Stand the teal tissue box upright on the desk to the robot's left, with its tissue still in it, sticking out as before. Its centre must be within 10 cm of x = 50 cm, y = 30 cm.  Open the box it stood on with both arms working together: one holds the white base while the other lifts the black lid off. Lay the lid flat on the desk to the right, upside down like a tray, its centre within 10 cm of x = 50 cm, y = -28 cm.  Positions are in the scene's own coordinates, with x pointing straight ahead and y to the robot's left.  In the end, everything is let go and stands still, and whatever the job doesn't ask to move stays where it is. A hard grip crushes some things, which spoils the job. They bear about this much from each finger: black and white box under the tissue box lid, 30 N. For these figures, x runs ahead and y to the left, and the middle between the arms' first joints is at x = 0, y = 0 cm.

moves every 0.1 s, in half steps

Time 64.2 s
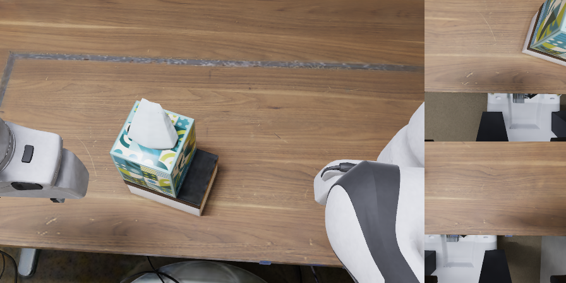C565 R557649291499600497600501494079e552561177 L433650296500600498600500496078e427562183

R475508514505490503482 L506508519495490497481
R449518526510478506482 L514516536493478496481
R432524532510472508500 L520522549490472492500
R414536536510468510507 L525532562486466491507
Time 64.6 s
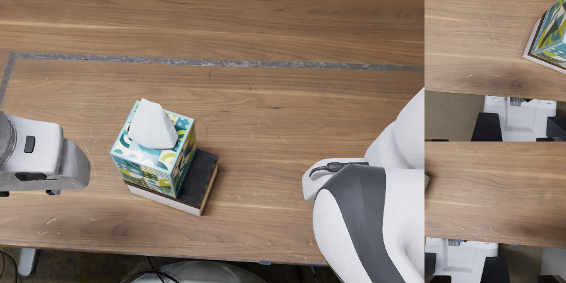C565 R551649294497600502600503503060e553561178 L434650299502600498600498504059e427561186

R409544540510464510500 L529538571481464490500
R422544536509468510500 L527538566481468490500
R420546537509466510500 L528540569481466490500
R419546539509462512500 L528538569481462488500
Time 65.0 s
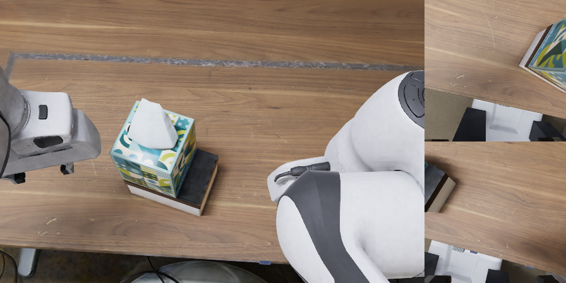C565 R540652299493599508598506520060e555559184 L437654307507599492598495520059e428557200

R432540532507468511500 L526532558483466490500
R428542533509466510500 L524532560481464490500
R425540538511462512500 L527534564481460488500
R440534532509470510500 L522528550484468491500
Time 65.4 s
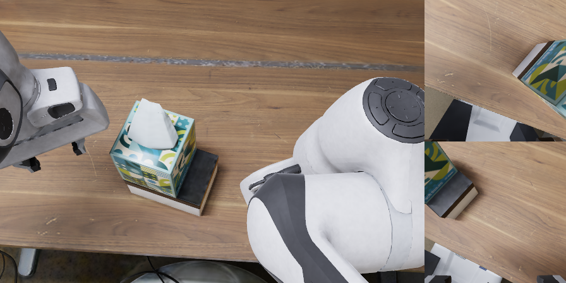C565 R529656304487598513592507538060e556557191 L440657314513598488592492537059e429555212

R436534535509468510500 L522530552481464490500
R433534540511462512500 L525530556481460488500
R424534546513456513500 L528530559478454487500
R421538547513454513500 L528532561476452487500
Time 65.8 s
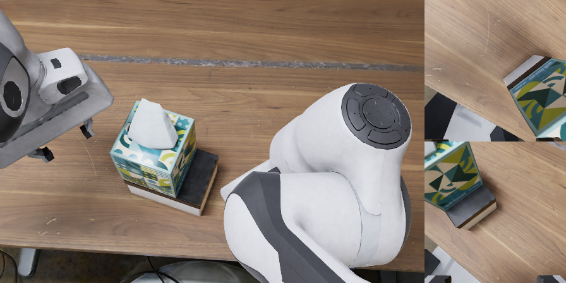C565 R520659308478596517582509556060e557556199 L443660321521597485583491555059e429556222

R423540547515454513500 L526532560476452485500
R427540548515454511500 L526532560476450485500
R433538546517452510500 L525530556476450483500
R438536543514456509500 L522528550476454485500
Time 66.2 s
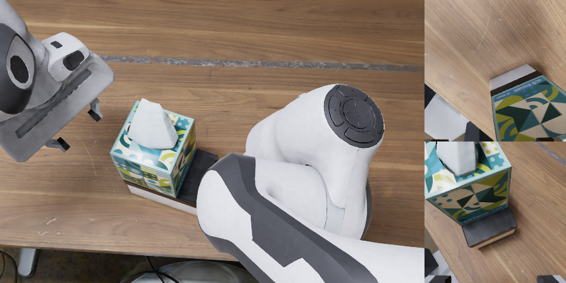C565 R510662312469593519568508573060e556555208 L445663328529594483569492572059e429557231

R455530535512468506500 L517522537481466488500
R460526532510472506500 L516520533481468488500
R466524528510474506500 L515516529483470490500
R469522526510474506500 L515514527483470490500
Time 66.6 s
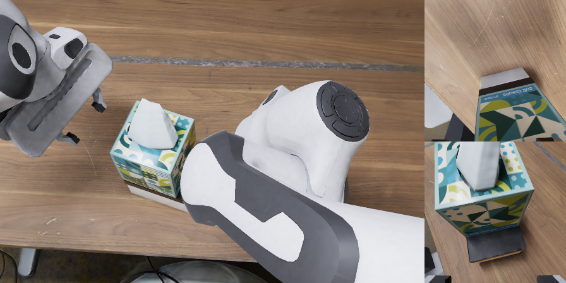C565 R504664315461590518554506584060e554555215 L447666332536592482555494583059e429558237

R473520525509478504500 L512512524485476489500
R476520522509480502500 L511512520487476489500
R476520520509480504500 L511514520487476489500
R476520520509480504500 L510514518486476491500
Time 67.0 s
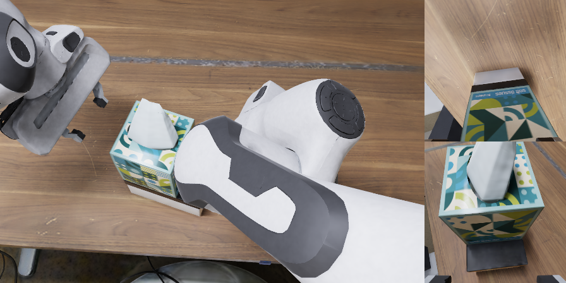C565 R501665317456588518543502590060e552556218 L448666335542589483544496590059e429559240

R478520519507480504500 L508514519486476491500
R480520519505482503500 L508512519488480491500
R485518514502488501500 L507512515490486492500
R488518511500494502500 L505510511492490494500
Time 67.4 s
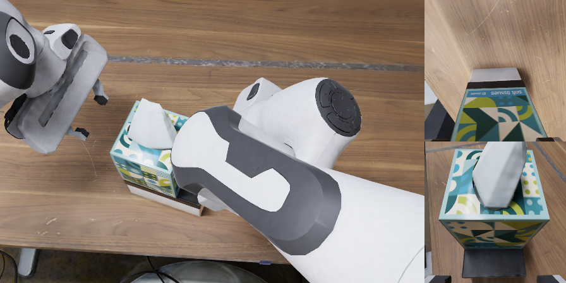C565 R499666319454587518536499593060e550556220 L449667336544588484537498593059e429560242

R490516509 L504508509492492494500
R492514508 L504508509495494495500
R494514508 L504508507495496495500
R494514508 L504508507495496495500
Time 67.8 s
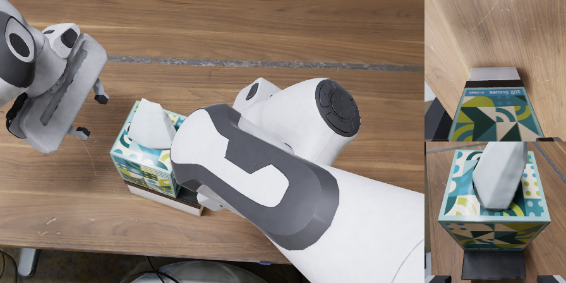C565 R498666319453586518535499594060e550556221 L449667337546587484535499594059e429560243

R494512508 L503506505495498497500
R495510505 L501504504
R497506503
hold
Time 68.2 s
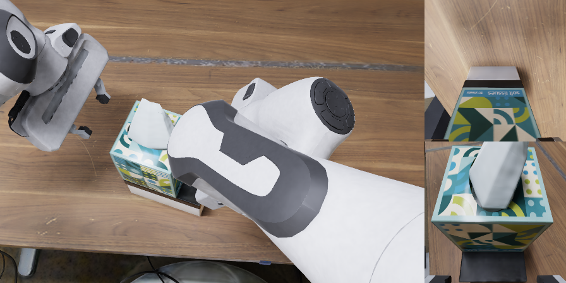C565 R498668320453587517535500594060e548557223 L450669338547586482534501594059e429561245

L500496498
R501496498 L499496496
R501496498 L499496496
R501496498 L499496496
R501496498 L499496496
R501496498 L499496496
R501496498 L499496496
R501496498 L499496496
R486516501 L513518493
R471536507 L524540490
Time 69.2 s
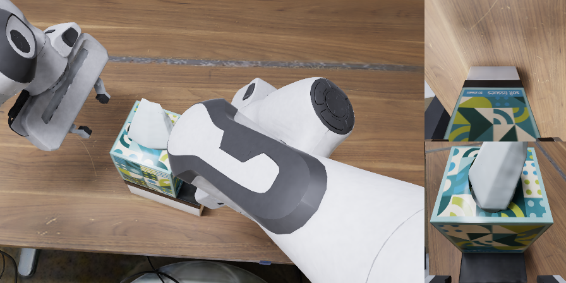C565 R497668320453586517535500594060e548557223 L450668338547586482534501594059e429561245

R458548514 L536552486
R452556521 L545560483
R451550528500502492500 L552554484
R451542530500502492500 L552544484
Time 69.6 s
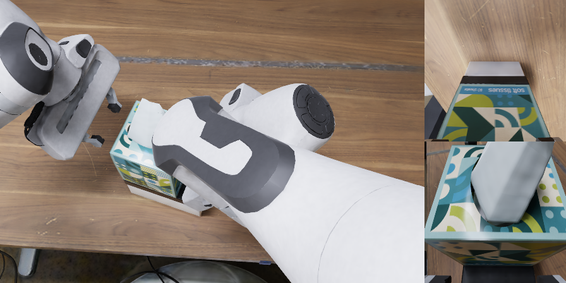C565 R491673321451586516534502594060e543558228 L455674336548586481534501594059e430561246

R457530526503502493500 L544532486
R462520523501504496500 L538522487
R473514518501504496500 L527518492
R483512514501504496500 L519516494
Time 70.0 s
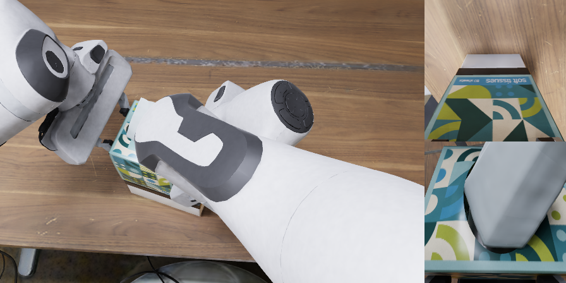C565 R487675323451586516533501594060e539560231 L459675335548586481535501594059e431561246

R488512511501506496500 L515516493
R488512509501506496500 L515516493
R490508509501506496500 L515512493
R492506508501506496500 L513510493
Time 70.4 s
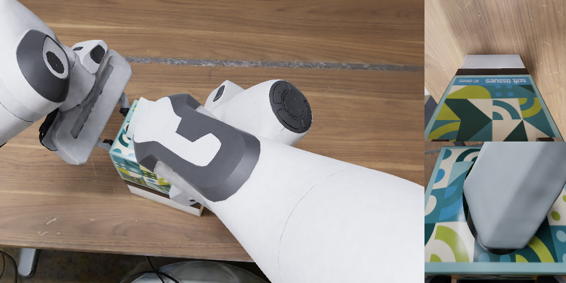C565 R487675323452586517534501594060e539560231 L459675335547586482535501594059e431561246

R492498508 L513500493
R493488506 L511492493
R495472505 L511474493
R495454505 L510456491
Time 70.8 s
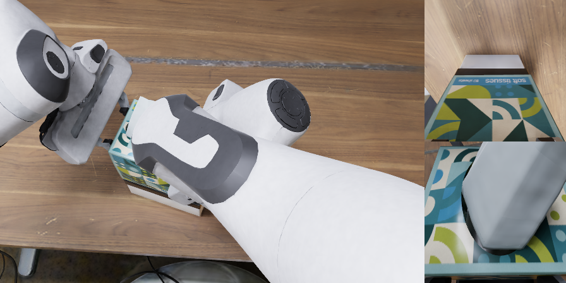C565 R486675324453587517535501594060e539560231 L459675335547586482534501594059e431561246

R495438503 L510440491
R496426501 L510430490
R498438499 L509444488
R499456494 L509464484497506503500
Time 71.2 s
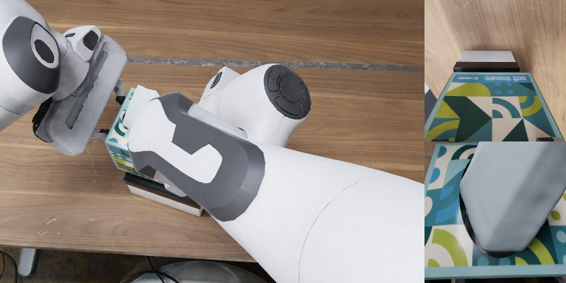C565 R486668325454587518535499594060e542558228 L459667336549586486532498595059e430560242

R498472490 L510482481495506503500
R500482490 L512494481495508503500
R498486490 L512498481495508503500
R498486490 L510498481495508503500
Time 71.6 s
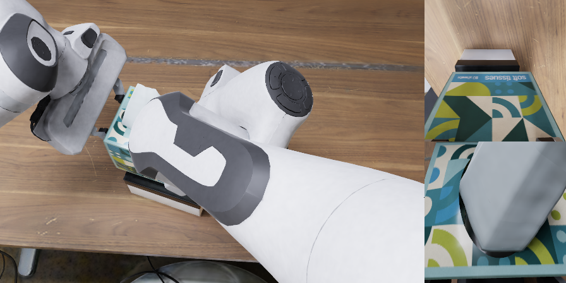C565 R486667325453587518535500594060e542558228 L459666336549586485533498595059e430559241

R498484492 L510496483495506503500
R499484494 L511496485497506503500
R499484496 L511496485497506503500
R499484496 L511496485497506503500
R499484496 L511496485497506503500
R499484496 L511496485497506503500
R499484496 L511496487497506503500
R499484496 L511496485497506503500
R499486496 L511496487497506503500
R499486496 L511496487497506503500
R499484496 L509496488497506503500
R478484501500494500500 L489496486497498503500
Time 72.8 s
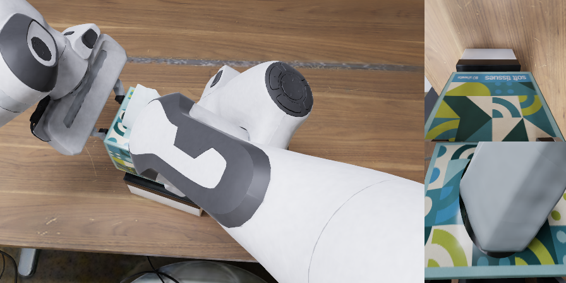C565 R486667325454587517535500594060e543558227 L459666336549586485533498594059e430559241

R459484508500488500500 L466496487497492503500
R430486516500482500500 L436498488497486503500
R408490521500480500500 L413498489499484504500
R415502522500482498500 L422496489499486504500
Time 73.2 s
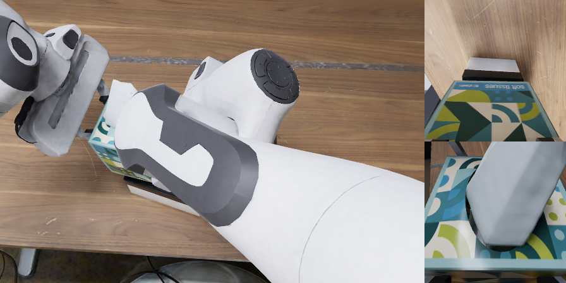C565 R479663326451586515528500596060e541559228 L451667336550586487526500597059e429559241

R411516523499482496500 L418496490501488504500
R407524526499484496500 L416496493501490504500
R403524526499484496500 L410498494501490504500
R396524528499482496500 L405500495502490501500
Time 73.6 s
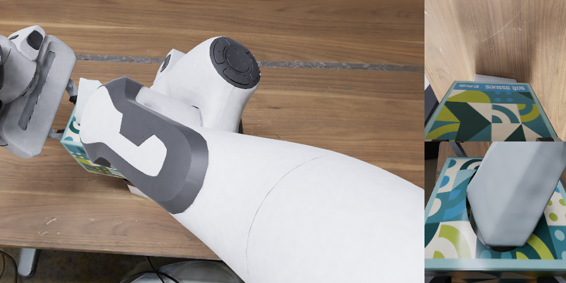C565 R467664328450586511521499598060e535561233 L438667336550586490518501598059e426559240

R392524529497482497500 L403502496502490501500
R392522529497482497500 L401504496502492501500
R390524532499484496500 L403508498500490502500
R390526532499484496500 L403512500501490504500
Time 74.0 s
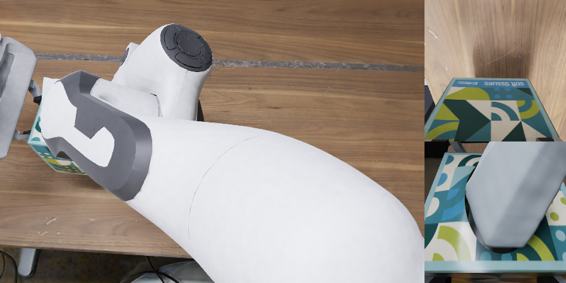C565 R452666331449586506512500599060e528565239 L423667336551586496509500600059e424559240

R404524530499486496500 L418514502499494502500
R407534532499486496500 L421526506499494502500
R407542534500486498500 L422540508499494502500
R415542532500488498500 L430544510499494502500
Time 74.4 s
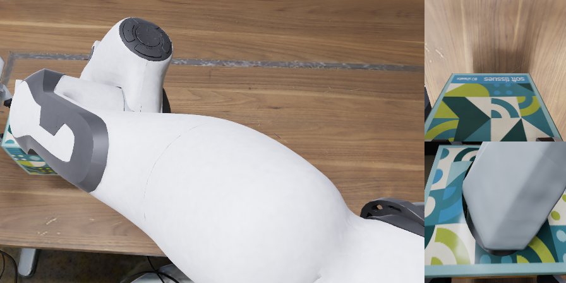C565 R440669333450586502504500600060e521571245 L411669335551586499501500600059e421560241

R415554532500486498500 L431560512499494502500
R417562533501486498500 L431570514500494502500
R416570536502486500500 L432578516500492500500
R435554531502490500500 L450562516
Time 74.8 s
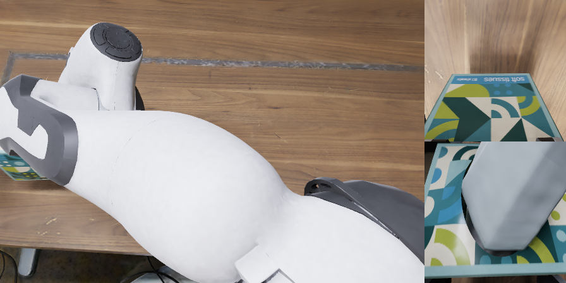C565 R430677335450587498498501600060e515579251 L401677335549587501495501600059e418562247

R438560533502488500500 L453566517501494498500
R438562533502486500500 L455572517503492497500
R436564533502484501500 L452576515504492499500
R438570533502482501500 L455580510504488499500
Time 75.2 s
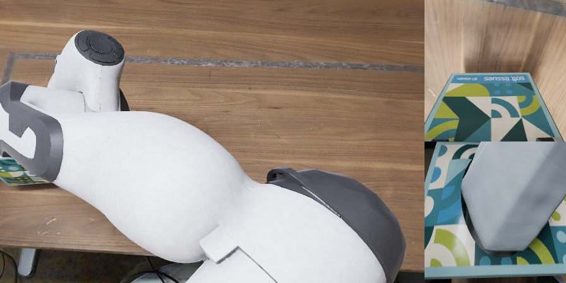C565 R423686337451587495492501600060e509587256 L394685336549587504490502599059e416566253

R442572534502478501500 L459582509504484499500
R458562530502484501500 L474570510503490497500
R471550527503490503500 L486558511504494499500
R481532523503494503500 L497544513
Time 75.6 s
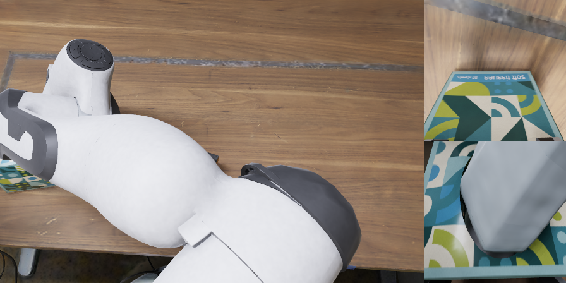C565 R419696339452587492486501599060e505595260 L390694335549587507483502599059e413569258

R486518520 L501534514
R489510515 L505524513
R491510512 L505522513
R514510515 L481520508
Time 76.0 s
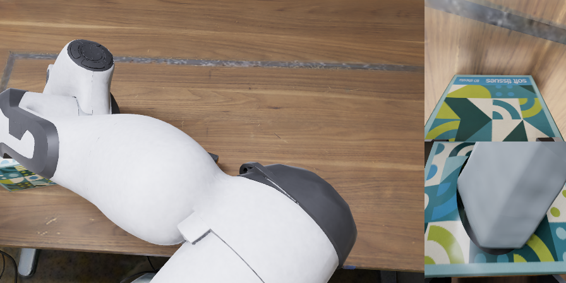C565 R418696339452587492485501599060e505597261 L389695335549587507482502598059e413570259

R537510520 L458520504
R559508523 L436518500
R573510522 L422518500
R567508513 L428516500
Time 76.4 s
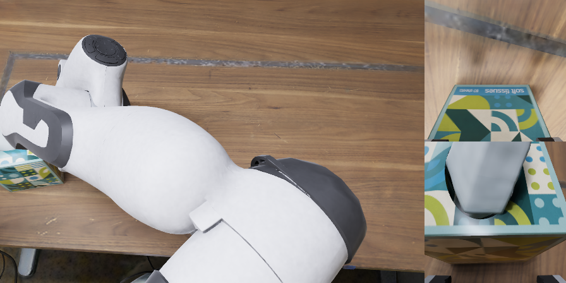C565 R424698343451587492485500599060e507596263 L384696335549587508482501598059e411570259

R551496500 L443508501
R537480491 L460500503
R520454487 L477476505500506502500
R509434486 L487454507500506502500
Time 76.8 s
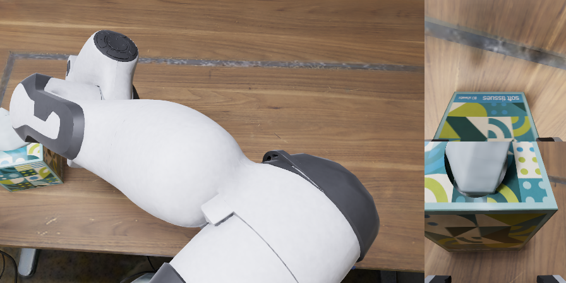C565 R427696345451587493485500599060e509595263 L381695335550586509481500598059e410571260

R511446485 L488460503500506502500
R515464484 L487468497499506504500
R521488485 L486480493499504504500
R523502484 L486492491497504505500
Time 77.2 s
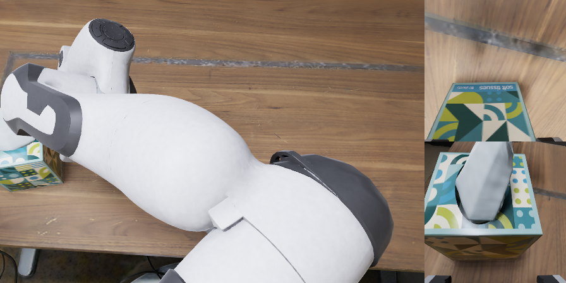C565 R425689344449586493484499599060e511592262 L381690336551585510483499599059e410570258

R522506487497500495500 L486496491497502505500
R522504489 L483498490497502505500
R519500492 L486496493
R515496494 L491496496
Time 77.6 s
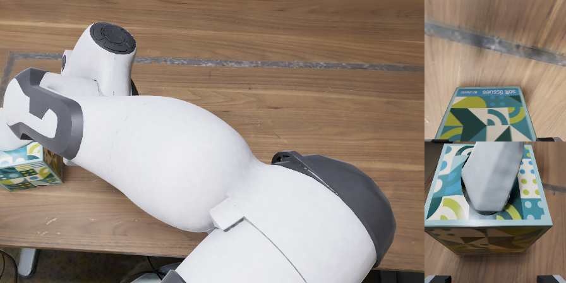C565 R427690343451587492484500599060e511591261 L379690335550586508484500599059e410570258

R510494498 L498496499
R504496499
hold
hold
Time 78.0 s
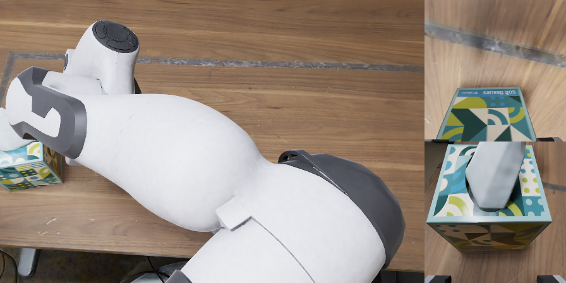C565 R428689342451587492484500599060e512590261 L379690335550586508484500599059e410569257

R499504502
R499502502
R499502502
R499502502
R499502502
R499502502
R499502502
R499502502
R525494494494514501518 L501474496500504500500
R552488486488526503518 L502446489500508498500
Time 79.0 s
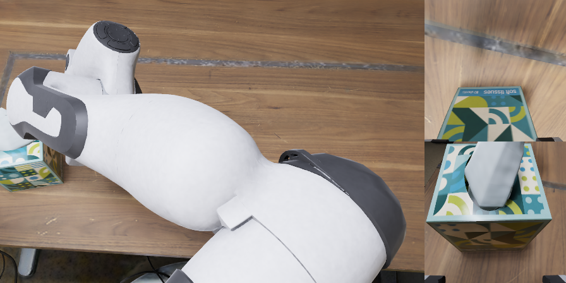C565 R429690342451587492487502599073e513589261 L379689335550586507485501599059e410569257

R560484482488528503510 L502438489500508498500
R574474473485534506500 L503426487501510498500
R583468467483540506500 L507422486501510498500
R567472468487534505500 L507442488501508498500
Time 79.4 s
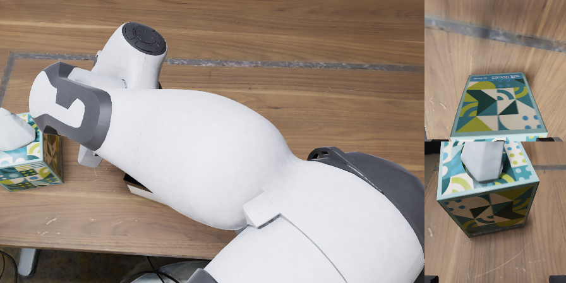C565 R439688341450586492502511599077e517584259 L380679332552586504490501600059e412566251

R572472465487538505500 L511448485501510498500
R575474462485544506500 L514454482500512498500
R558480468489536505500 L513468485500508500500
R567480468487538505500 L527470482502510500500
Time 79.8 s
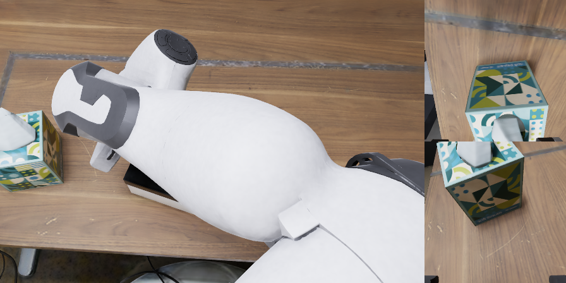C565 R449686337448585494519519596077e522577255 L381672331553585501495501600059e413563247

R573480469485544506500 L542472476501510498500
R579480467483548506500 L567474468501512498500
R583482467482548504500 L584474464501514498500
R567482472487540505500 L577480468501512498500
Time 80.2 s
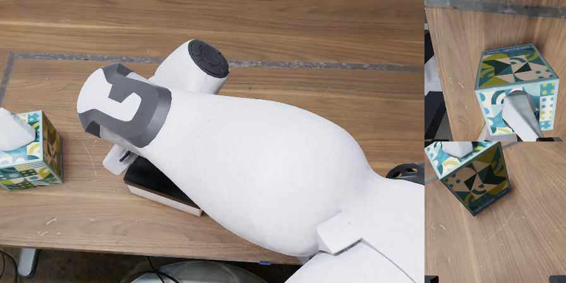C565 R459685334446584497538528588077e527572251 L389668328554584498502502600059e416561243

R562482473487540505500 L583484470501510498500
R560484474487542505500 L588488473502510500500
R552488478488536503500 L579492478502508500500
R555488479488536503500 L585500486502510500500
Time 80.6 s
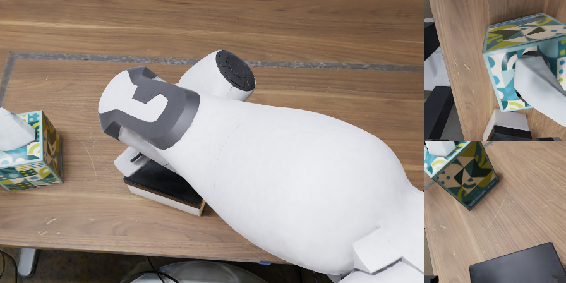C565 R467684331445584499552535578077e531569248 L401666324555583494507503600059e419559237

R555488479488538503500 L589508496504508501500
R553488482489538505500 L587514503504508501500
R553488482489538505500 L591522512506506499500
R551488482489538505500 L592526518505506497500
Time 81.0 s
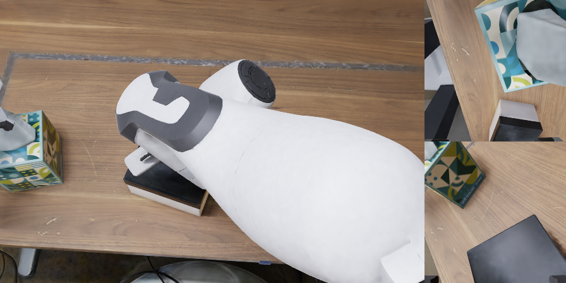C565 R473684328445583502562540567077e533567245 L412667324554583489514504599059e421558236

R552488484488538503500 L596530523505504497500
R540488487493530504500 L575526524505500497500
R540488487493532504500 L574536528505500495500
R544490486491534504500 L575544532505502495500
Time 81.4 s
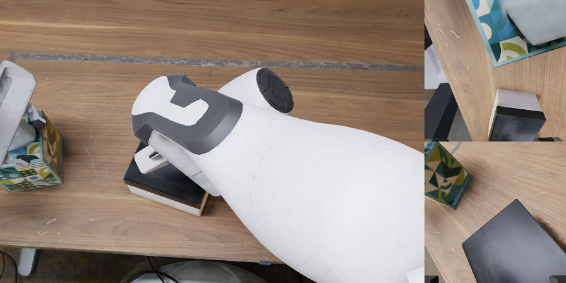C565 R479683326445583505572545553077e535565242 L425670326554583487519503598059e424558237

R546490485488536503500 L576552534504502493500
R553496482486542503500 L580562537504506493500
R559500480484546504500 L581570539504508493500
R549500482489538505500 L561560535504506493500
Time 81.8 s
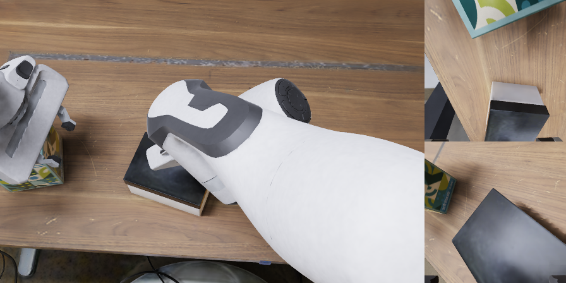C565 R486684324445583507580549535077e537563240 L436676328554583485523503597059e425560242

R551510480489540505500 L558564540504506493500
R553518482487542505500 L559568544504508491500
R543516484488536503500 L549560544506506490500
R538522487488538503500 L552570546506508490500
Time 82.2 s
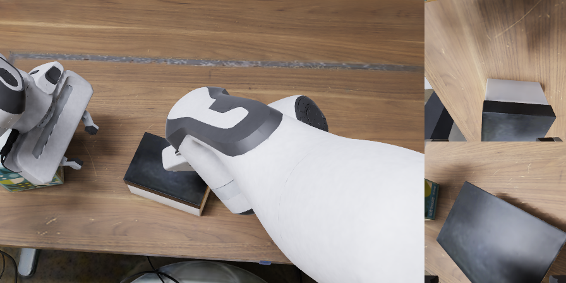C565 R492688322446584510584552517077e538563240 L444683330554582481527504596059e427563249

R531524493486542503500 L552578546506508490500
R523522495490536502500 L545570543506506490500
R516524498490534500500 L539570542506506490500
R511526502490532500500 L532566540506506490500
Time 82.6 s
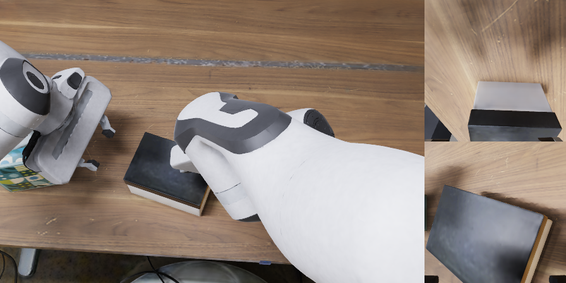C565 R495690320447584513584554500077e538563240 L449691332554581479532504595059e428566256

R505530505490530500500 L527562539506504490500
R501530506492528500500 L525556537506504492500
R499528506494522499500 L525550535506502492500
R496528509494522499500 L522536532506500492500
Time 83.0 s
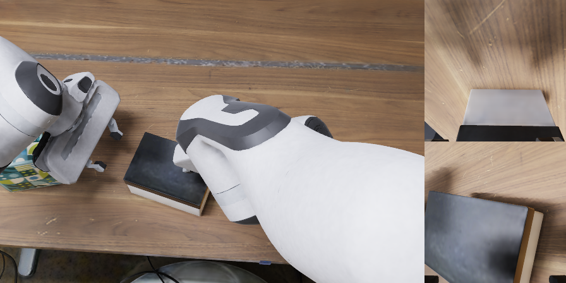C565 R496693320447584514583554489077e538564241 L450697333554581477535504594059e428570261

R494528510494524499500 L517526529506498492500
R493530512494524499500 L514520525506498492500
R491530514494524499500 L514516524506496492500
R490532517494524499500 L514516524506496492500
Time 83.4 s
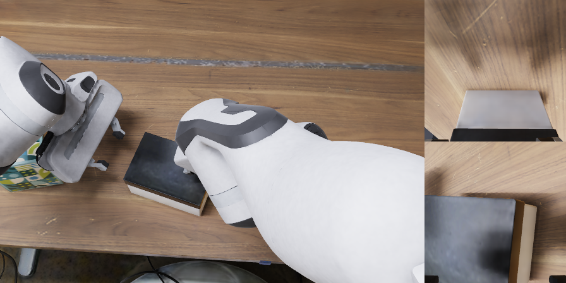C565 R496695319448584515581554478077e537564243 L451698335554581477535502594059e429571263

R490528519496522499500 L511516520505498495500
R490524519498516499500 L505514513
R492518518500512498500 L502508508
R492514518501508498500 L499502504
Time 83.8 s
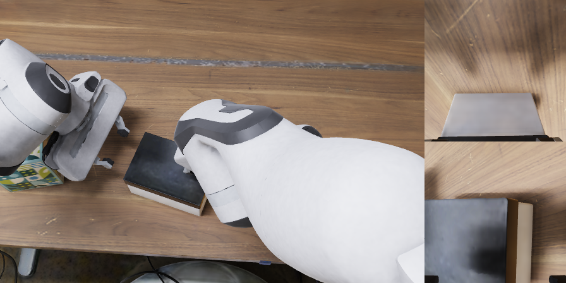C565 R496697319449585515580553473077e536566244 L453700337556580479535500594059e429572265

R491510516503508497500 L496496501
R491510516503508497500 L496494499
R493510512 L497494497
R494510508 L499494496
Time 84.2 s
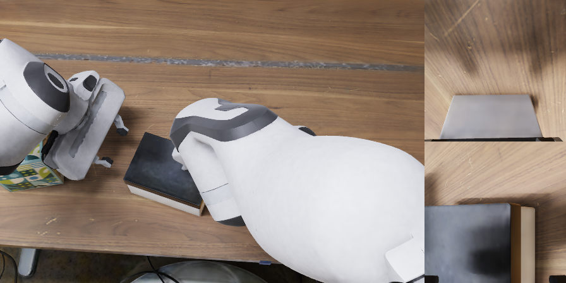C565 R495698320450585518579553470077e534566245 L452701337556580479534500594059e428573266

R499506506 L501496496
R503502503 L501496496
R505498503 L501496496
R506496501 L499496496
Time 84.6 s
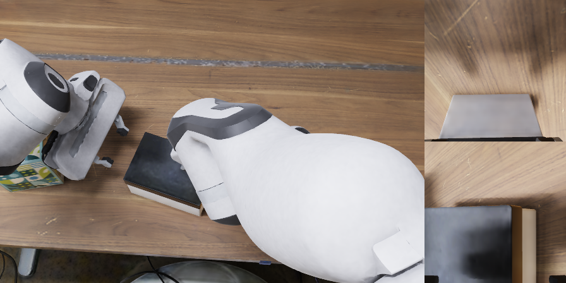C565 R495699321451585518580553470077e534567246 L453700337556580479535500594059e428573266

R504496499 L499496496
R501496498 L499496496
R499496496 L499496496
R497496497 L499496496
R499496496 L499496496
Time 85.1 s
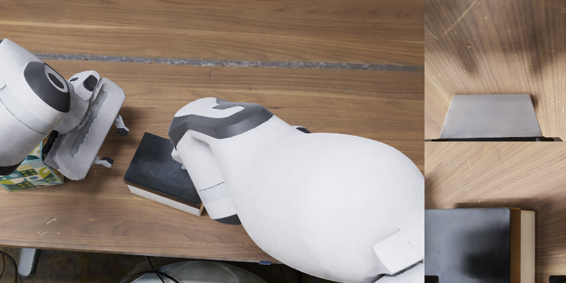C565 R495699321451585518580552471077e534567246 L453700337556580479535500594059e428573266

R500496498 L499496496
R501496498 L499496496
R501496498 L499496494
R501496498 L499498494
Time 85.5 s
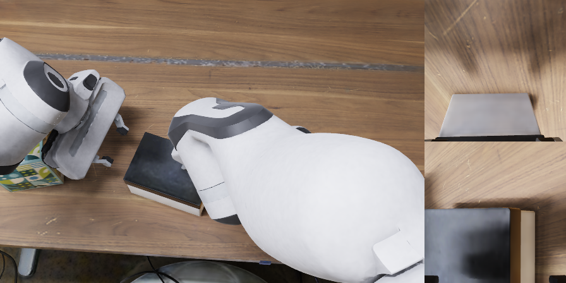C565 R495699321451585518580552470077e533567246 L453700338556580480535500594059e428572266

R500496498 L499500494
R500496498 L499500494
R500496498 L499500496
R500496498
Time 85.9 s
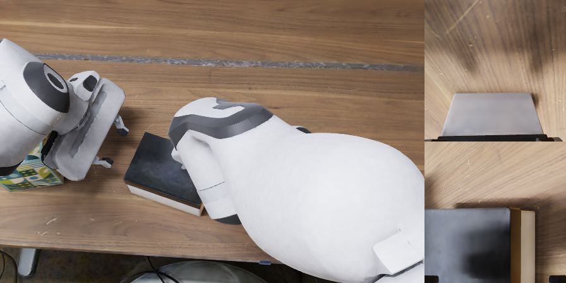C565 R495699321451585518580553471077e534567246 L453700337556580479535500594059e428572265

R500496498
R501498498
hold
R503500497
R503500495
R490512502494498485500 L504520499
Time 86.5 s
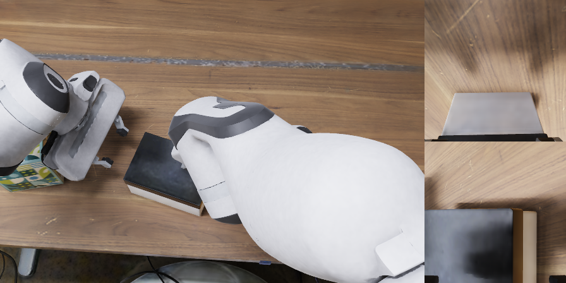C565 R495699322450585519580553471077e534567246 L453700337556580479535500594059e428572265

R481522506490498474500 L510536498500498500500
R479526509489498472500 L510542498
R472532513491500469500 L516540500
R473536516491500471500 L524536505
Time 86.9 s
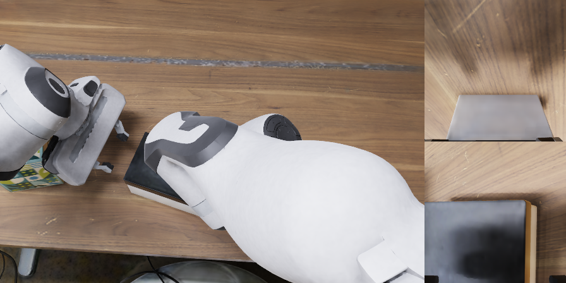C565 R492699321460591512585542469077e531567245 L453702335556580478534501594059e428572265

R474538522494502473500 L528532506
R477534526497502476500 L527528508
R476530530500502482500 L524526507
R477526532501500487500 L520526508
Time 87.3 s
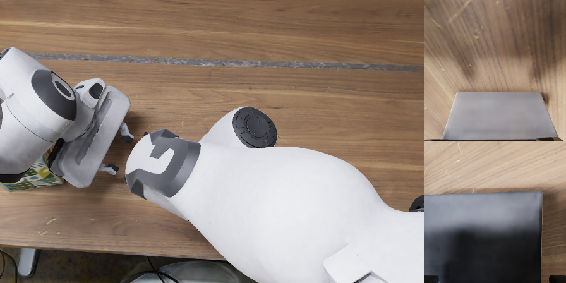C565 R489701321468594509589533468077e528569246 L455703334556580478534501594059e429573266

R477522532502500491500 L518524508
R477522532503500493500 L518524508
R480520529503500493500 L517522510
R484520526503500493500 L515522511
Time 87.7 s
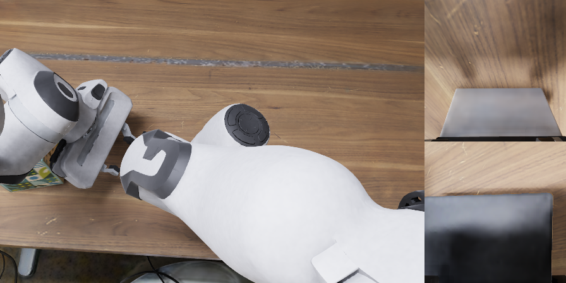C565 R487701322468594509589533468077e526569246 L456703334556580478535501594059e429573266

R485520524503500493500 L515522511
R487520522503500493500 L513522511
R488520521503502493500 L513522511
R488520521503502493500 L510522508
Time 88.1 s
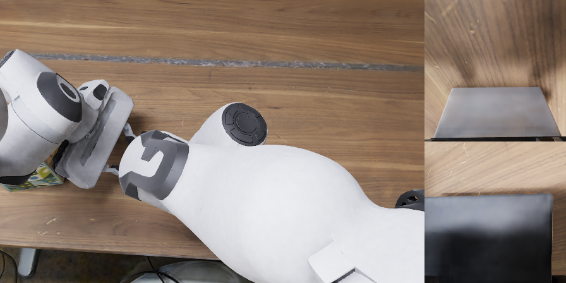C565 R487701323469595509589532468077e526570246 L457704334556580480534500594059e430573266

R490520519 L508518506
R491516514 L505510505
R493510512 L505504505
R492502508 L505500505
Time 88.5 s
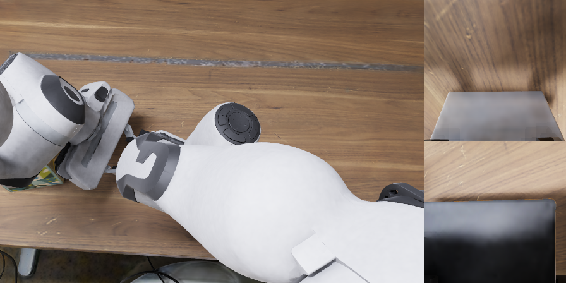C565 R487703324471595510590530468078e524571248 L457706335556581481533500594059e430574267

R493502504 L507500503
R493502504 L506500501
R492502502 L506500501
R492502502 L506498501
R492502502 L506498499
R494502501 L506498499
R494502499 L506498499
R494502499 L506498499
R494502499 L506498499
R492502500 L506498499
R492492500 L505496497
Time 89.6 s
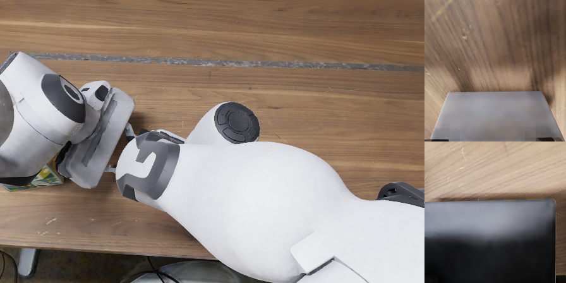C565 R487703325472595511590530468078e524572248 L457706335556581481533499594059e430574268

R489482498501498504500 L505492497
R485460497501498506500 L503488493
R481440496502498510500 L500484492
R472416496503500514500 L494484491
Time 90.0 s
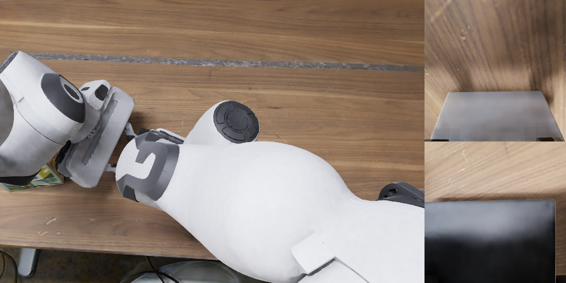C565 R487703325472595511590530468078e524572248 L457706336556581481533499594059e430574268

R462396496504500518500 L490484490
R456392496504498518500 L487488489
R451396493501498514500 L488492484
R457414490506498525500 L498494482495504497500
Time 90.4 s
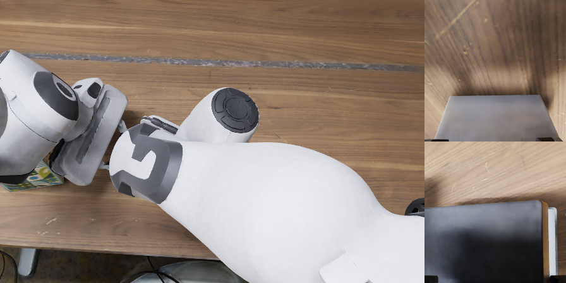C565 R483693328468594514588535468078e527568244 L453706337556581483532499595059e429574268

R464432486509498539500 L506498480495504497500
R470448486514496550500 L512500483495506497500
R477456491517494556500 L515502486495504497500
R492460494519494557482 L517502492
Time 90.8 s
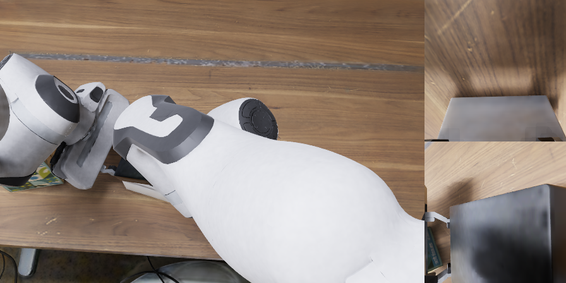C565 R478689327449584519579555471071e530567243 L455707335557580480534500594059e429575269

R516462496519496555482 L506506501
R530470495518498549477 L501508504
R529476493516498542487 L505508505
R529482485515500531492 L501510506
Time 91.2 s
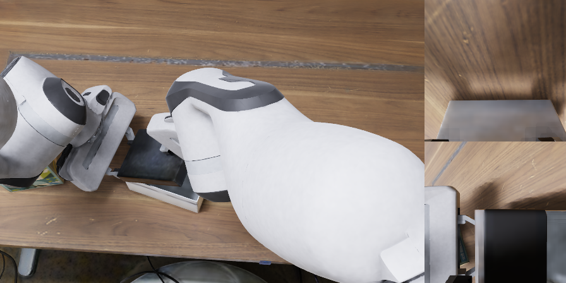C565 R480688329432569523565572475035e534567246 L457709334557579478535501594059e430576270

R524486480512500524509 L497508507
R519488477511500520485 L496508507
R518486479511500520484 L496510507
R520486481511500520500 L496510507
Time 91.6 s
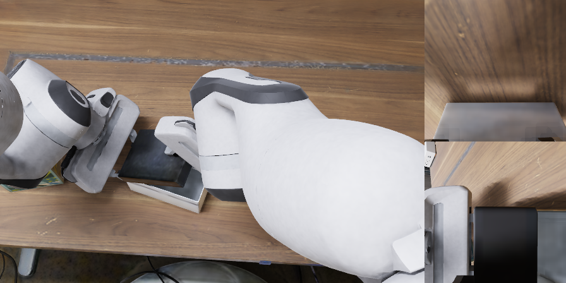C565 R481688328426563525559578478022e535567246 L459711334558579478535501594059e430577271

R522490481510500516500 L496508507
R521488483509500514500 L492504508
R517486486509502510500 L490502509505498503500
R515482486508502508500 L486498509505498503500
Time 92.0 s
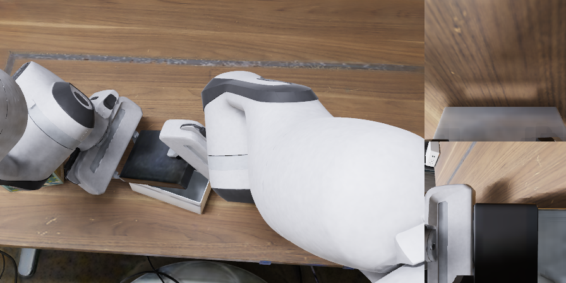C565 R482689327424560525556580478022e536567247 L460712334558579478535501594059e430578272

R515482486508502508500 L486498509505498503500
R515482486508502508500 L487498507
R515482486508502506500 L489496505
R512480489505500505500 L490496502
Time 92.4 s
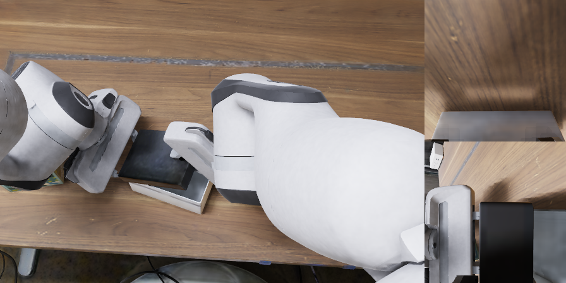C565 R483689327423558527554582479022e536567247 L459712335557580479534500594059e430578272

R506480490 L492496502
R500482492 L494496499
R496488493 L494496499
R495496497 L496496499
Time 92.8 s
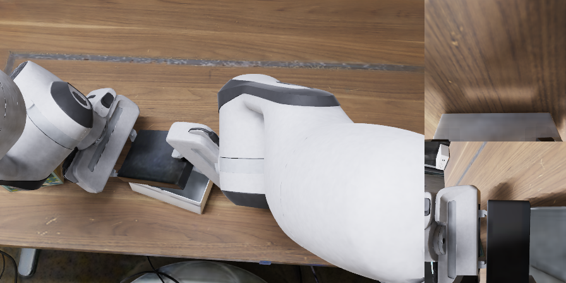C565 R484686326422556527553583481022e538565245 L458712335557580480534500594059e430578272

R498504500 L498496499
R500508502 L500496498
R501508504 L501496498
R501508504 L501496498
R501508504 L501496498
R501508504 L501496498
R499508504 L501496498
R499508504 L501496498
R499506504 L501496498
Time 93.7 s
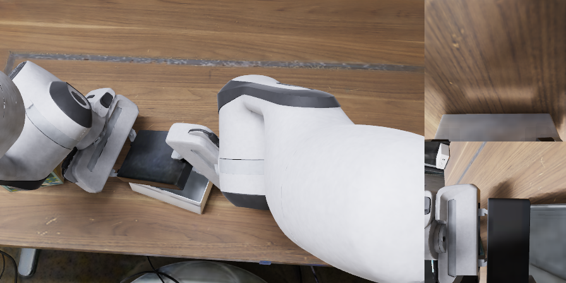C565 R484686325422556527553583481022e538565244 L458712335557580480534500594059e430578272

R499506504 L501496498
R499502504
R497500505
R497500507
R497498507
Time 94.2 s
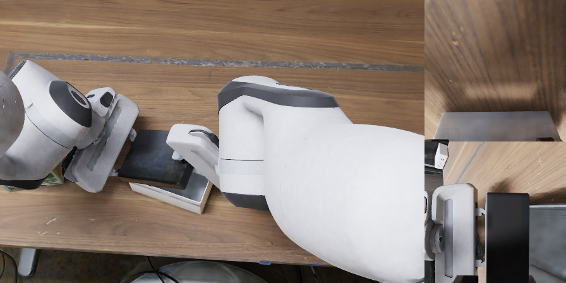C565 R484687325422556527553583481022e538565245 L458712335557580480534500594059e430578272

R497500505
R497500505
hold
hold
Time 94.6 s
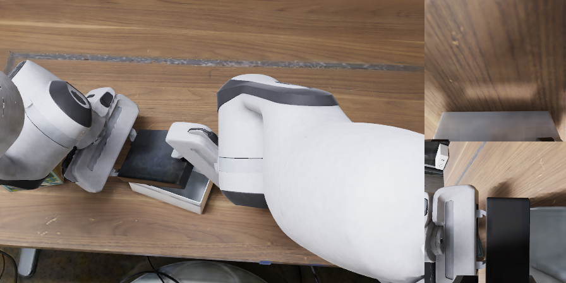C565 R484687326422556527553583481022e538565245 L458712335557580480534500594059e430578272

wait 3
R505496495 L505508495
R511492493 L511514493
R511490493 L515518493
R509490494 L517522492
R509490494500500500490 L516522496
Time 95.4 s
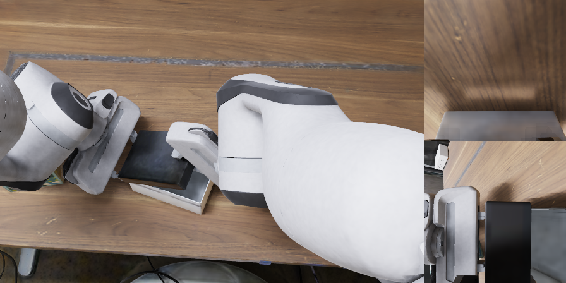C565 R484687326422557528553582481019e538565245 L459712334557579479535501594059e430578272

R509488494500500500490 L514520499
R509480494 L511520502
R510474491 L513520501
R510454491 L513520501
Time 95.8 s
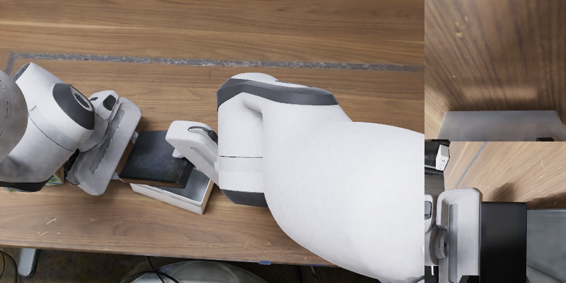C565 R484686326422556528553583481015e538565244 L459712334557579478535501594059e430578272

R512440491 L511520502
R512436489 L509520504
R513436485 L507520504
R514444480 L505518505
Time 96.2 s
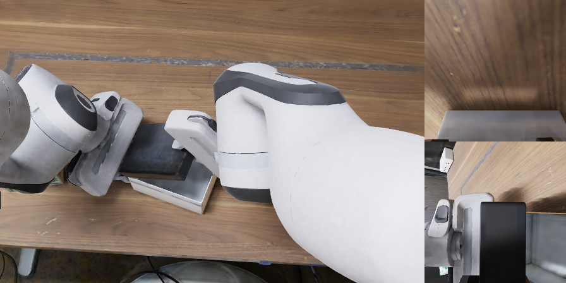C565 R484679328423557528553582481014e540563241 L460713333557580479534500594059e431578272

R517454476 L503516503
R516460474 L503512503
R516466474 L501506504
R516468474 L501502506
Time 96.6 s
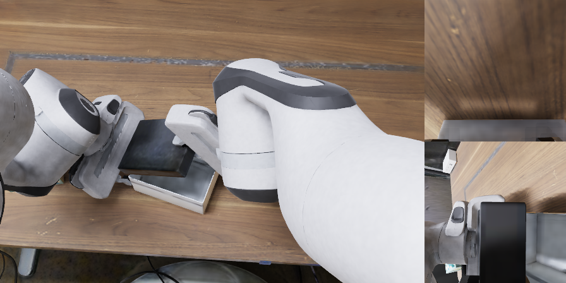C565 R485675328423557528553582481014e541561238 L461715333557580479534500594059e431579273

R517468476 L500498508
R517468476 L500496508
R515474476 L500498508
R515478476 L499498506
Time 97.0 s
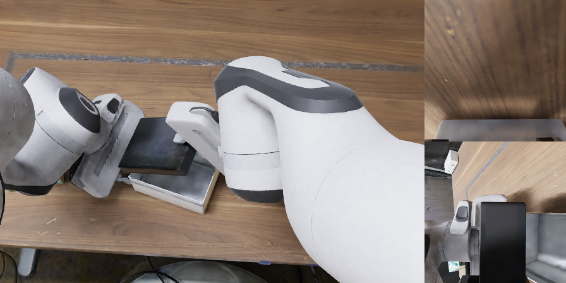C565 R485673327422557528553583481014e542561236 L461715334557580480534500594059e431579273

R513484476
R513486476
R512488479
R512486479
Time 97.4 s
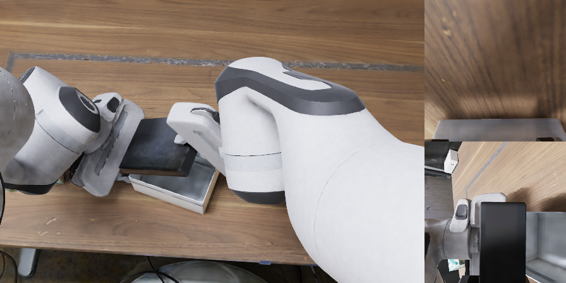C565 R486673327423557528553582481014e542560235 L461715334557580480534500594059e431579273

R510486481
R507488486
R504492491
R501498496
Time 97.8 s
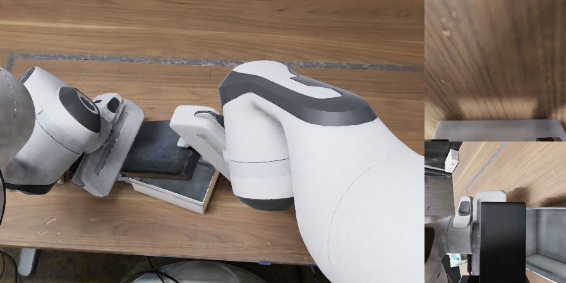C565 R487671324423557528553582481014e544559232 L461715334557580480534500594059e431579273

hold
R497504505
R497504505
R497504505
R497504505
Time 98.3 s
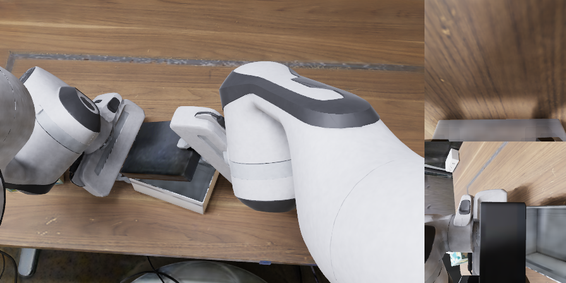C565 R487670324422557528553582481014e544559231 L461715334557580480534500594059e431579273

R497504505
R497504507
R499504506
R499506506
R527498508485502506500 L488496503
R554490510470506511500 L479492507
R579482515462508513500 L475486508
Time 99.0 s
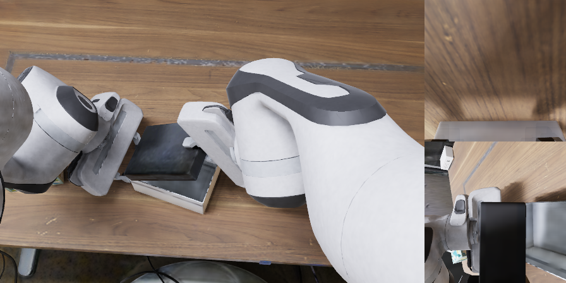C565 R491670324421557522551582472014e545559232 L459714335557580480533500594059e431579273

R594476515462510513500 L475482508
R587472513468510512500 L477480505
R583472512468510512500 L482470500
R580470508467508510500 L483462498
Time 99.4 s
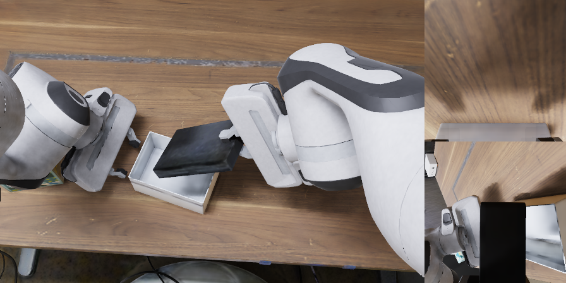C565 R506669326418556514545577454014e549559233 L457713337558579481532500595059e430579273

R574472508469508509500 L485456495
R576476511469508509500 L484440493
R579480513467508508500 L486428493
R575486515469506507500 L486424491
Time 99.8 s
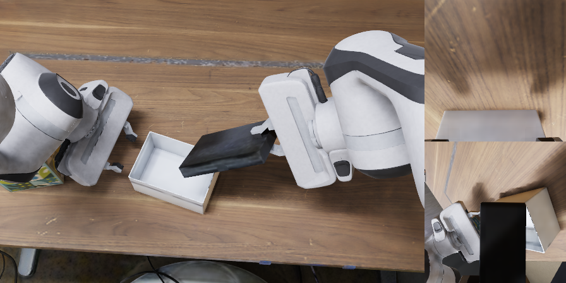C565 R519666326417555507540568439014e553559234 L456707338559578480533499594059e429577270

R578494519468506505500 L487414489499502506500
R581502522466506504500 L486406485499502506500
R573508524468506503500 L487408480497502507500
R574512528467506501500 L486400476497500507500
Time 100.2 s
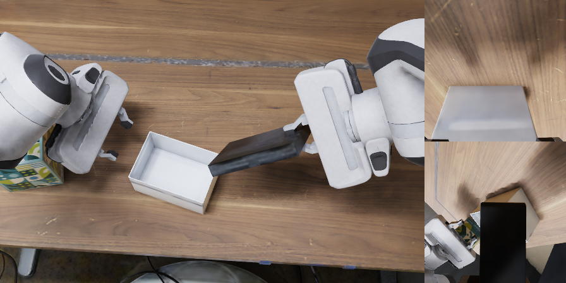C565 R531666326416554501536558427014e556560236 L455697340559578480533499594059e429572265

R574516528466504502500 L488396474497500507500
R576516528466504502500 L487394472499500506500
R581520529465504500500 L489422470499502506500
R583524530465504500500 L488452468500502508500
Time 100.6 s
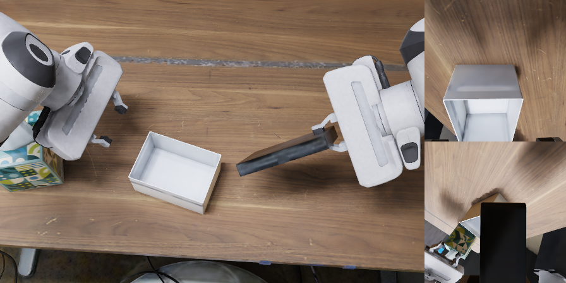C565 R543668327415553493534543416014e558563244 L455683341560578481533498594059e428567258

R579524529467504499500 L490480465498502509500
R579528531467502497500 L490494467498500509500
R579530531467502497500 L491498469497500507500
R577532531469502497500 L491496471497500507500
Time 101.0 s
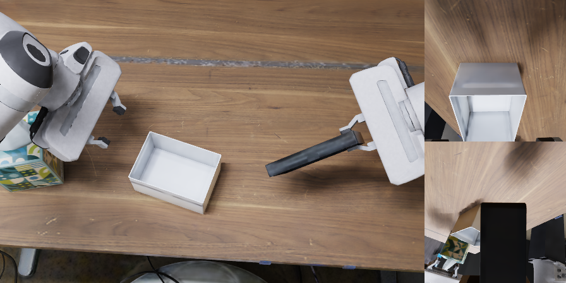C565 R558673328416552484531523408014e562569253 L454682339559578480533499594059e428566256

R579536533468502495500 L493492477499500506500
R581538533468500493500 L494490485
R579538533468500493500 L496492493
R573538532463502492500 L500496498
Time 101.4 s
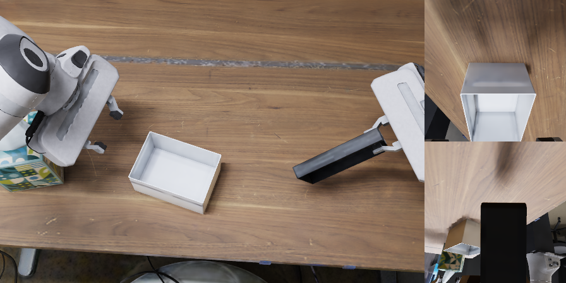C565 R571678329417551476530504405014e567577262 L453680336557580480533500594059e428565253

R567536532458502489500
R542526529447516484500 L501506504
R521514528437528478500 L503506503
R504504526421542471500 L503506505
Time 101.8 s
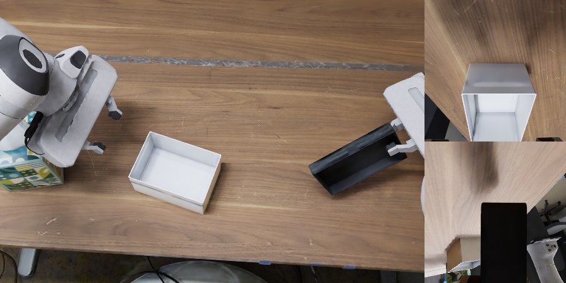C565 R579683331418549470518471406014e569584269 L453680336557580480533500594059e428564252

R495496522412550465500 L503506505
R490492521405556462500 L503504505
R488492519405558460500 L501504504
R487494522418552466500 L499504504
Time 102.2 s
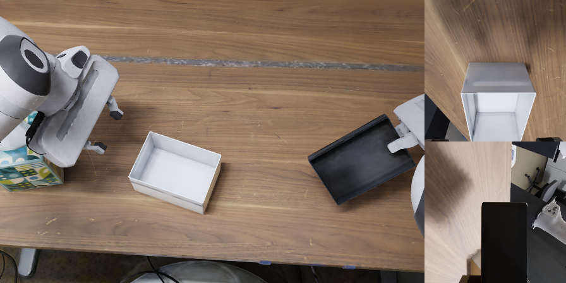C565 R580683330419549467482427434014e568585270 L454680336557580480533500594059e428564252

R487496524432546471500 L499506504
R485520524448538477500 L499506504
R485542526457534481500 L501504504
R485570526461532484500 L501504504
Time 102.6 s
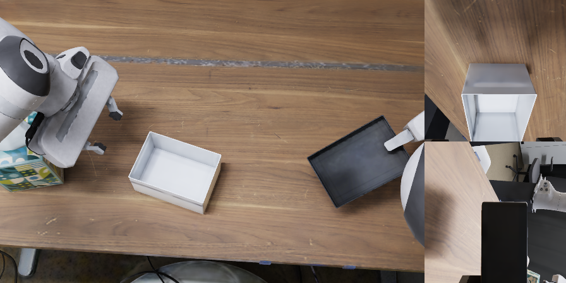C565 R579685330420550467461414466014e566587272 L453681336557580480533500594059e428564253

R486590528461530484500 L501502506
R488590529477522489500 L501500506
R489582531490512494500 L501498506
R487560534501506498500 L501498506
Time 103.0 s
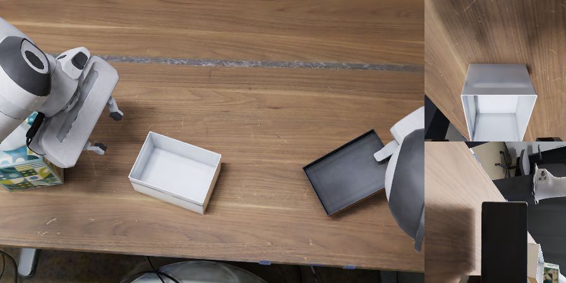C565 R580698329419548466454412484014e566594277 L453681336557580480533500594059e428564253

R488540536506504499500e479536525 L501498504
R486520536510504498522e475522516
R488508536511504495522
R487508532514502489533
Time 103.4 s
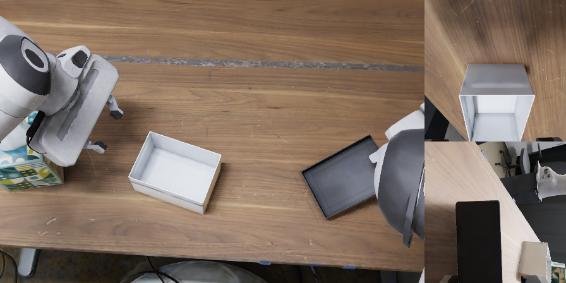C565 R580702329420549466453413486041e565597279 L454681337557580480533500594059e428565253

R487512532518500481519
R488522529523502468533
R485528524527502459521
R481524515526502461512
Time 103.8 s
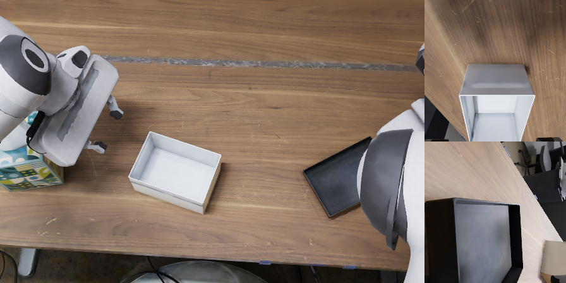C565 R581707333429564469439423480080e560596279 L454681337557580480533500594059e428565253

R477512507525502466500
R479504505524502472500e431458475
R482502504525502474500e436460474
R484506504526502471500
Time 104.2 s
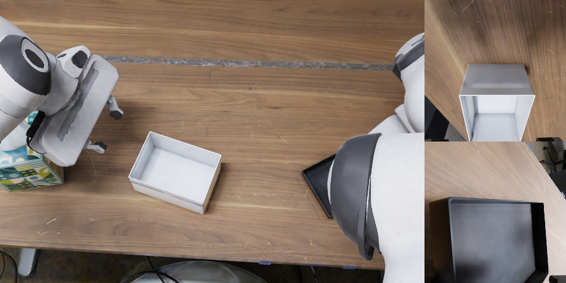C565 R581710333442577472427436475077e552593278 L454681337557580480533500594059e428565253

R485510506527502467500
R482508504526500471500
R480504503523500476500
R489496507520502487500
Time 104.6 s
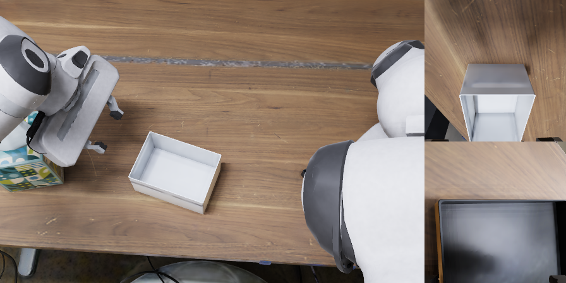C565 R581713333455586477419450471077e545591276 L454681336557580480533500594059e428565253

R503490512517502494500
R520472516514504499500
R532456521515502501500e498488492
R531432526513502503500e500476484
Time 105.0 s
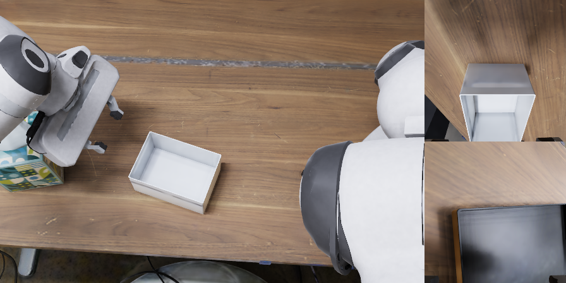C565 R586711333457588479417453471077e545590275 L454681336557580480533500594059e428565253

R521410530511500504500
R509406531511498504500
R500398525511496502500
R494396520508496500500
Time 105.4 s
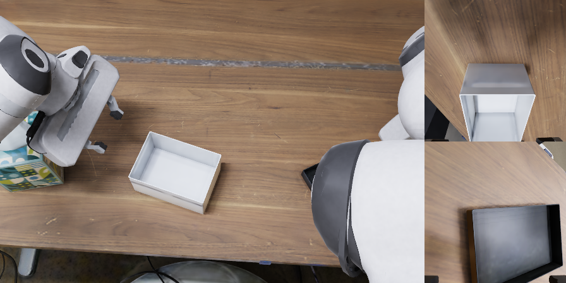C565 R591700336456588481417453470077e546586273 L454681336557580480533500594059e428565253

R491398516506498501500
R489414515
R487426513e484472473
R486438509e481480478
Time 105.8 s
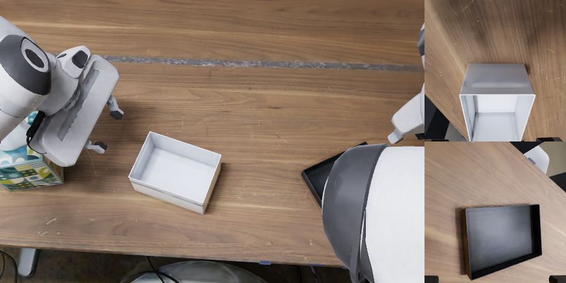C565 R592688337456588482417452470077e547581268 L454681336557580480533500594059e428565253

R486448509
R484456512
R482460512
R484462512
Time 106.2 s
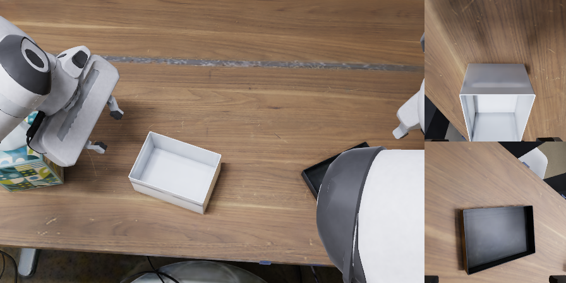C565 R593683337456588482417453470077e545580267 L454681336557580480533500594059e428565253

R484462510e481492488
R484462510e477494489
R484464510
R483472514506498501500
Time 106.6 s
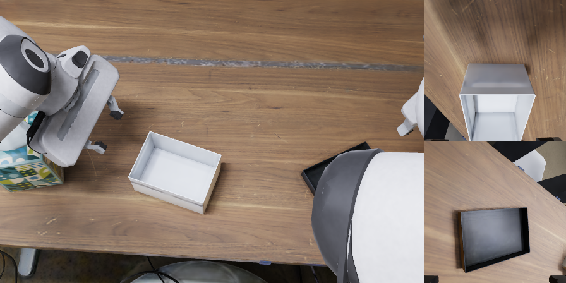C565 R593679336457588481417453470077e544580266 L454681336557580480533500594059e428565253

R483482516506498501500
R483486514506498501500
R485490514506498501500
R485490514506498501500
R485490514506498501500
R485490514506498501500
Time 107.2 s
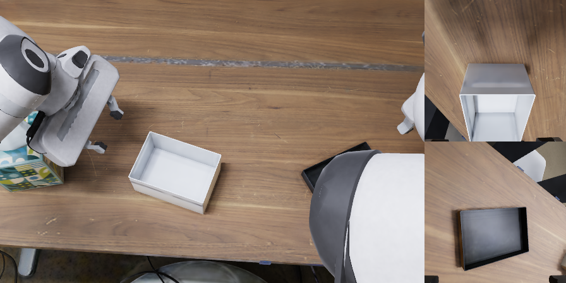C565 R592678337457588481417453470077e543579266 L454681336557580480533500594059e428565253

R487490513506500501500
R488494511
R494496508
R499500502
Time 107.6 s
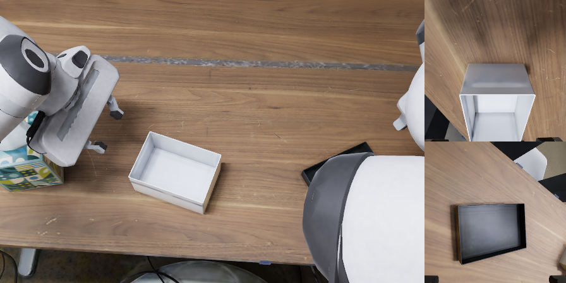C565 R591677338457589482417454468077e542579266 L454681336557580480533500594059e428565253

R502500500
hold
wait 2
R500504498
R500504498
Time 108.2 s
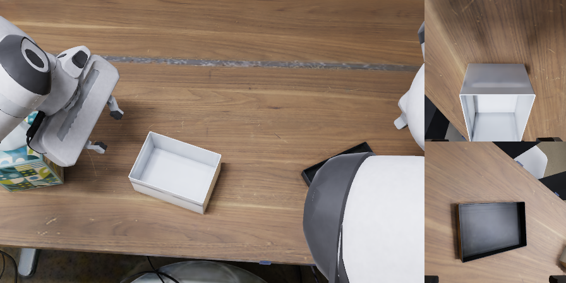C565 R591677339457589483417454469077e542579265 L454681336557580480533500594059e428565253

R499504496
R499502496
hold
hold
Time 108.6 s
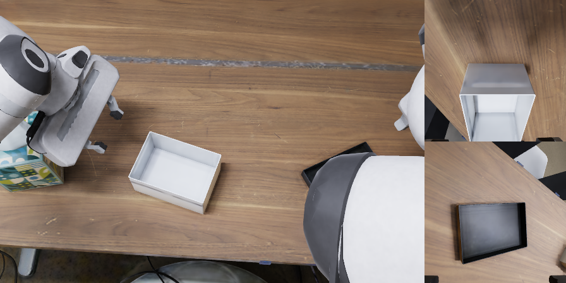C565 R591677338457589483417454469077e542579265 L454681336557580480533500594059e428565253

hold
hold
hold
hold
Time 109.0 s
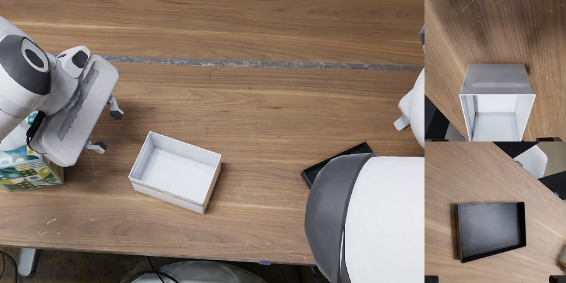C565 R591677338456589484417454468077e542579265 L454681336557580480533500594059e428565253

hold
hold
hold
hold
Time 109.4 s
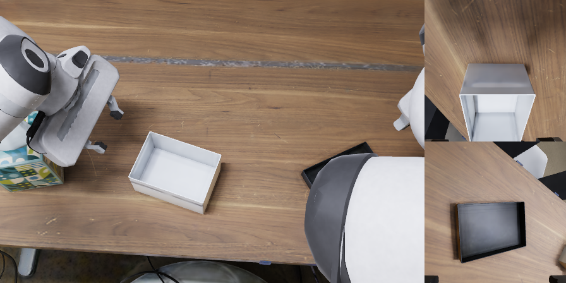C565 R591677338456589484417454468077e542579265 L454681336557580480533500594059e428565253

hold
hold
hold
hold
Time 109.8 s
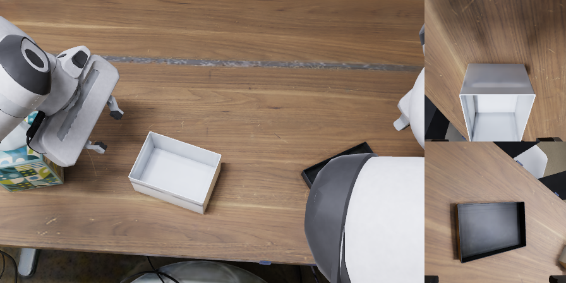C565 R591677338456589484417454468077e542579265 L454681336557580480533500594059e428565253

hold
hold
hold
hold
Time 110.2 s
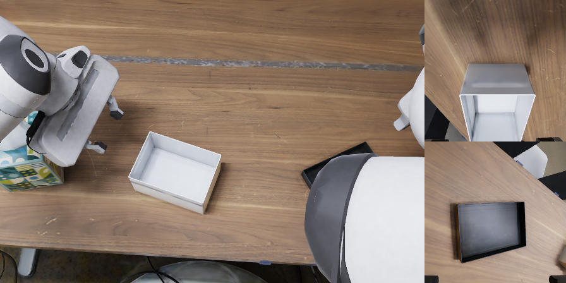C565 R591677338456589484417454468077e542579265 L454681336557580480533500594059e428565253

done
